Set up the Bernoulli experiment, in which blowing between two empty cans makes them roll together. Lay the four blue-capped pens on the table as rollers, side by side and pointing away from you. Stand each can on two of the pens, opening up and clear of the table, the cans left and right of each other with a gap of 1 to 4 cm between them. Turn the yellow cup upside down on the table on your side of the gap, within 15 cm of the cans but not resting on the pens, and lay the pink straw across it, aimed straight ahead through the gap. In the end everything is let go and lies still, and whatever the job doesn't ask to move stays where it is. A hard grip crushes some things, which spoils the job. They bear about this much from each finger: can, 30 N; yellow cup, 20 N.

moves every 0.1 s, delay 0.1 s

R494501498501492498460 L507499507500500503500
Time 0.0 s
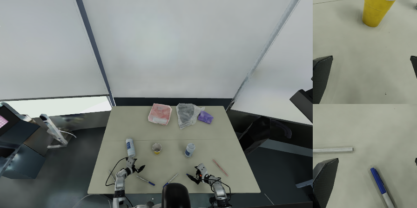C548 R564758324436556553572518567083e597735256 L474760339564541565576474441083e454740264

R488501496502484496460 L514499513500501506500
R485502496502480494464 L524499521500502509500
R485503496502480494483 L529501524499502512500
R489503496502485495494 L525502519498502510500
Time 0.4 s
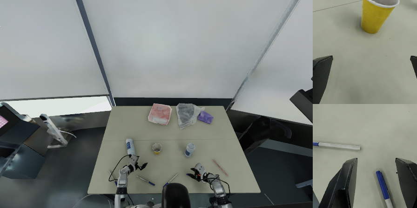C548 R560758323430557543560514579037e598733260 L480758344562544565577480439083e455740269

R490503496502485495500 L524503519498502511500
R489502496502484495500 L526502522498501512500
R490502497502485495500 L524502521499501511500
R489503496502484495500 L523504520498501511500
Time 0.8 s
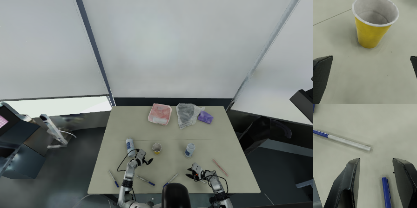C548 R556759322426559532546510588034e599732264 L488757351559550563577488437083e458739278

R488503496502481494500 L524504522498501512500
R491502497502486495500 L520502518499501510500
R491504496501485495500 L508506508498500506500
R489503495502482494500 L500505501499500503500
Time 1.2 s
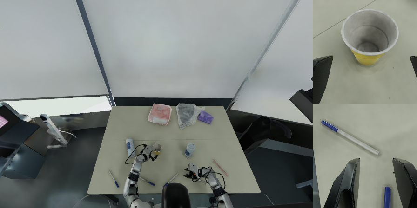C548 R551759321424563517527506596034e598730270 L497757358554558562577498436083e464737288

R486502496503478493500
R485504495502477493500 L501498502
R484504495502477493500 L501497502
R485504494502478493500 L501497502
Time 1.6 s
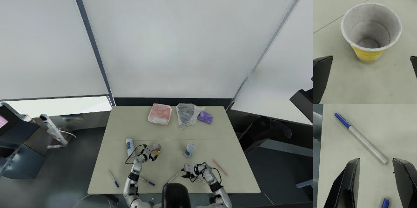C548 R546760320426568500502502600034e596729277 L497759358553559561577498436083e464737288

R485504494503478493500 L501498502
R485504495503477493500e490489523
R485504496503477493500e489486525
R486504494502477493500
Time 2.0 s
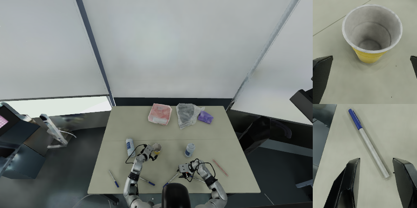C548 R540761318435574484475499597034e592728285 L497758359552559562577499436083e464737288

R490503493499485497500
R491502496500487497500
R493501499502487496500e491488514
R490499500503486496500e490486516
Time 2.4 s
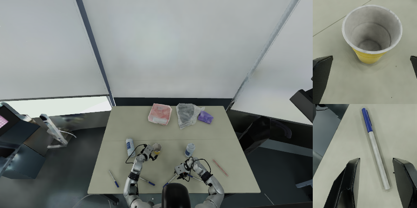C548 R537762316442576472458501591034e589726290 L497758359552559562577499436083e464737288

R495500499501491497500
R494500498500493499500
R492498499501491499500
R490497500502489498500e489488513
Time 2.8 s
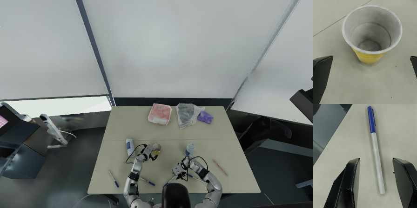C548 R534763315450580466445501583034e586722294 L497758359552559562577499436083e464737288

R492498501502489497500e489485513
R495499500501493498500
R496499499
R497497501
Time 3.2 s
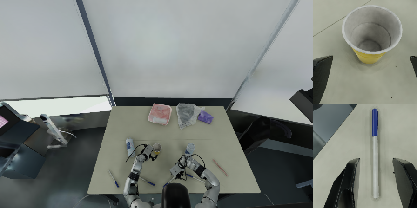C548 R532763315457582462436502577034e583719298 L497758359552559562577499436083e464737288

R497495502
R497495502
R497495502
R497496502
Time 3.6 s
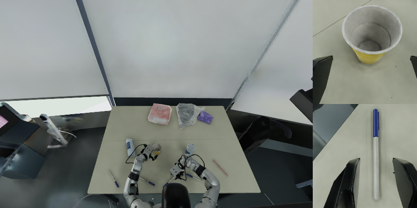C548 R532763315457582462436502576034e583719298 L497758359552559562577499436083e464737288

R498497502
R499499501
hold
hold
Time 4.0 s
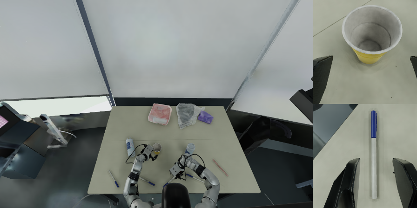C548 R532762315457582462435501576034e582719298 L497758359552559562577499436083e465737289

hold
R501512501 L507506508
R501524501 L514513516
R502534501 L517519521
R505536502 L514522521
R505530502e493506501 L510519516
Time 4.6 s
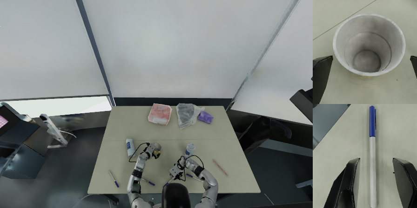C548 R531769315455580461436501577034e581722298 L503762364554558561576498435083e469737292

R505523501e494502502 L507515512
R504514499 L503509506
R501507498 L501504503
R501503499499499500495 L500501500500500501495
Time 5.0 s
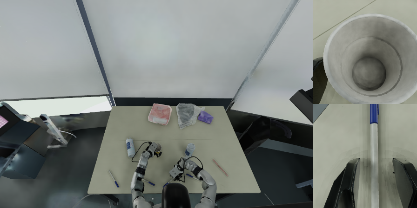C548 R532776316456582463436501577034e579724298 L505766368553559561577498436083e474736295

R501501499499499500495 L501500500500500500495
R501501499499499500492 L501499500500500500492
R501501499500500499492 L501499500500500500492
R501501499500500499492 L501499500500500500492
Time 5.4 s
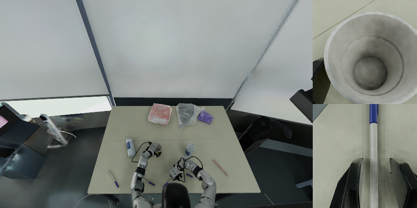C548 R532776316456581462435500576026e578724298 L505766368552559561577498436075e474736295

R501500499500500499492 L501499500501500500492
R501500500500500500492 L501499500501500500492
R501500501500500500492 L501499500500500500492
R501500501500500500493 L500501499500500500492
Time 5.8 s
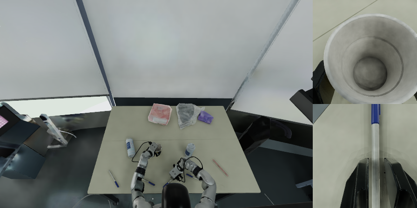C548 R532777315456581462435501576016e579724298 L505766368552559562577499436065e474736295

R500500500500500500494 L500502499499500500495
R499500499500500500495 L501500500500500500495
R499500500500500500495 L500501500500500500506
R500500500500500500495
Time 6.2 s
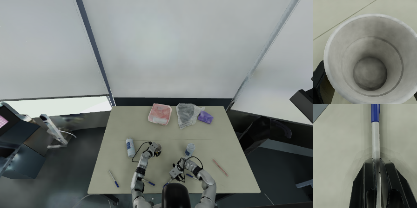C548 R532777315456581462435501576005e579724298 L505766368552559562577499436065e474736295

R500500500500500500495
R500500500500500500495
R500500500500500500506
R500496500 L500494498
R500491500 L499488496
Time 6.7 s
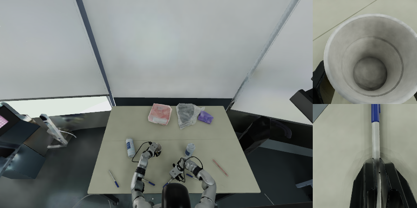C548 R532777315456582462435501576005e579724298 L505766368552559562577499436065e473736295

R500485500 L499478493
R499482500 L498471491
R499483500 L498473492
R499485500 L498478493
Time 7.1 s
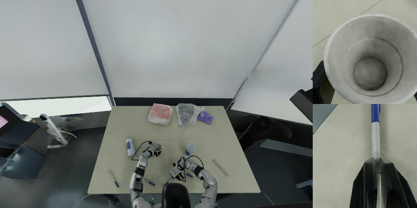C548 R532773315457582462435501576005e580722298 L505761366552559562577500436065e472736295

R499490501e502490502 L498487496
R499495501e501492502 L498492499
L498495501
R500501498 L498496501
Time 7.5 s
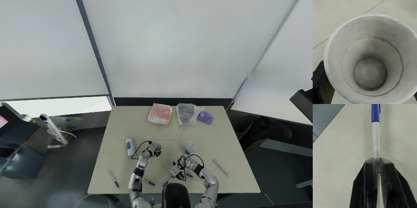C548 R532769316457582462435501576005e581719299 L505756364552560561577500436065e470735295

L498496501
L498495501
L498497501
L499498501
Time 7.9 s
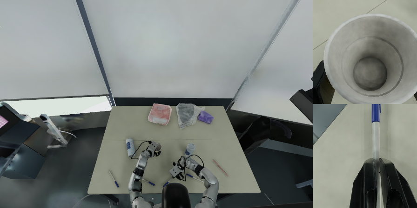C548 R532769315457581461435501576005e581719299 L505755364552559562577499436065e470735295

hold
hold
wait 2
R500500504499508500500 L501501499501499495500
R499500507498516501500 L502502499502499490500
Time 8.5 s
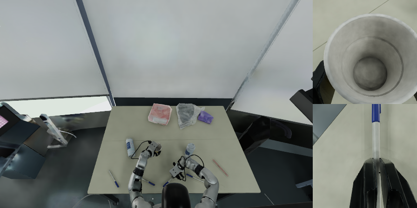C548 R532769315456581462436501577005e581718299 L505755364552559562577499436065e470735294

R498500510497521501500 L503502498504499486500
R497500510497523502500 L506500499505499484500
R497499511498523501500 L505500499505499484500
R498499510498524501500 L505500499504499483500
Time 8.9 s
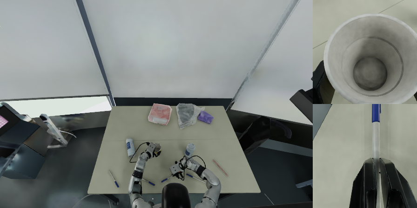C548 R532769319448580472456503590006e584718297 L505756364558548565578490438065e470739291

R497499510497523501500 L505501498504499484500
R497500510497523502500 L505501498504499483500
R497500511497523502500 L505501497504499484500
R498500512497524502500 L505501497504499484500
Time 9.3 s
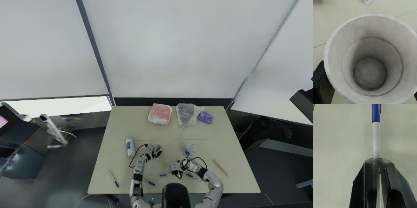C548 R531769322441579485482505598006e586718296 L506756364565533569576478439065e472743287

R498499512497524501500 L505501497504499484500
R499499512498524501500 L505501497504499483500
R499499511498523501500 L504500496504499483500
R499499511498523501500 L504500495504500483500
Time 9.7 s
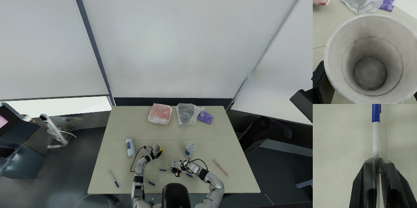C548 R531769327438578500511508599006e588719294 L507756363568517571572466440065e474746285

R499499511498523502500 L503498494503500484500
R498499511497523502500 L503498494502501484500
R498498511497523502500 L502496493502501484500
R497498511498523502500 L502496492502501483500
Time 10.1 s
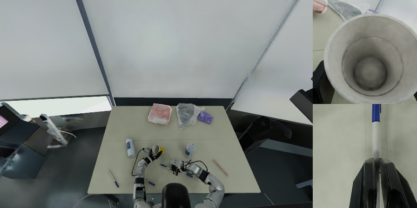C548 R531770330440578515538511592006e588722293 L507755362569501573565455439065e477748283

R498498511498523502500 L501494491501501483500
R498498511498523502500 L501493491501502483500
R499497512498523501500e489521496 L500491490501503483500
R499498511497523501500e486523496 L501490489500503483500
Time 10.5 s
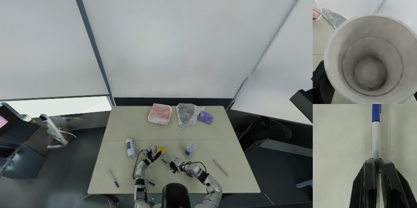C548 R531770334445578530562514578006e586727292 L506752360568487572555444438065e479749282

R500497512498524502500 L500489488499503483500
R503498513498524501500 L500486487499504483500
R502499512498523501500 L499483487500505483500
R501499511498523501500 L499482486500506483500
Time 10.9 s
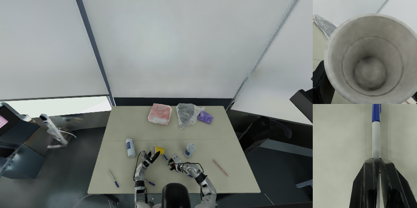C548 R530769338454579542580516557006e580734290 L504748358565474572543434438065e479750279

R501500510498524502500 L498481485499506483500
R500500510497524502500 L498480485498506483500
R501499511497524502500 L497478484498507483500
R501500511497523502500 L496477484498507483500
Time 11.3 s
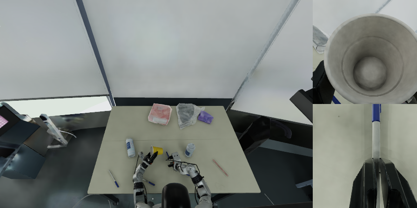C548 R531769342467580551593518532006e574739290 L502741354562463569527427437065e479751277

R501500507499515501500 L499485488498505489500
R501504505499514501500 L499486489498505491500
R500505504499513500500 L499488490498505492500
R498506504498514501500 L499487489498506491500
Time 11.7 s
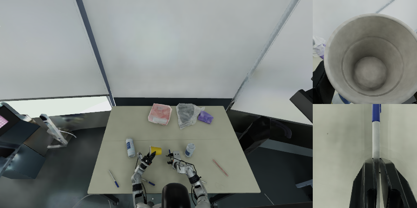C548 R532769345476580555597519515006e571740290 L500735351559457568516423438065e478752275

R501504504499510499500 L500491491499504493500
R501506503500506499500 L501494492499504495500
R500508501 L501496493499503496500
R499510500 L502497494498504496500
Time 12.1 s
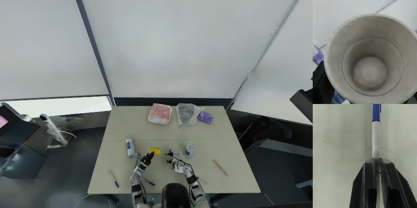C548 R531771346482582555598521502006e567742289 L498731349558453567507422438065e478752274

R498511499 L502496494498503496500
R497510499 L502497494498503497500
R498510499 L502496493499503497500
R498508499 L503499495499503498500
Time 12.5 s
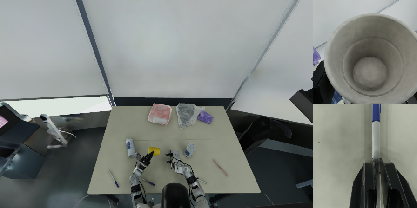C548 R531774346482581555598521501006e567742289 L497729348557451566503421439065e477752274

R498505499 L503500496499502498500
R498502499 L504502497
R498501498 L504502497
R497501498 L505503497
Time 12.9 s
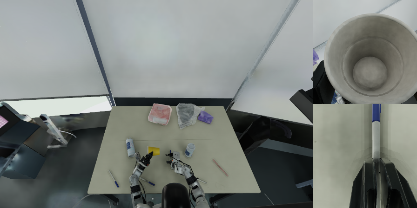C548 R531775346482581555598521500006e567742288 L496728348556451566502421439065e477752274

R498501499 L505503497
L505502497
L504501498
L503500499
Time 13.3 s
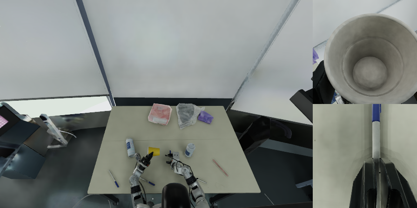C548 R531776346483581556598520501006e567743288 L497729347557451566501420440065e478752273

hold
hold
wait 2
R500502500
R500505500
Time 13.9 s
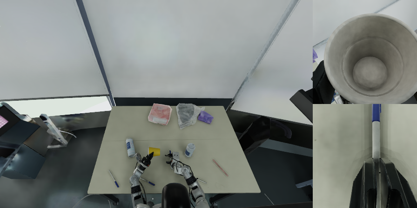C548 R531776346482581556598520501006e567743288 L497729347557451566500420440065e478752273

R500504500500500500514
R501503500500500499511
R501501500500500500507
hold
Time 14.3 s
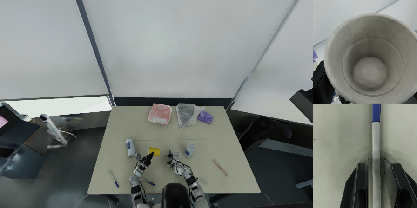C548 R531776346482581556598520502016e567743288 L497729347557451566500420440065e478752273

hold
hold
R503493500
R505485500
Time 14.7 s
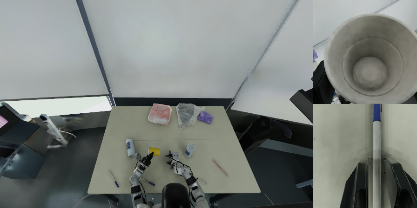C548 R531776346482581556598520502016e567743288 L497729347557451566500420440065e478752273

R504474499502499505540
R501468499505498511540
R498470498508498516540
R496477496509497519534
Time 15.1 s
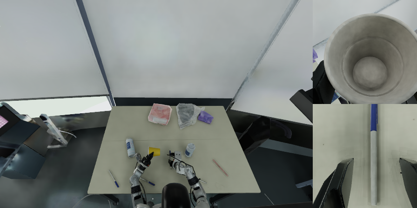C548 R533769346478577559597526502055e570743287 L497729347557451566500420440065e478752273

R495479496510497521522
R496478498511497522509
R496478499512498521500
R497478500512498521500
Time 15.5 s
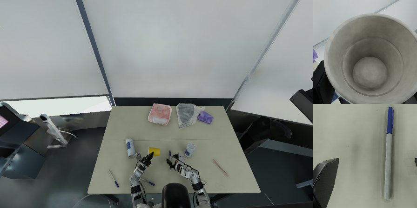C548 R531763344459563566587548510082e574746280 L497729347557451566500420440065e478752273

R498479499512498521500
R499479499512499521500
R499479499512499520500
R499479499512499520500
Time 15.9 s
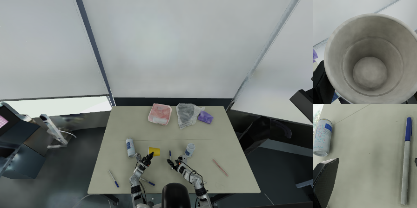C548 R530757343444542572573566519082e577748273 L497729347557451566500420440065e478752273

R498480498512498521500
R498480497511498521500
R499481498511498521500
R500482497511498520500
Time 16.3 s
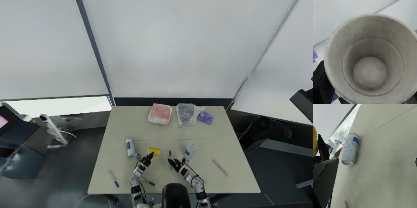C548 R529750342435516574555578530082e576750267 L497729347557451566500420440065e478752273

R500483497511499520500
R500483496510499520500
R500484496510498521500 L510500500
R500485496510498521500 L521500500
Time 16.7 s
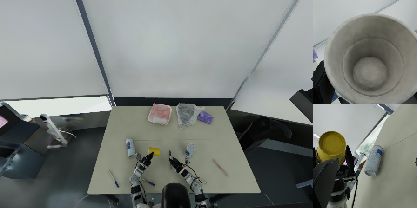C548 R528744341433490574534584542082e573751264 L498729347557451566500420440065e478752273

R500488496509498518500 L528500501
R500491496507499513500 L527502501
R499494496505499510500 L523503501
R498495497503499508500 L519503501
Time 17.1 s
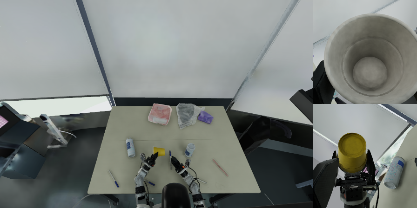C548 R529739341436469570517584552082e570752264 L506728347556449565499420440065e483753272

R498497497502498507500 L516503501
R498498497501499504500 L510502501
R498497497502498505500 L509502500
R498495497503498507500 L509502500
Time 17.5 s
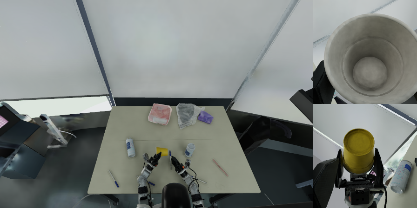C548 R529738340438464569512583554082e569752264 L510728347556450566499420440065e486754272

R497495497503498508500 L511502500
R497494497503499509500 L511502501
R498493497504498509500 L511502501
R498495497503498507500 L509502501
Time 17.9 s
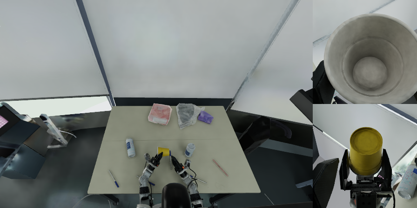C548 R528736340440456567506581558082e567753264 L513728347556450566499420440065e488754272

R498497498501499504500 L506501500
R498498498 L504501500
R498499498 L503501500
R498499498 L503501500
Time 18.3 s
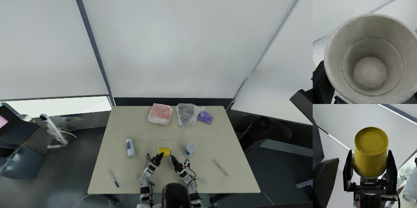C548 R528735340442452566502580561082e566753265 L514729347556450566500420440065e488754272

R498500498 L503501500
R498499498 L502501500
hold
hold
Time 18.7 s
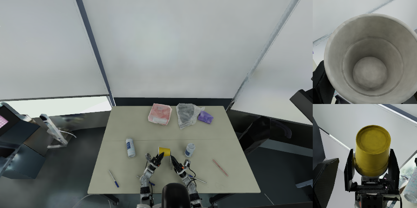C548 R528735339442451565501580560082e566753264 L515729347557451566501420440065e488754272

hold
hold
R494496505500499500500
R489492509500498500500
R486490513
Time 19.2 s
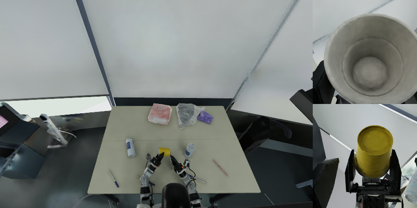C548 R528734339442451565501580560082e566753265 L515729347557451566501420440065e488754272

R487492512
R488494510
R491496508500499499500
R493496507
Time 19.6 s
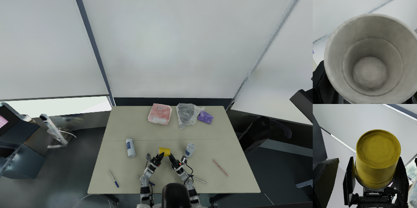C548 R523731343441451564499580560082e564752269 L515729347557451566501420440065e488754272

R494497507
R494496506
R493496506
R493496506
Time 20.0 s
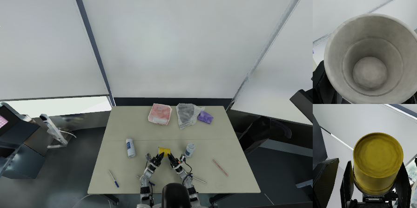C548 R521729346441451564499580560082e563752272 L515729347557451566501420440065e488754272

R495497504
R497499502
R498500501500500499495
R499499501500500499495
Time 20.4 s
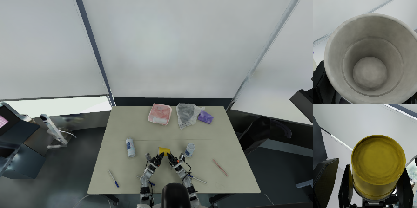C548 R520729347441451564499580560082e562751273 L515729347557451566501420440065e488754272

R499499501501500499494
R499499500501499499494
R499499500501499499494
R499500500500500499494
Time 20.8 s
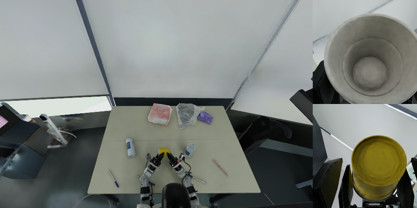C548 R520728347441451564499580560073e562751274 L515729347557451566501420440065e488754272

R500500501500500499494
R500500500500500499494
R500500500500500500494
R500500500500500500494
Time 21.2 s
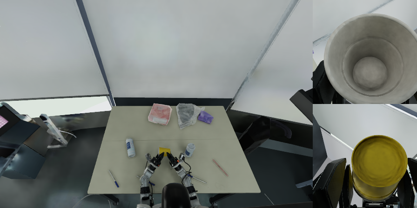C548 R519728347440451564499580560064e562751274 L515729347557451566501420440065e488754272

R500500500500500500494
R500500500500500500494
R500500500500500500494
R500500500500500500494
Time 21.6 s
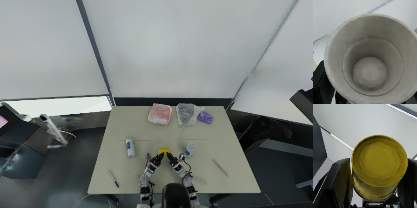C548 R519728347440451564499580560057e562751274 L515729347557451566501420440065e488754272

R500500500500500500494
R500500500500500500494
R500500500500500500495
R500500500500500500495
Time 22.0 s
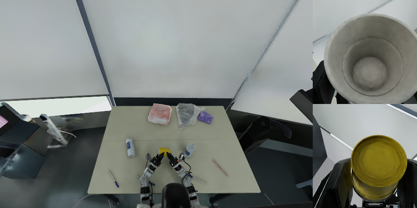C548 R519728347440451564499580560053e562751274 L515729347557451566501420440065e488754272

R500500500500500500507
hold
hold
hold
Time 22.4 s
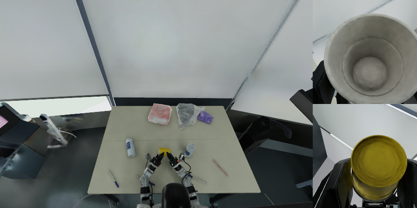C548 R519728347440451564499580560053e562751274 L515729347557451566501420440065e488754272

L500500500500500500518
L500500500500500500518
R507500500 L494503495500500500512
R514500500 L487507491
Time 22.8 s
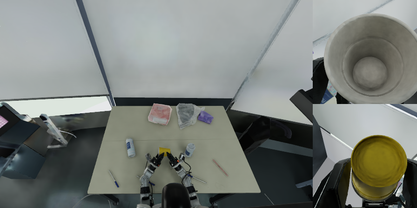C548 R519729347440452564499580560053e562751274 L515729347557451566501420440082e488754271

R516502498501499496500 L477510483501501501492
R515503496502498494500 L469509479503501501495
R511503495502498494500 L470506480503501500492
R506505493502498492500 L479494485507502505492
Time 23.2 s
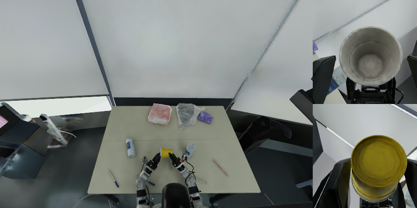C548 R524730346436455562504579561053e567751273 L508734342559453565502420440076e483754268

R503506492502498489500 L486484489511504510492
R501509490503498486500 L490479491514505515492
R498510490503497485500 L493478492515506516492
R498510490504497485500 L494480493515505517492
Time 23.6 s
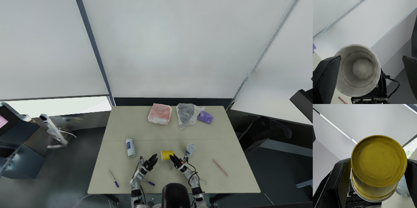C548 R525732343429462559512576564053e571750272 L504729339569453555508429430064e476753269

R499510490504497485500 L493481493514505517492
R499511490503498485500 L493482493514505517492
R499510490503498485500 L493483493514506517492
R499510491504498485500 L493486493514506517492
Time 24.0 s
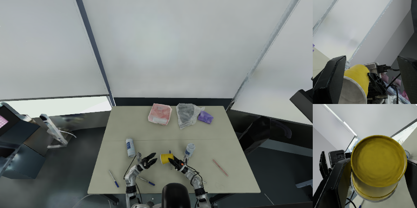C548 R524736340420474555523570567053e576749271 L502722336581459541515445418053e468748273

R500510491504498485500 L492489493513506517492
R500511491503498485500 L492491494512506517492
R501510491503498485500 L491492494512506517492
R501510491503498485500 L491495493512506518492
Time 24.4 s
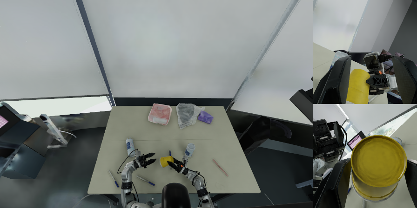C548 R523739336415487551533562571053e580747271 L501718334592471527515463409041e461742278

R501510491504498485500 L490497493512506518495
R501511491504498485500 L490500493512506518500
R502511492504498484500 L490501493512507518500
R502511492503498484500 L489505492512507518500
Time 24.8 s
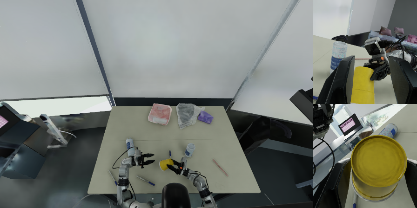C548 R522742332412501547540552575053e583745270 L500717331598488515512479403035e456736280

R502510492503498485500 L489508492512507518500
R501509493504498485500 L488512492511507518500e486480497
R502509493504499485500 L488513492510507519500e486478497
R502509493504499485500 L487516491509508519500
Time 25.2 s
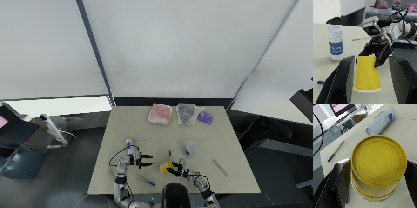C548 R522746329411516543546541579053e587743271 L497721328599510504505494400035e453730281

R502509493504499485500 L489516490509509517500
R502509494504498484500 L487521492509508519500
R502509494504498484500 L486522491508507520500
R503510493504499484500 L487523491507508520500
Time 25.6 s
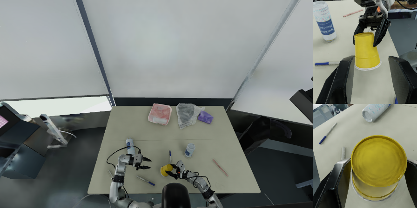C548 R521749325414530541549529582053e589740272 L494729324594533494493503400035e449724280

R503511493504499485500 L488523491507508519500
R503510493504499485500 L488526491506508520500
R503510494504499484500 L487529491506508520500
R503510494504499484500 L485530492505508521500
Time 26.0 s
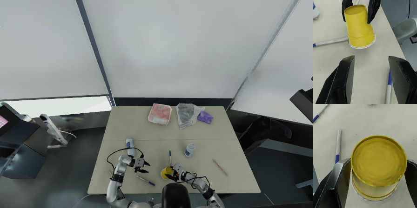C548 R521753322419543539550516585053e590738274 L492739319583554486480506402035e447719279

R504511494504499484500 L485530492505507522500e496487497
R504515495503499487500 L485530493504506521500e496486498
R504517497502500491500 L487526494504505518500
R504516500502501493500 L490522496503504514500
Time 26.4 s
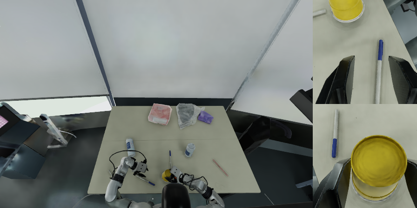C548 R521757318426555538548505587053e590737277 L488750315565573480468503405035e446716279

R504510503502502496500 L491511500503502509500
R504506504 L491508502503501508500
R503504505 L492507503504500507500e499490500
R503504505 L493507503504500507500e499489501
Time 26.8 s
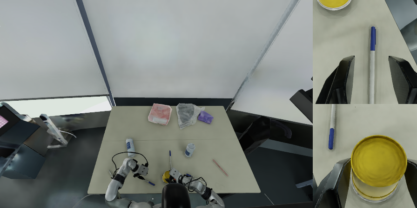C548 R521761317428558538548502588053e590738276 L486756313555580477463500407035e446715279

R504504506 L493506502503500506500
R504504505 L494506501502500505500
R504504505 L493504503503500505500
R504504505 L493504504503499505500
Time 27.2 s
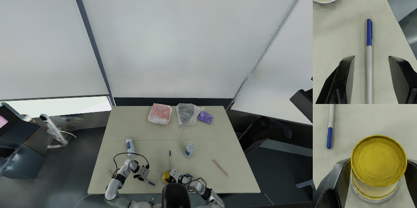C548 R521762318428558538548501588053e590738276 L485759312550583477460498408035e446713279

R504503505 L493503505503499505500
R504502505 L495500506503498503500
R504501505 L496498506503498501500e500494501
R504500505 L497496507503498500500e500494501
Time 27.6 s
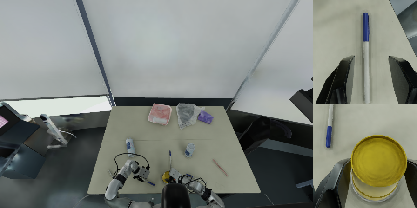C548 R521763318428558539548501588053e590738275 L484762311545586476459497409035e446713279

R504500505 L496496506
R504500505 L498496506501497499500
R503500504 L498495507502497499500
R502499504 L498495506502497500500
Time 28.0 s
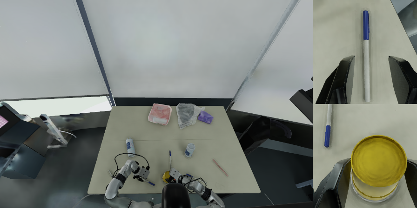C548 R521763318429558539549502587053e590738275 L484762311544587477459497409035e446712280

R502499502 L499496504
L499498502
hold
hold
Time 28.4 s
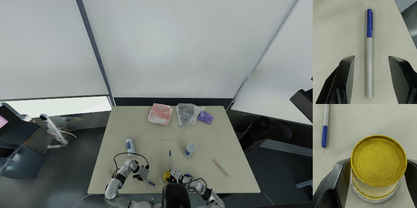C548 R522763319429558540550501587053e590738275 L483761312545587479461498408035e446712280

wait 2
R499503500
R500507500 L500501500
R501507500500500500530
R500505499499500499530
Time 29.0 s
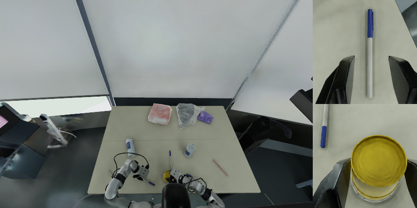C548 R522763319429557541550501587053e590738275 L484761313545587479461498408035e446712280

R500502500500500499519
R500502499
hold
hold
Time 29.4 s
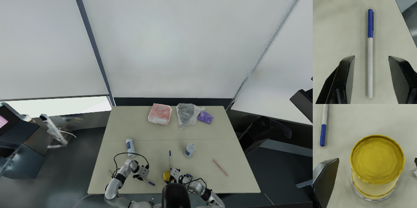C548 R522764319429558540550501587082e590738274 L484761313545587479461499408035e446712280

hold
R506496496 L501513498
R513490493 L503526497
R522483489 L502533497
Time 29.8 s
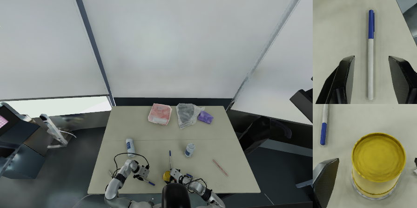C548 R523764318430558541550500587082e591737273 L484763312546586479461499408035e446713280

R526477486 L501531498
R525477487 L500525498
R528483493499498499495 L500519498
R533490499498497497495 L499514498
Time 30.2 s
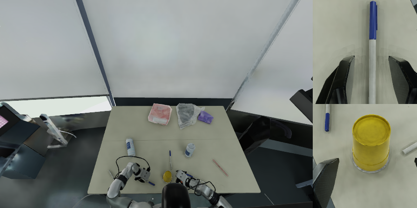C548 R533759314431560540550500586081e598730267 L485772312546586480461499408035e447718280

R539496502497497495492 L500512498
R527497504498499497492 L499509498
R528498507499499496492 L499506498
R534501508498498494492 L499503498
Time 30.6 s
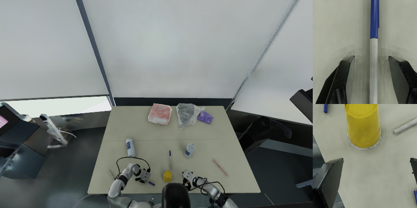C548 R544758313432565535547502588071e603721262 L486775312546587480461499408035e448719281

R544504508497498491492 L500503498
R532501508499499494492 L500503498
R532501508499499494492 L500502498500501500495
R536502508498498494492 L499501499500501500495
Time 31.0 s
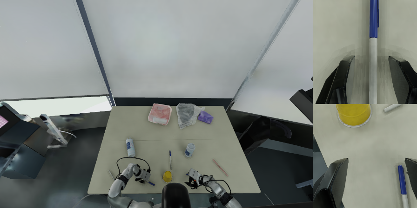C548 R555759313437571530544502590059e605715261 L485776312545587479461499408034e448720281

R546504509498498491492 L499500499500501500492
R534503507499499494492 L499500500500500500492
R534503507499499493492 L500500500500500500492
R534502506498498493492 L500500500500500500492
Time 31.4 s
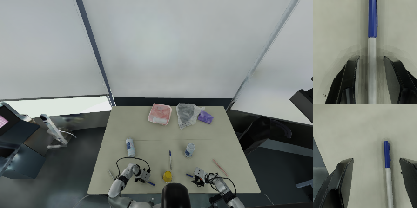C548 R566761315441576526542502591048e605712261 L485776311545587479460499408024e448720281

R537503506498499492492 L500500500500500500492
R531503505498499494492 L500500500500500500492
R520501504499500496493 L500500500500500500493
R512499503 L500500500500500500494
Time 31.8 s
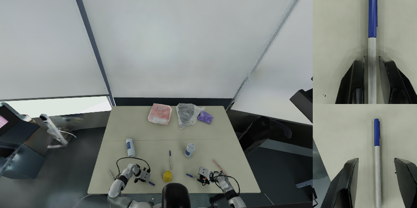C548 R576762316445581522539502592037e605711262 L485776311545587479460499408012e448720281

R506499501 L500500500500500500495
R505498502 L500500500500500500495
R505498502 L500500500500500500495
R505498502
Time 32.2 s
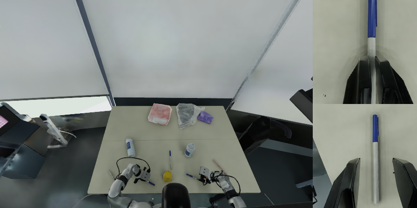C548 R577762316446581521539502592034e605711262 L485776311545587479460499408005e448720281

R504498502
R502498502 L500500500500500500506
hold
hold
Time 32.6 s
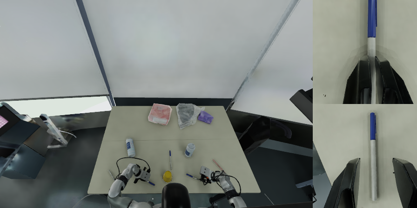C548 R578762316447582522540501592034e605711262 L485776311545587479460499408005e448720281

L500494500
L500489500
L500486501
L502488502
L503489502
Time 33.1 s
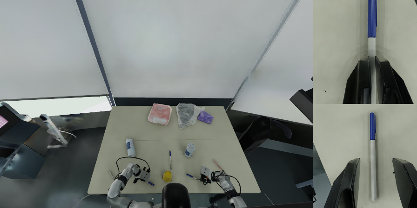C548 R578762316447582522540501592034e605711262 L485774311544587479460498408005e447718280

L503489502e499490501
L502487502e498489501
L502489500
L502492498
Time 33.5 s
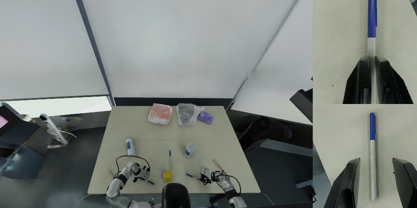C548 R578762316447582522540501592034e605711262 L485770312544588480460499409006e447715281

L502493500
L501495501
L502497501
L501497501
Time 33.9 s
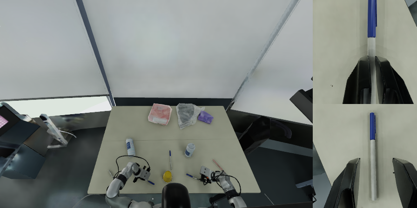C548 R578762316447582522540501592034e605711262 L485769311544587479460499408006e447715280

L501497501
L501497501
L502498501
L501499501
hold
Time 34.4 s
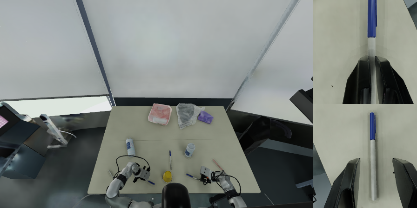C548 R578762316447582522540501592034e605711262 L485769311545587479460499408006e447714280

hold
R502512499 L505500506499492499500
R503524498500498500500 L509500511498484499500
R503534498 L513500516498478499500
R503536497 L514501516498477498500
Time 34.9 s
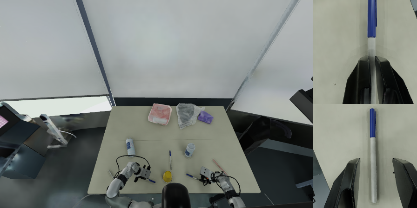C548 R579766316446581522539501592034e605714262 L487769313547586483471498404006e447715281

R502530497 L515501517497476498500
R501523497 L514501517497476498500
R500513498 L514500517497477498500
R499507498 L513500516498477498500
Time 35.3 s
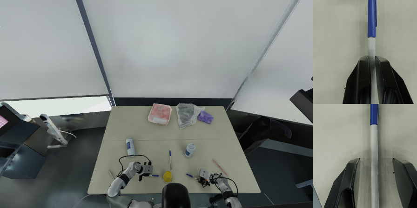C548 R580775316447582521539501592034e604720263 L491769319552585495498495400006e448716282

R498503499500499500494 L514500516498477499500
R497502499500499500494 L514500517497476499500
R497501499500499501488 L513500517497476499500
R497501499500499501488 L512501517497476499500
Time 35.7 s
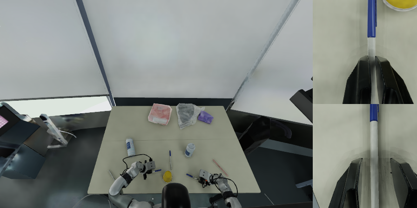C548 R580776315447582521539501592027e604720263 L496769325553584507526492404006e449718284

R498501499500499501488 L512500517498477499500
R499501499500500500489 L513499517498477499500
R499500500500500500491 L512499517498477499500
R499500500500500500493 L511499517498477499500
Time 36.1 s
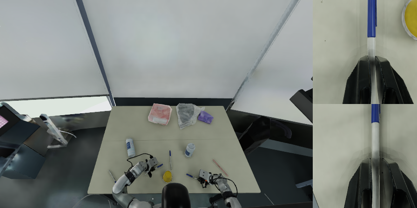C548 R579776315446582521538501593009e603720263 L501769331551584519551489415006e453722288

R501500500499500500495 L510499518498476499500
R501500500499500500495 L510500517498476498500e522525508
R501493500 L510500516497476498500e525525508
R500485500 L509500517497476499500
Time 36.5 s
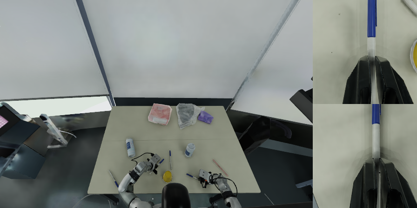C548 R580776316447582521538501593005e604720263 L506769336546584531572486432006e460729291

R499478500500500500504 L508499517497477500500
R497476501 L509500516497477499500
R498483501 L509499516498477499500
R498491501 L511499516498477499500e521506507
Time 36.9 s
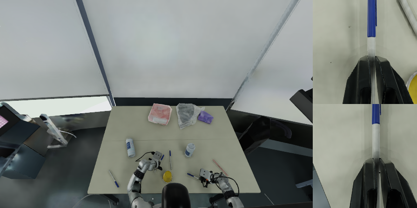C548 R580771315448583520537501593005e605716262 L510769342537584540588483456006e470736293

R498496501 L511499516498477499500e520503507
R499497501 L513500516498477499500
R499497501 L515504514497479499500
R500497501 L511504514498481500500
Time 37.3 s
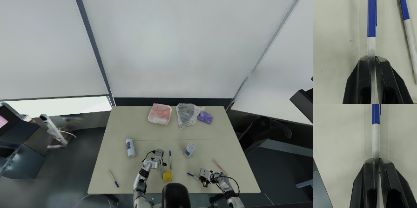C548 R580770315447582520537501593005e605715262 L513769347526585546596480482006e478738295

R500498501 L508503511499485500500
L504505507501491502500
L502506505502496502500
L503507503
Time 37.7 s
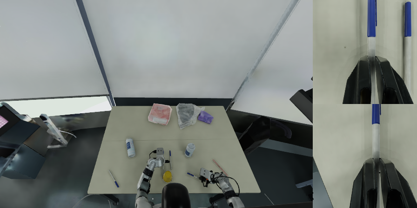C548 R580769315447582521538501593005e605715262 L515771351519586548598478500006e483739296

L505509500
L505510499
L505509499
L505506499
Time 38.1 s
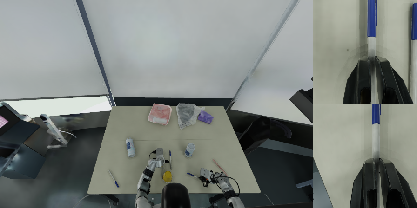C548 R580769315447582521538501593005e605715262 L515773351518586548598478501006e483739295

L505503499
L505501499
L505501499
L504500500
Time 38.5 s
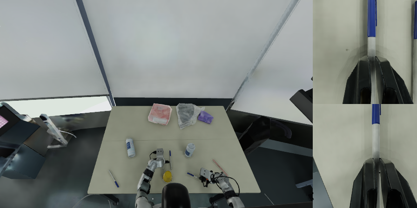C548 R580769315447582521538501593005e605715262 L515775351518586548598479501006e483740295

L503499500
L502499500
hold
hold
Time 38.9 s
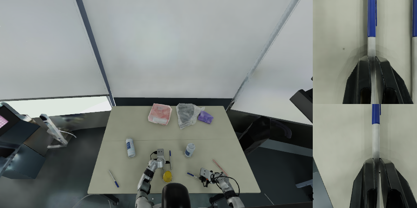C548 R580769315447582521538501593005e605715262 L516775351518586549598480500006e483740295

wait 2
L500502500
L500504500
L500504499500500500514
L500504499499500500512
L500504498499500500507
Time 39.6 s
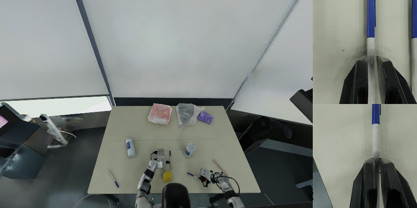C548 R580769315447582521538501593005e605715262 L516775351518585550598480499009e483740295

L500503498
L500502499
L500502499
R491500506499507501500 L498493499
R482500513498514502500 L496485499
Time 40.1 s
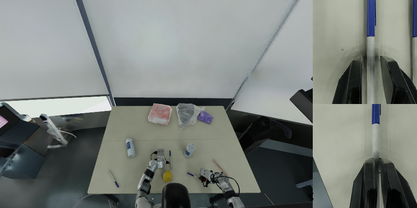C548 R579769316447582521539501592005e605716263 L516776351518585549598480499017e483740295

R475501516497519503500 L483480497499497498518
R474503513496520504500 L472478495500494496517
R482504507496515502500 L473484495500494496510
R485504506496512502500 L473490494500494496500
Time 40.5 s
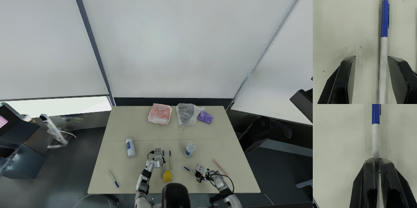C548 R572768322449580531556504583005e604718265 L510771350515586549598480504033e480740294

R485502508497512501500 L468496493500493496500
R482503509497513502500 L460499491500490496500
R487503504497509501500 L473497494500493496500e492507488
R488502505498510501500 L473496494501493496500e494506489
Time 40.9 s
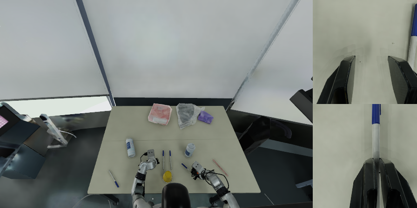C548 R567769325452580536567507573005e602723269 L498770347513586550597478513034e474742289

R486501508498511501500 L467497492501492497500
R481500510498513502500 L456499490501490498500
R489501506498509501500 L471497494501493498500
R489502505498509501500 L473497493501494497500
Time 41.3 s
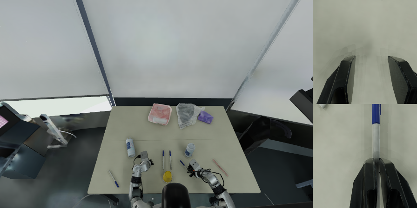C548 R562769329456580541577510563005e598728272 L487771344510585551594475522034e470744284

R488501508499510501500 L469498490501493498500
R481500510498512502500 L460498487501491498500e488502485
R489500507498509500500 L473497492501493498500e495502491
R489501506498509500500 L472496491501493499500
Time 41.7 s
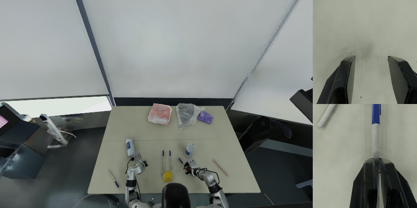C548 R558769332459579545583512554005e594733275 L477771341507585552592475530034e466744280

R489501508498511500500 L466498488501492500500
R481501509498512502500 L459498484501490500500
R489501506498508500500e486507508 L472496490502493500500
R489501506498508500500e489503507 L473494488502493502500
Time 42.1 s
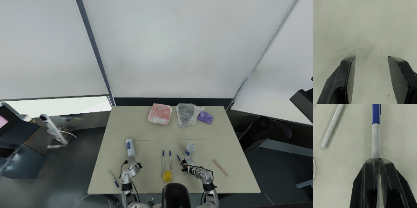C548 R553769336465580549590515541005e584740280 L465771337501585553588474539034e463745275

R486500508499510501500 L470494485502493503500
R474500509498511504500 L461494480502491504500
R485499507499508501500 L472494486502493503500
R485500506499507500500e490501506 L473493484502493505500
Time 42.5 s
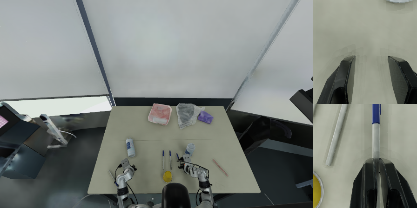C548 R549769339470580552595517527005e578742282 L455770332494584554585477547034e460744270

R484500508499509500500e492499506 L471493479502492508500
R475499509499510503500 L464492473502490510500
R479500506499506502500 L472491482502493508500
R481502506500507502500 L473490480502493509500
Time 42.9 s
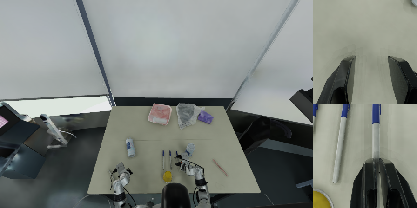C548 R545770343477581554597519514005e574743285 L446769325483582554583482553034e458744263

R481503508500508501500 L473491476502493511500
R479504509500509501500 L472491473502492512500
R486503508500507499500 L478492480502493510500
R490505504501503498500 L482492483501494509500
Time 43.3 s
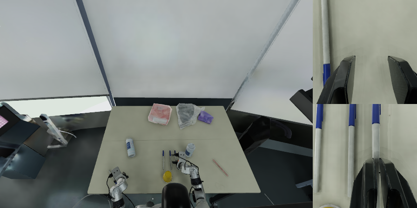C548 R541771345480581555598522502005e569744286 L439767318470579554580489559034e458744257

R493505502 L484494483500495508500
R492505501502498499500 L485495484500496507500
R492505499501497499500 L487496486500496506500
R492504499501497499500 L489496488500497505500
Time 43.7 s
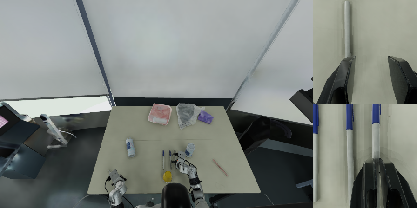C548 R540773346483581556598522499005e567744286 L435765314463576554578494562034e459745253

R493503499501498498500 L490496489500497505500
R493503499 L490497489500497505500
R493503499501498499500 L490498489499497504500
R492503498501497499500 L490497489499497504500
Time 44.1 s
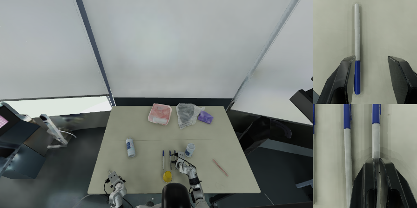C548 R540775346483582555598521498005e567745285 L433764311458573554577497564034e459745250

R492502498502497499500 L492498491499497503500
R493501499502497499500 L493498493499498503500
R493499499502497499500 L495500495
R493498499501497499500 L495500495
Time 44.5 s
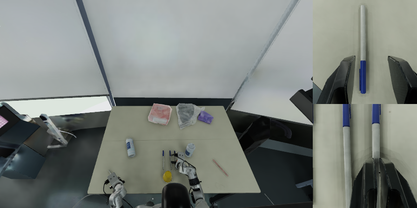C548 R540776346483581555598522498005e567745285 L432764310455572553576499565034e460745249

R493498499501497499500 L495500495
R493498499501497499500 L496500495
R494498499501497499500 L496499496
R495498499 L497499498
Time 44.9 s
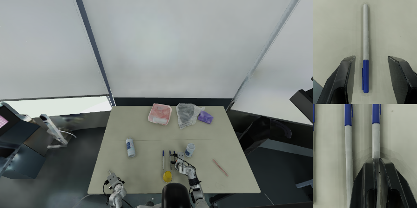C548 R539776346483582555598521499005e567745285 L431764309455572552575500566034e460745249

R497498500 L498499499
R499499501
hold
hold
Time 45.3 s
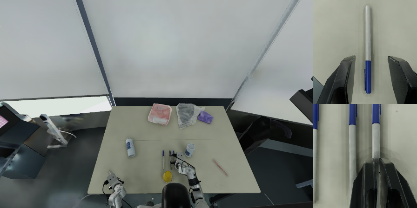C548 R538775346482581556598521501005e567745285 L430763309454572552575500566034e459744249

hold
hold
R499503500
R499505500
R499504500500500500514
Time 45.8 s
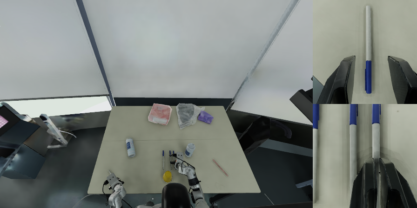C548 R538776346482581556598521501005e567745285 L430763309454572552575501566034e459744249

R499503499500500500512
R500502499500500500508
R501502499
R501502499
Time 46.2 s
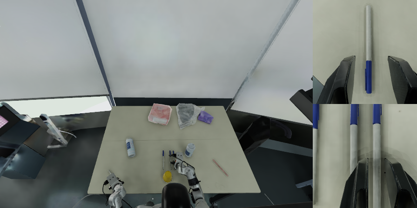C548 R538776346482581556598521502016e567745285 L430763309454572552575501566034e459744249

R501502499
R502496499 L494506506
R503492500 L488512512
R506483499 L481519517
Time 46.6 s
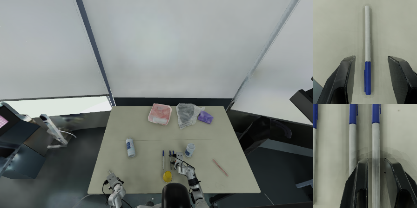C548 R538776346483581556598520501016e567745285 L429764310455572552575500566034e459744249

R506477499499499501500 L479524520
R517479494498497497507 L481524518
R528485490498494494507 L484522516
R536491487497492492505 L489516511
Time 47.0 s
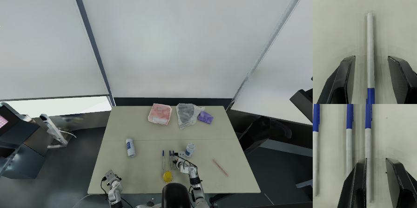C548 R541771346484582555598518501019e568744286 L424771316455572552575500566034e457743253

R537495486497491491500 L492511509
R524498489497493495500 L496506506
R525498490497493494500e530486497 L498502504
R530498491497493493500e534481497 L499499503
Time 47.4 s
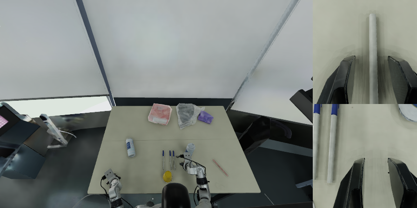C548 R554769341490585552599506509024e576741286 L421776318455573551575500566034e457743255

R526499492497495494500 L499498503
R520500492496493496500 L499498502501501501494
R528500492496493494500 L500498503501501501494
R530499495497495493500e522481496 L500498502501501501488
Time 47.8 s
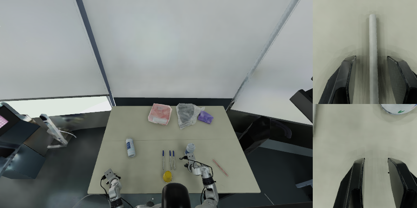C548 R564768338493588548598498518024e586735284 L421776319455573551575500566030e456743256

R532498497497496492500e523478495 L500499501500500500488
R536499497497495491500 L500499501500500500488
R527499498498495494500 L500499501500500500490
R533498500498495492500 L501500500500500500491
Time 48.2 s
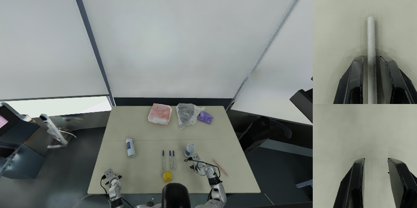C548 R575768336498590544596490525024e593728283 L421776319454572552575500566014e456743256

R537498500498495491500e518470495 L501500500500500500494
R535497502499497491500e515471495 L501500500500500500495
R532499503499496492500 L501501500500500500495
R533500503497494492500
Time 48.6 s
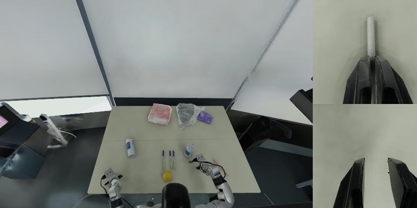C548 R586767336505591541593481531024e598720281 L421776319454572552575500566005e456743256

R535497504499497491500
R537498505499497490500 L500500499500500500504
R539497506498496490500
R537495506500497491500
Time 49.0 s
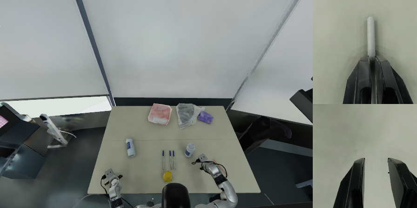C548 R595768336508592537588475541024e599715281 L421776319454572552576500566005e456743256

R536496505499497491500 L500494500
R533496506499497492500 L500490500
R536494508500498491500 L500487500
R529495505500499493500 L499488501
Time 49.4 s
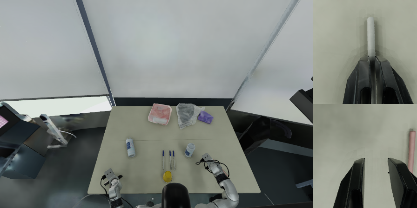C548 R604768337514592536582469547024e600711281 L421774319454572551575501566005e456743256

R526495505501500494500 L499489501
R523494505501500495500 L499491501
R522493506501500495500 L500491502
R519493505501500496500 L500492502
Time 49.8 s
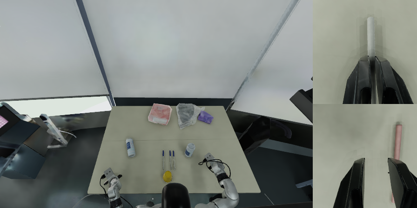C548 R610769338518592535579466551024e599711282 L421772319454572551575501566005e456742256

R518494505501501496500 L500492502
R516495504501501496500 L499492501
R516494505502501496500 L499492501
R516494504502500497500 L499493501
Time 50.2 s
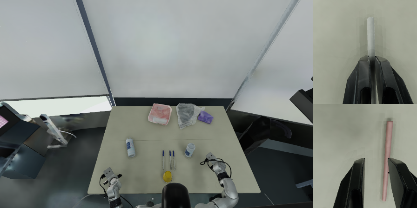C548 R614768339520592534577464552024e599710283 L421770319454572551575501566005e455742257

R512494504502501498500 L500495501
R509494503 L500496502
R508494503502502498500 L500496502
R508494502502502499500 L500497501
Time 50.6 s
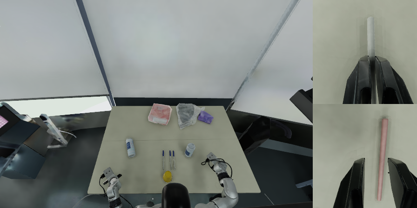C548 R616768339521591534575462554024e599710283 L421769319454572551575501566005e455742257

R507494502502502499500 L499497501
R506494503502502499500 L499498501
R507494502502502499500
R505495501
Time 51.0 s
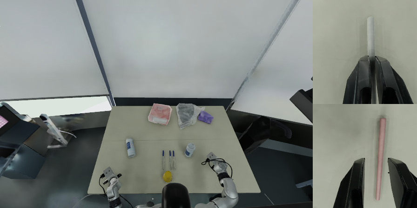C548 R617768340522591535575461553024e599710283 L420768319454572552575501566005e455741257

R502498501
hold
hold
hold
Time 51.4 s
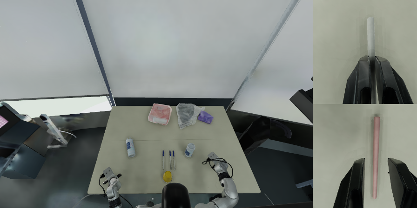C548 R618767340523591536576461552024e599710283 L420768319454572552575501566005e455741257

hold
R501509507 L514500506500503499500
R503517514 L528500512501507498500
R505520515 L540501516501510498500
R508518511 L544503516500511497500
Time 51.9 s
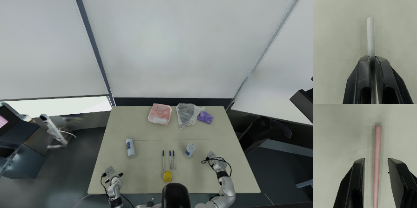C548 R617771343521591536576461552024e597713286 L425768321457572555578499563005e456743258

R507516508 L544502516500510497500
R505513507 L544502517500510497500
R505509505 L544503517500511498500
R504507503 L543503516500511498500
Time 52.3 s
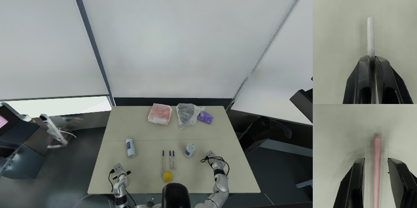C548 R618776347522591536576461552024e592717291 L439768327465572560584495554005e460746261

R503505501 L544502516500511498500
R501504500 L545502517500511497500
R500504498 L546502517500511497500
R499504498498500499494 L545503516500511497500
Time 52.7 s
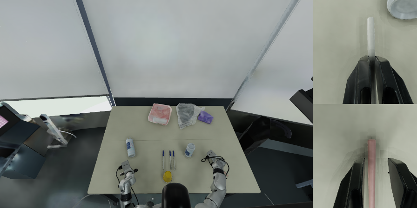C548 R620776348522590537577460551024e589718293 L453768333474572564589492545005e464748266

R499504497498500499494 L546502516500512497500
R499504497498500499488 L545502516501512498500
R499503498498500499490 L546502516501511498500
R500502498499500500492 L545503516500511498500
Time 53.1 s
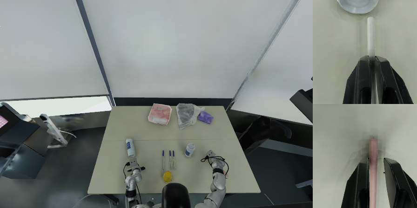C548 R619777348523590536576460551012e589718293 L467768338485572567594488533005e468750271

R500501499499500500494 L544502517500510498500
R499501500500500500495 L544502516500510498500
R500501499500500500495 L545502516501510498500
R499501500500500500495 L544502516501511499500
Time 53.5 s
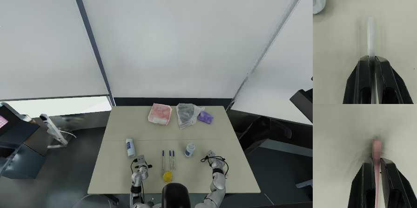C548 R619777347523590536576460551007e589718293 L481768343495572569596485523005e473750276

R500501499500500501495 L545501516501511499500
R500501499499500501504 L546501516501511498500
L545501516501511498500
L532501510501508499500
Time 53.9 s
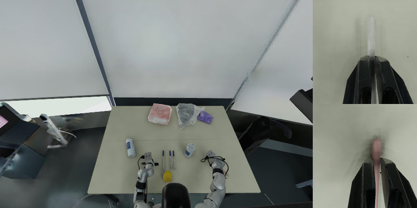C548 R620777348523590536576460551007e589718293 L494768349504572570598482512005e478749281

R500496500 L528503509501507500500
R500492500 L527503508501506499500
R500489500 L529503509501507499500
R501488502 L526502508501506499500
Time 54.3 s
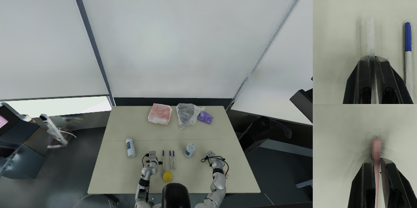C548 R619777347522591534576462552007e589718293 L502770352510572569598481506005e480748284

R501489502 L522501507502506500500
R501491503 L517499505502504500500
R501489504 L513501503502503500500
R501488504 L511502502502503500500
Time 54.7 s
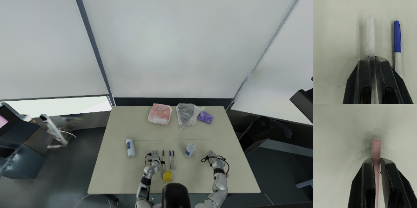C548 R619775346523591534576462553007e591717292 L506772353512571569598480503005e482747285

R501487504 L511504502502503500500
R501487504 L510506501501503501500
R501487504 L508506501
R501488504 L508505501
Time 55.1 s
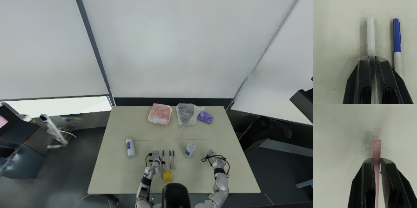C548 R619773346523591533576462553007e592715292 L507774354513571569598479502005e482748285

R501491504 L508501501
R501493504 L507499501
R501493504 L507498500
R501493504 L508497500
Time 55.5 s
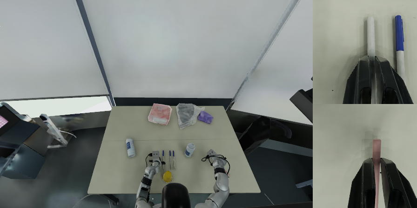C548 R619772346523591533576462553007e592715292 L507775354513571569598480502005e482748285

R501493504 L507497500
R501495503 L508496501
R501497502 L507496501
R500498502 L505497501
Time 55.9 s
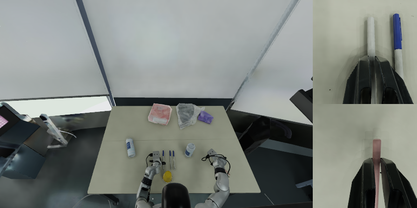C548 R619770347523591534576461552007e592714292 L508775354514571569598480501005e482748285

L503498501
hold
hold
hold
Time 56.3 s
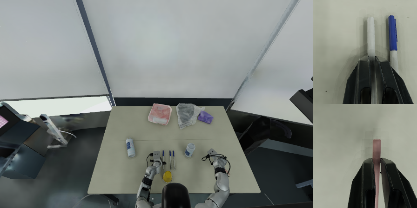C548 R619770347523591535576461552007e592714292 L509775354514571569598480500005e483748285

hold
L500503500
L500505500
L500505499500500500514
L499505499499500500512
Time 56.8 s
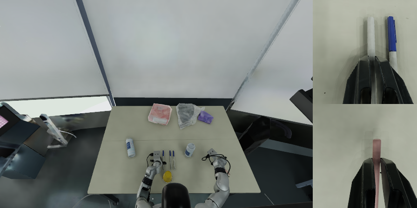C548 R620770347523591535576461552007e592714292 L509775354514570570598480500007e483748285

L499504498499500500508
L499503499
L499502499
L499502499
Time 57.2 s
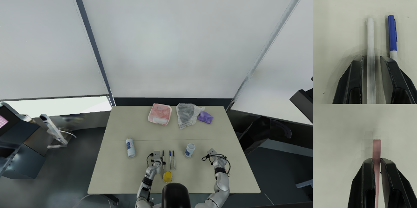C548 R620770347523591535576461552007e592714291 L509775354514570570598480500017e483748285

R488498495498501506500 L498495499
R477496490495502513500 L496488499
R466495484493504519500 L488477496499499501540
R462495482493505522500 L481468494498498500540
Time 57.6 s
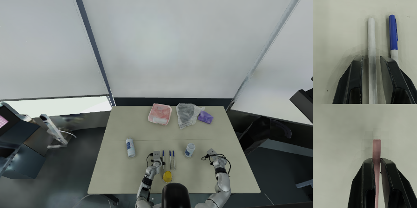C548 R615769345515594532580469552007e593713291 L508774354513571569598481500023e482748285

R473496487495503515500 L485476494498498500540
R475497489496502514500 L479482492497498500533
R476497488495503513500 L471486490496496501521
R474496487495504515500 L466485488495496501508
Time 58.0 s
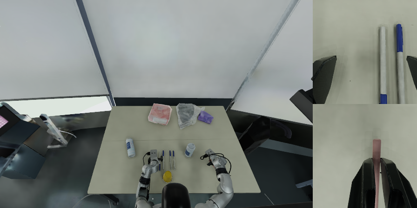C548 R605767341499596526586488550007e595710289 L501766352510573567599483504078e481746286

R473496486494504516500 L464486490494495502500
R472496487495503516500 L462487492494495502500
R473496487495503516500 L463489494494495502500e474487504
R473496488495503516500 L462492496494495502500e468484503
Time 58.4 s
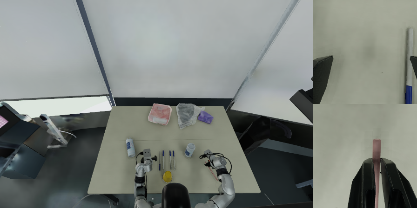C548 R596765337483596521588506546007e596709288 L488762349502578563599488512082e477744288

R472495488494504516500 L462493499493495501500
R473495489494504516500 L468496501493496500500
R473494489494503516500 L464498504493495501500
R472494490495503516500 L461499506493495501500e478475506
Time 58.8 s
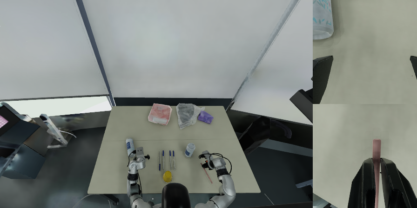C548 R587764334466593517588524542007e597709287 L474760349495582557598493519082e467738290

R472495490495503516500 L460500508493494502500e478472506
R471494491495504517500 L459503510493494503500
R469493492494504518500 L462505512493494502500
R471493493495503516500 L463505510494494503500
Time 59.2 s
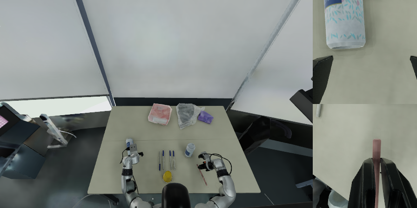C548 R578762331451586514583542536007e597711286 L462759353490586551597497524082e461729292

R467493493494503518500 L475505504495495502500
R464492493494504520500 L488505500498497501500
R458490494493504524500 L495501499
R458489495493505524500 L496497501
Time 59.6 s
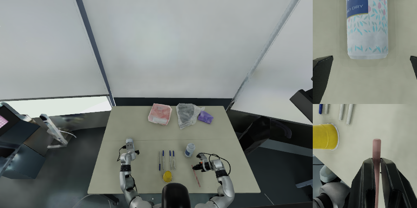C548 R569761329437577511576558530007e597713286 L455761355486588545596501528082e460724295

R457488496492504525500 L497496501
R458487497492505525500 L497497501
R459487499493505524500 L497497501e495494498
R459487500493505524500 L498498501e495493498
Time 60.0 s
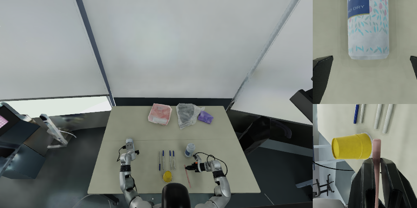C548 R553758328417555509556581519007e594720287 L454761355485588546596501528082e460723295

R459485502493505525500
R460485502493505525500 L505502500
R461486503493505525500
R462486503494505524500
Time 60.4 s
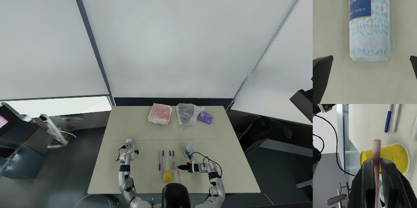C548 R539755329406532511533594509007e590727288 L454760355486587546596501529082e459722294

R475489503496504517500
R479490502496503515500
R480493502496503514500
R478494501496502514500
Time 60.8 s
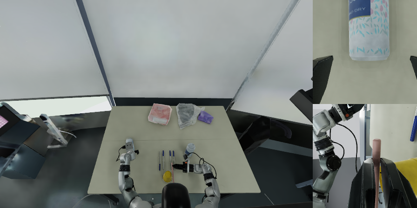C548 R529753330402514514515599502007e585732288 L454760355486587546596500529082e459722294

R483494501497502512500
R490498500498501508500e488511499
R494502499499501506500e490509498
R497507499
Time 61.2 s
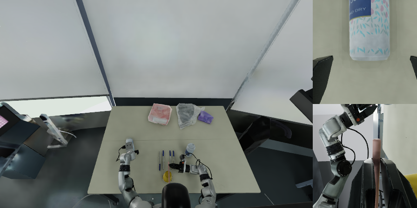C548 R524752331401503516503600499007e581736288 L454760355486587546596500529082e459722294

R499508498
R497508498
R496507497
R496505497
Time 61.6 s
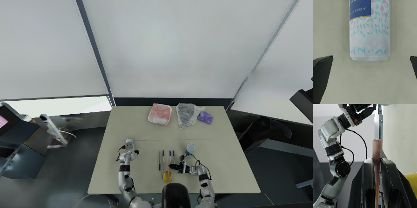C548 R524755331402502517502600498007e580737288 L454760355486587546596500529082e459722294

R496502497 Le497495499
R496500497 Le497495499
R496499497
R497498498 L503501501
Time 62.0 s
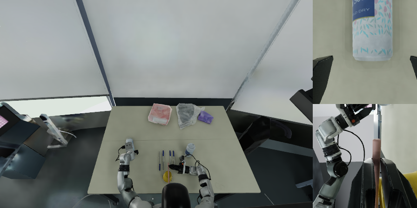C548 R524756331402503518502600498007e579737288 L454760355485587546596501529082e458721294

R497498498
R497498498
R498499498
hold
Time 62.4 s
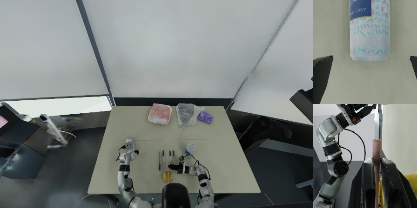C548 R523756331401502517502600499007e579737289 L454760355485587546596501529082e458721294

hold
hold
hold
hold
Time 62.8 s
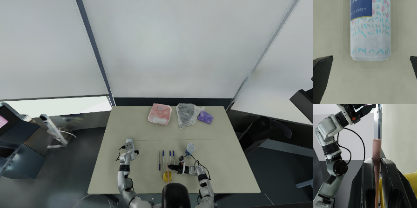C548 R523756330401502516502600499007e579737289 L454760355485587546596501529082e458721294

hold
hold
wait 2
R501503500
R501506500 L501501500
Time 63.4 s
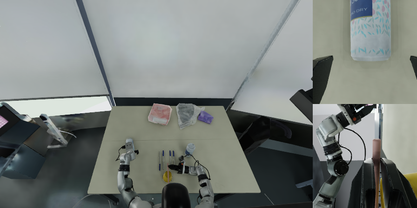C548 R523756330401501516501600499007e579737289 L454760355485587546596501529082e458721294

R501507500500499499514
R501506500500499497510
R501503500501499497505
R500503500
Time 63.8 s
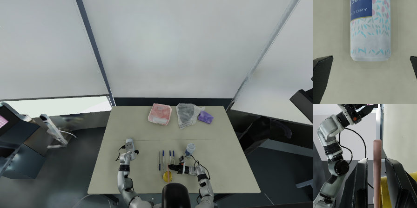C548 R523756330401501516500600498017e578737289 L454760355485587546596501529082e458721294

hold
R501502500
R509502500 L498510507
R518501501 L496519514499499500500
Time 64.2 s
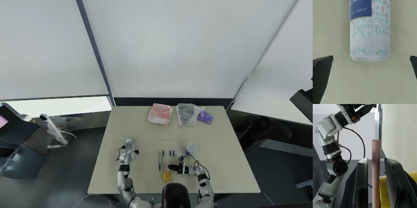C548 R523757330401501516501600499016e578737289 L454760355485587547596501529082e458721294

R526502503503504496540 L490526516499498502500
R528504504505507492540 L488528513499498503500
R523502507509510489540 L488523509499498504500
R516498510512512488534 L489518507499499504500
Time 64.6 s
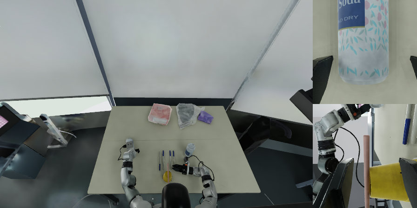C548 R532759331403509520510600502054e583736286 L455768361488588546596498529082e463720299

R512497511513513487522 L490510503499499503500
R512496513514514487509 L491505500499499503500
R513495514514515487500 L494501499499500503494
R514496513514515487500 L497499500499501503494
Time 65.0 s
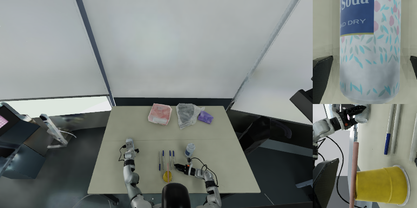C548 R536761333408521533525596510082e587738279 L453772362486588546595499531082e467718301

R514496513514515486500 L497498500500501502488
R514497513514514486500e498510481 L497498500500500502488
R515498512514514485500e496511482 L499499500500500502488
R516501512513515484500 L499500499499500501488
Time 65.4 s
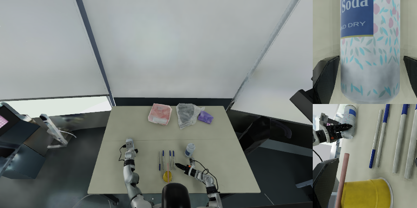C548 R540761336419529551543588518082e588741271 L452772362486587546595499530068e467718301

R518501512513515483500 L500500500500500500488
R516501511513515484500 L500501499500500500488
R516501511513515484500 L500500500500500500488
R516501510513515484500 L500500500500500500494
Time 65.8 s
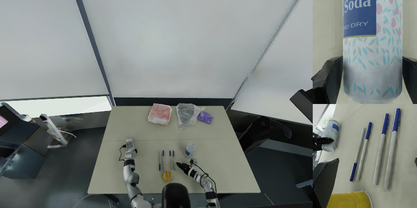C548 R546762340437535569564574521082e586744265 L452772362485587546595501530057e467718301

R516502510513514484500 L500496497500500500494
R515503508513514483500 L502492496500500500494
R515503508513514483500 L505485495500500499504
R515502508513514483500 L507480495
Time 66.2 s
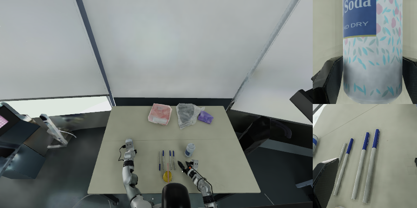C548 R551763343456534583580558518082e583747261 L451771361483588545595503530057e465719300

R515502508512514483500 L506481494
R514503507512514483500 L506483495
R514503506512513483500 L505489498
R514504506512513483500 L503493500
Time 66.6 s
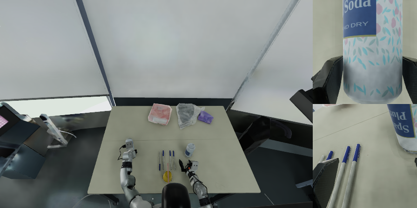C548 R556764346477529593591540510082e579749259 L453765359483588545595503530057e462720298

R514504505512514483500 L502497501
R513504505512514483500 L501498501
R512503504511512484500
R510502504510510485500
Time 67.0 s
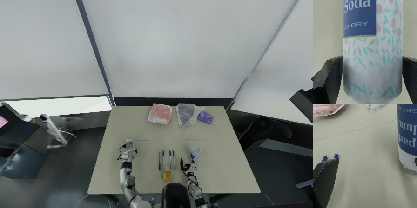C548 R561765349498519598598521498082e575751259 L453765358484588545595502530057e461720297

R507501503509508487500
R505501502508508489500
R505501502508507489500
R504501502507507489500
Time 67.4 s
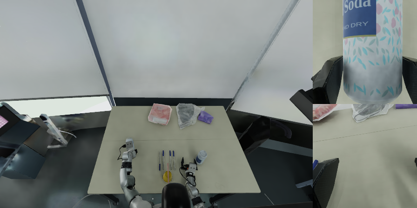C548 R565766350510510599599509490082e572752260 L453764359484588545595501530057e461720297

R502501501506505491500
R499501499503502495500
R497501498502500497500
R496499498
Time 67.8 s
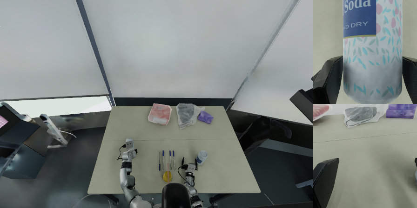C548 R567766351517503598598501483082e569752263 L453764359485588545595501530057e461720297

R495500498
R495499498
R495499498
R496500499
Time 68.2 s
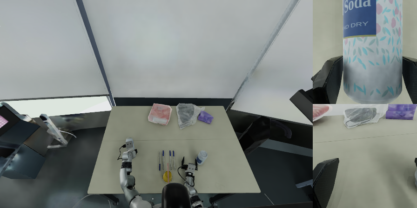C548 R567766351517502598598500483082e569753263 L453764359485588545595501530057e461720297

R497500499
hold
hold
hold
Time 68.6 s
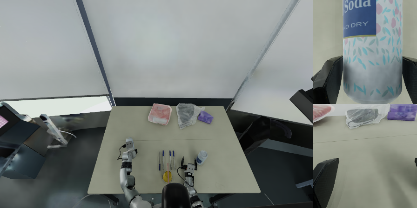C548 R566766351517501599599500483082e569753262 L453764359485588545595501530057e461720297

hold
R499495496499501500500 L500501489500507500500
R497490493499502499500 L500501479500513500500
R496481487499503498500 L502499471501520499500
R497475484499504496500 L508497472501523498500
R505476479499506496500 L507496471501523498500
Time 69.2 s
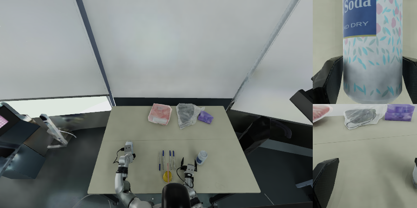C548 R565763348520503598598499480082e570753259 L451766350490588546599503517057e454721289

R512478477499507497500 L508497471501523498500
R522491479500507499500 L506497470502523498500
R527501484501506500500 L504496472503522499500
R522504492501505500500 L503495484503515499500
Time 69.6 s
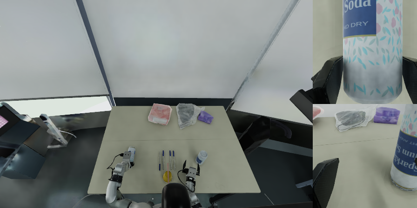C548 R570758340527503596596495473082e571752252 L452766338504589545600500490057e446718278

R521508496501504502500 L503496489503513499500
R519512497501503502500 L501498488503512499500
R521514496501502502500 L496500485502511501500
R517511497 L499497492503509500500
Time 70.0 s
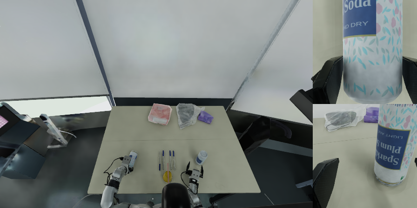C548 R576760338531502595595496469082e572751250 L452767331513589544597498474057e443713271

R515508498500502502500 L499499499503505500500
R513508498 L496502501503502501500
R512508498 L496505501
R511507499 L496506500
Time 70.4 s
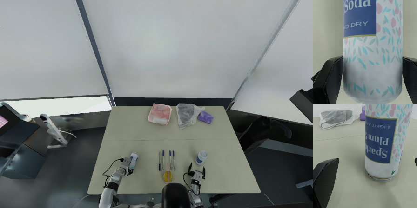C548 R580763337532502595595498468082e573751249 L453767329517588545595498468057e442711268

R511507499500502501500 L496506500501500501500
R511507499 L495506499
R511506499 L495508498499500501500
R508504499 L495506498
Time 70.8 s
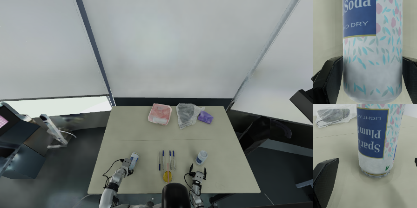C548 R582765337533502594594498467082e573751249 L453769329518587546594499467057e442712268

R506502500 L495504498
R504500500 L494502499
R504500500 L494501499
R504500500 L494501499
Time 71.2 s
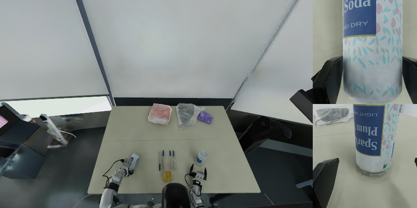C548 R583766337533502594594498467082e573751250 L454770329518587546594498466057e443713268

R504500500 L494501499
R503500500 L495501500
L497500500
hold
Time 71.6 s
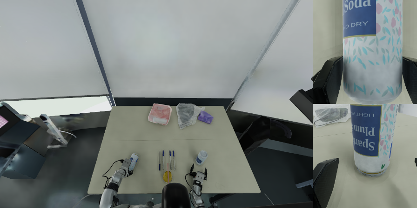C548 R584766337534502594594499466082e574751250 L452770329517588545594499467057e443713268

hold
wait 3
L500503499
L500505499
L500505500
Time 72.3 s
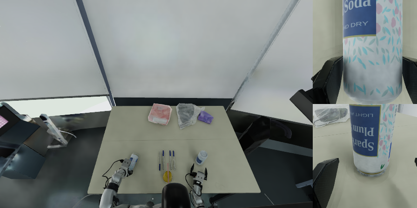C548 R584766337534502594594499466082e574751250 L452770328517588545594499467057e442713268

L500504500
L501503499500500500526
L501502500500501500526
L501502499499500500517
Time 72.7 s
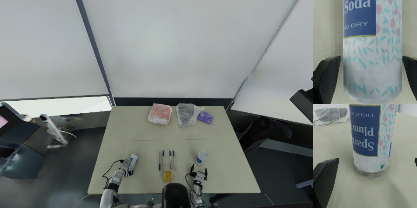C548 R584766337534502594594499466082e574751250 L452771329517587546594499467073e443714267

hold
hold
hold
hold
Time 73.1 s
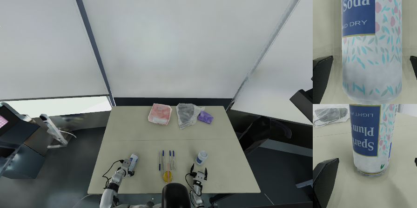C548 R584766337534502594594499466082e574751250 L452772328517588545594499467082e443714268

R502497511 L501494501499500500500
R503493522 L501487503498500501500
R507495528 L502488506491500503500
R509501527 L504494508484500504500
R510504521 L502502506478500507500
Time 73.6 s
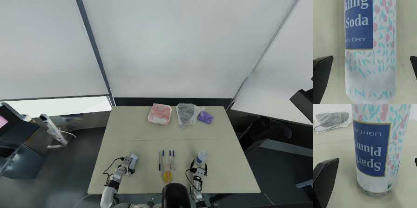C548 R585763344533500594594499467082e574751256 L454767332517589543594499466082e444713272

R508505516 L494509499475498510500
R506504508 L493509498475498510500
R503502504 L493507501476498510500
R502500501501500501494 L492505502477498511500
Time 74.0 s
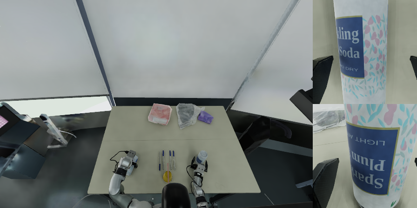C548 R587764349534502594594499466082e575751261 L457766337511597521594497465082e451713288

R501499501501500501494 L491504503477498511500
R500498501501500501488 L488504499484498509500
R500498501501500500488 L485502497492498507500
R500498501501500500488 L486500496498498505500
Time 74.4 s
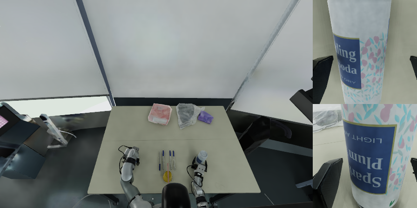C548 R588765349534502594594499466070e575751261 L458767339503600500594497465082e463710301

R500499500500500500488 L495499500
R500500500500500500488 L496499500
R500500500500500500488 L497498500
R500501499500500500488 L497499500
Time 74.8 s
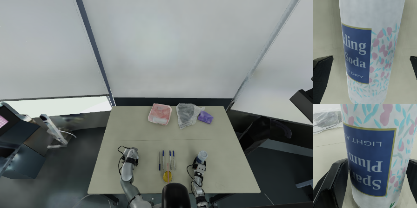C548 R587764350534502594594500466057e575751261 L456767338501600499594498467082e463710301

R500501500500500500494 L498499501
R500494500500500500494 L499499501
R500488500500500500494
R499482500500500500504
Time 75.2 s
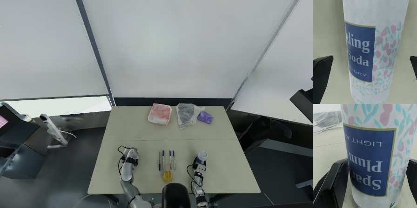C548 R587763350533502594594499467057e575751261 L455767338500600499594500467082e463710301

R500483500
R500485500
R501488499
R501491499
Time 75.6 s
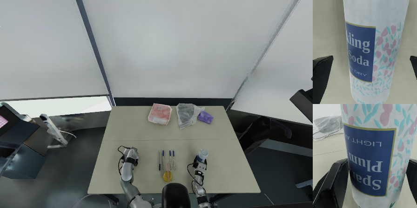C548 R587758350533501594594499467057e577750260 L455767338499600499594500467082e463710301

R501492499
R501492500
R501491500
R501492499
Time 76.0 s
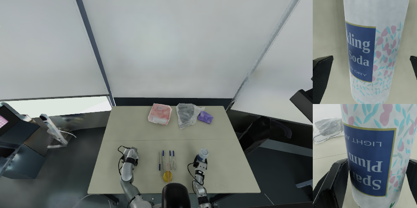C548 R587755350533502594594500467057e578750260 L455767338499600499594500467082e463710301

R501494499
R501497499
hold
hold
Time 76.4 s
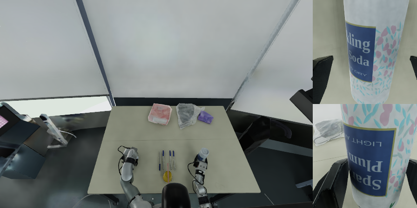C548 R587753350533502594594500467057e578750260 L455767338499600499594500467082e463710301

hold
R496494500503500493500 L501507501
R490489500506500485500 L502515502500501500500
R485484500508499478500 L502517502
R483482501509499476500 L499515500
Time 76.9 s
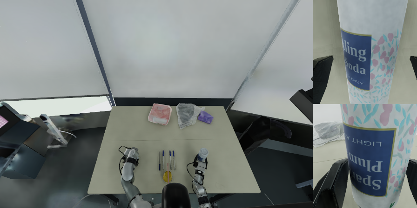C548 R586751350534496594594492466057e578750260 L457770339499600499594500465082e464712301

R482481501510499476500 L498509500
R482481501510499476500 L498505499
R482481500510499476500 L499502499499500500494
R483482500509499477500 L499502498499500500494
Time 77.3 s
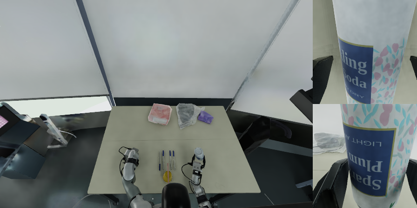C548 R581745350530478593589471464057e578749262 L457772340499600499594500465081e465713302

R482482500509499477500 L498502498499500500488
R482482500509499477500 L497501498499500500488
R482483500509499476500 L497501498499500500488
R482483500509499476500 L497501498499500501488
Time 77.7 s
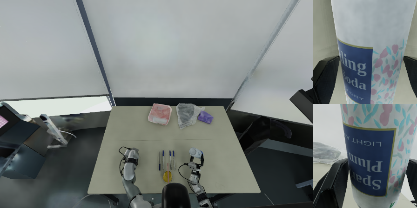C548 R577740350523464590580454461057e579749264 L457772340500600499594500465068e466714302

R482483500509499476500 L499500499500500501488
R482484500509499477500 L499500500500500501488
R483485500509499477500 L500500500500500500488
R483486500509500477500 L500500500500500500494
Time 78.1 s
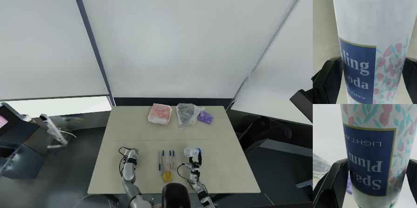C548 R571733350508449586564437456057e582747268 L456772339500600498594500465057e465713302

R484487500509500477500 L501494500500500500494
R483489500509500477500 L501487501500500500494
R484491500509500476500 L500478501500500500504
R484492500509500476500 L499473500
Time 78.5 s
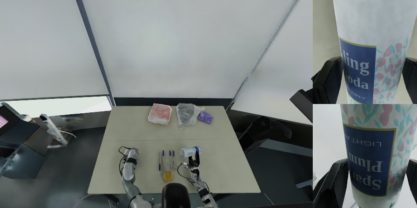C548 R566728350493441580546427450057e584745270 L456770339500600499594500465057e465712302

R484494500509500477500 L499475499
R484495500509500477500 L500480498
R484497500509500477500 L500490498
R485498500510501477500 L499495499
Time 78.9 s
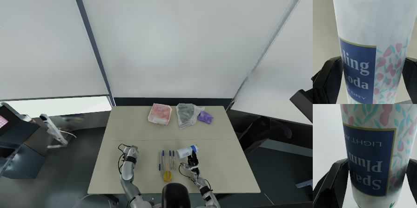C548 R560726350476437574526422443057e586742274 L456762340499600499594500465057e464708301

R485500500510501477500
R486502501510501477500
R486503501509500476500
R486504501509500477500 L499498501
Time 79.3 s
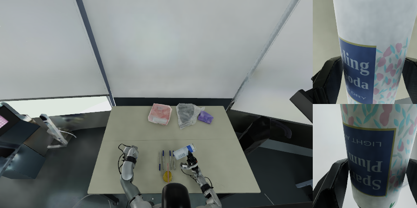C548 R555726350458439567506424435057e587740276 L456762339499600498594500465057e464707301

R486506500510501477500
R486508501510501477500
R487509501510501477500
R487510501510501477500
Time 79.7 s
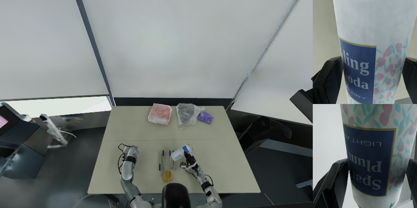C548 R549728350443446561488432428057e587738279 L456761339499600498594500465057e464707301

R487510501510501477500
R487510502510501477500
R487511502510501476500
R487511502510501477500
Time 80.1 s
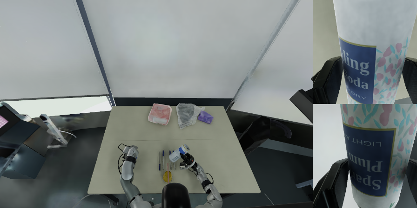C548 R544732350429457556472445421057e588736282 L456761339499600498594500465057e464707301

R488511502510501477500
R488510503510501477500
R488510503510501477500
R488510503511501477500
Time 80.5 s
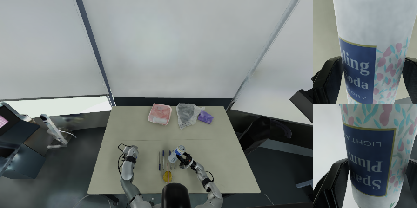C548 R539737349419472552460462417057e588734284 L456761339499600498594500465057e464707301

R488510502511501477500
R488509502511501477500
R488511502510501478500
R489511503510500481500
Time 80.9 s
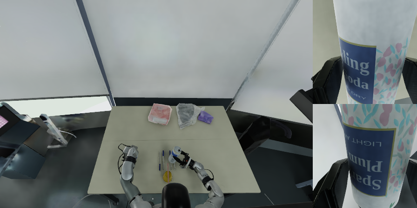C548 R534741349414490550453482414057e589731286 L456761339499600498594500465057e464707301

R493509503508500485500e499487510
R498507504506501491500e498489510
R501508503503502496500
R502507505
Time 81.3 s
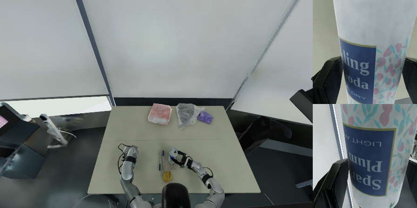C548 R531745349412501547453497412057e589727288 L456761339499600498594500465057e464707301

R502504506
R503505506
R503505506e495497507
R503502506e496493508
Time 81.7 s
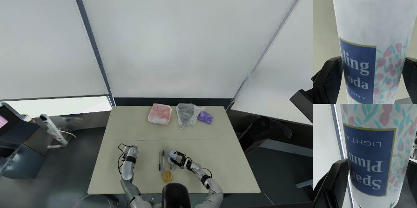C548 R531749349412501548452497412057e588729289 L456761339499600498594500465057e464707301

R504500505
R505498506
R504495506
R504494507
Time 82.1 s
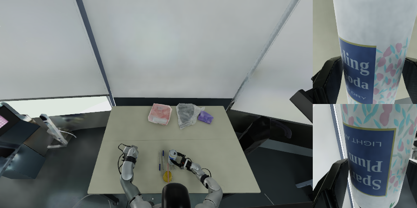C548 R531751348412502548452496412057e587728290 L456761339499600498594500465057e464707301

R503493507
R503495506
R502496503
R501498502
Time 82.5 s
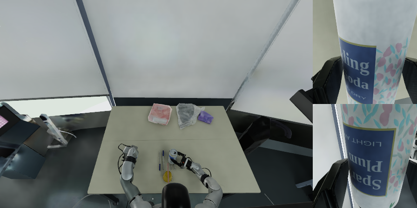C548 R531750349413501549451498413057e587727291 L456761339499600498594500465057e464707301

R500498501
hold
hold
hold
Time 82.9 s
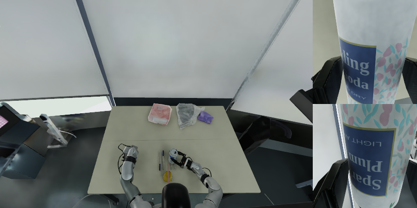C548 R532749350413501549451498413057e587727291 L456761339499600498594500465057e464707301

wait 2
R500500499 L500501500
R500500499500500500520
R500500499500500500520
R500501499500500500513
hold
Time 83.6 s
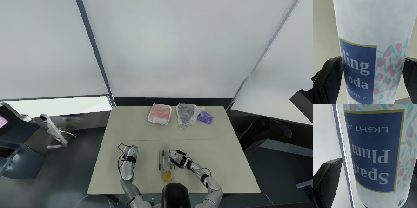C548 R531749350413500549451498413075e587727291 L456761339499600499594500465057e464707301

hold
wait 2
R507501496 L510498502506503495500
R514501492 L520497504512505490500
R525500487 L530494506515507486500
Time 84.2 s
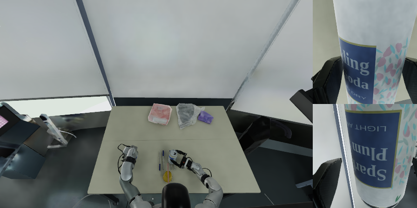C548 R533749349413501550450498413076e588727290 L456762339500600502594500465057e462707300

R531499483e517489488 L535491510517508485500
R526497486e514490491 L528491509513507488500
R526493488 L525491508512506489500
R530489490 L524491509513506490500
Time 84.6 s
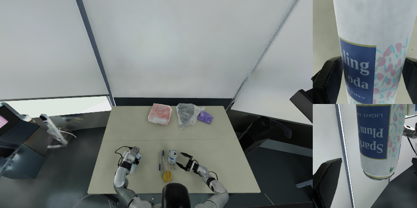C548 R543749344413501549451499413076e593724286 L464761340515598515590493458057e455710294

R536486492 L524491507513505489500
R535482495 L526489509515506488500
R535479496 L528488509516507487500
R530483498 L524488508514506489500
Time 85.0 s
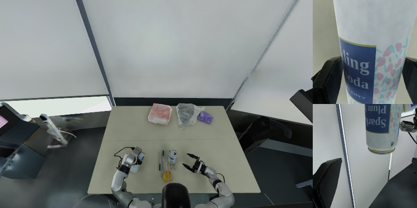C548 R554743341413500549451499413076e598719282 L470761341526593526587489452057e452713290

R519490499 L527486509515507488500e493503488
R508497501 L529486510517507487500
R505500501 L533487509519508484500
R504501501 L535485510520508483500
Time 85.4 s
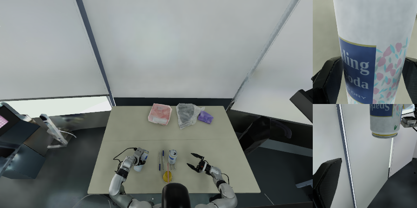C548 R559740340412499548452498412076e599717280 L478759343540584537581486444057e450715285

R503501501 L534482511521508484500
R503501501 L533481511521508484500
R502501501 L534482510521508484500
L532482510521508484500
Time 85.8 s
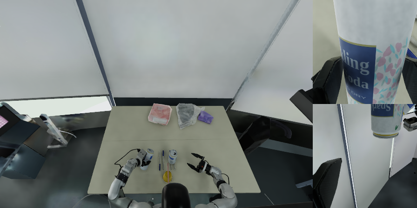C548 R559740340413499549451498413076e599717280 L487758344555569547575484435057e448720281

L531482510521508485500
L530483509521508485500
L528484508520507486500
L527485507520507486500
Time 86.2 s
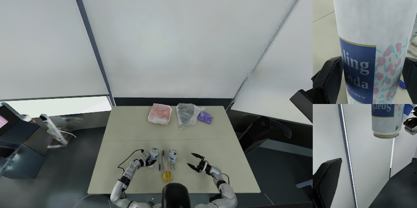C548 R560740340413500549451498413076e599717280 L499755347572543554565486425057e451728280

L527485507520507486500
L527488505519508486500
L517492502513505491500
L515495502511505492500
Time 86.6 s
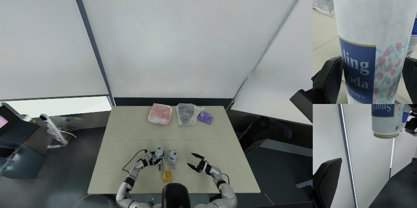C548 R560740340413500549451498413076e599717280 L509751349582519554557492418057e457736281

L515495502511505492500
L517497502511505491500
L510497501509503495500
L506499500505502497500
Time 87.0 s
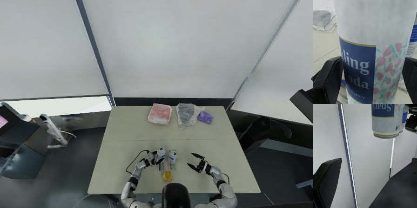C548 R560740340413500549451498413076e599717280 L513751350585506552552496415057e462740282

L504502499503501498500
L504503498502501498500
L504504498502501498500
L503504498
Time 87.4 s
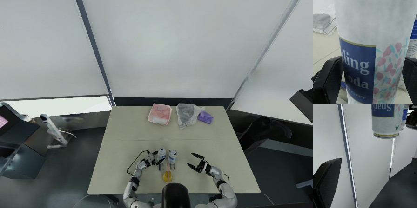C548 R560740340413500549451498413076e599717280 L514753350585503552552498415057e464741283

L504505498
L503501499
L504498499
L504496499
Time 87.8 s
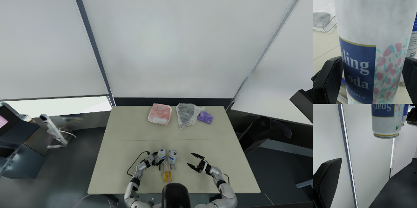C548 R560740340413500549451498413076e599717280 L514756350585503552552498415057e466742283

L504496498
L504496498
L504496498
L503496498
L502497499
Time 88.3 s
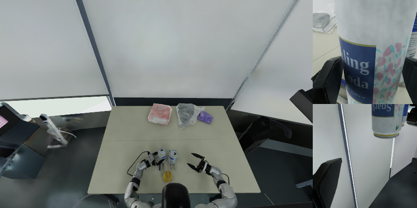C548 R560740340413500549451498413076e599717280 L514755350586503551551498414057e466742283

L501499499
hold
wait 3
L500503500
L499505500
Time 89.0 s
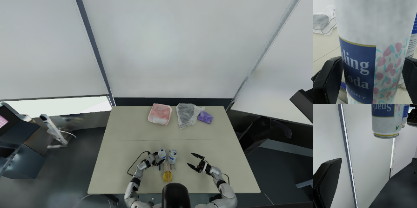C548 R560740340413500549451498413076e599717280 L515755350586502551551499414057e466742283

L499505501
L499504501
L499502501500500501520
L499502501500500501520
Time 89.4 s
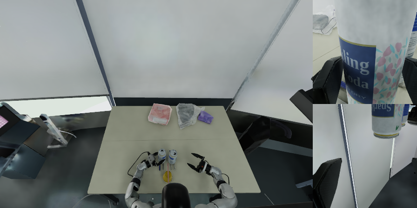C548 R560740340413500549451498413076e599717280 L515756350586501551551498414060e467743283

L499501501500500501513
L499501501
hold
hold
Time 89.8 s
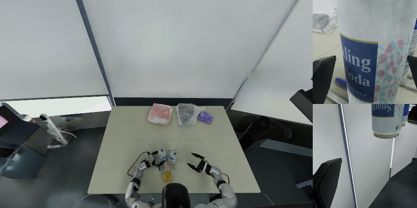C548 R560740340413500549451498413076e599717280 L515756350586501551551498414076e466743283

hold
L493500496
L486500491
L475499484
L469495482
L471493485
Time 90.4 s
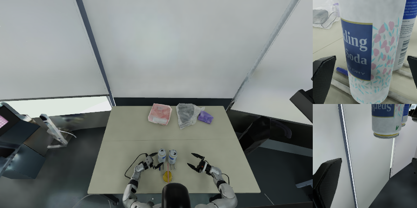C548 R560740340413500549451498413076e599717280 L509758346586504550550499414076e463742280

L471487489501499497500
L468483491
L465481493
L474485495
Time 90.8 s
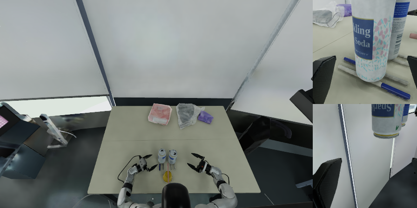C548 R560740340413500549451498413076e599717280 L499755342586504550550499414076e457740275

L478486497
L481488498
L481489498
L484491499
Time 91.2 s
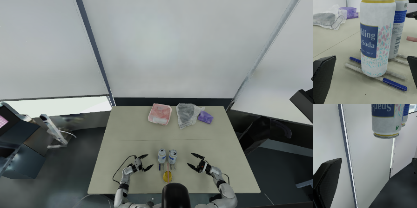C548 R560740340413500549451498413076e599717280 L492751341587503550550499413076e454737273

L485492499
L486493500
L486494499
L487494500
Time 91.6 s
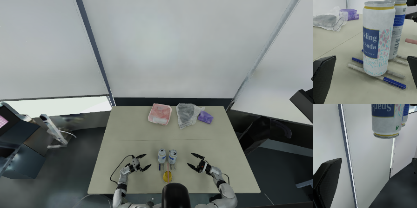C548 R560740340413500549451498413076e599717280 L489749340587502550550499413076e453736273

L487494500
L489496500
L491497500
L493498500
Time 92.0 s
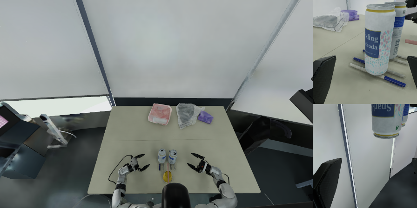C548 R560740340413500549451498413076e599717280 L487748340587502550550498413076e452735273

L494498501
L494498501
L494498501
L496498501
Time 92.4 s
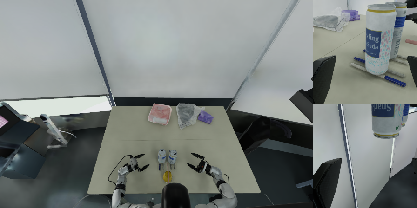C548 R560740340413500549451498413076e599717280 L486748340586502550550498414076e452735273

L498499500
hold
hold
hold
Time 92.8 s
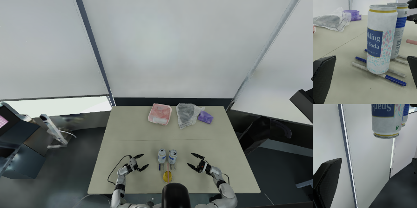C548 R560740340413500549451498413076e599717280 L485748340586501551551498414076e452735272

hold
hold
hold
hold
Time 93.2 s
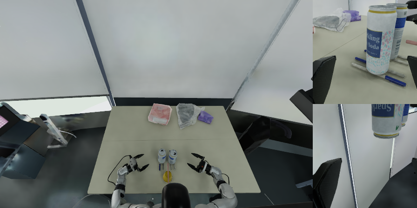C548 R560740340413500549451498413076e599717280 L485747340586501551551498414076e452735272

hold
hold
hold
hold
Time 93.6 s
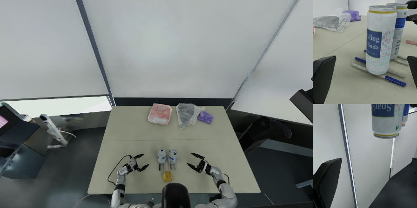C548 R560740340413500549451498413076e599717280 L485747340586501551551498414076e452735272

hold
hold
hold
hold
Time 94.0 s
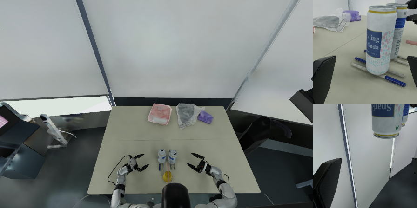C548 R560740340413500549451498413076e599717280 L485747340586501551551498414076e452735272

done
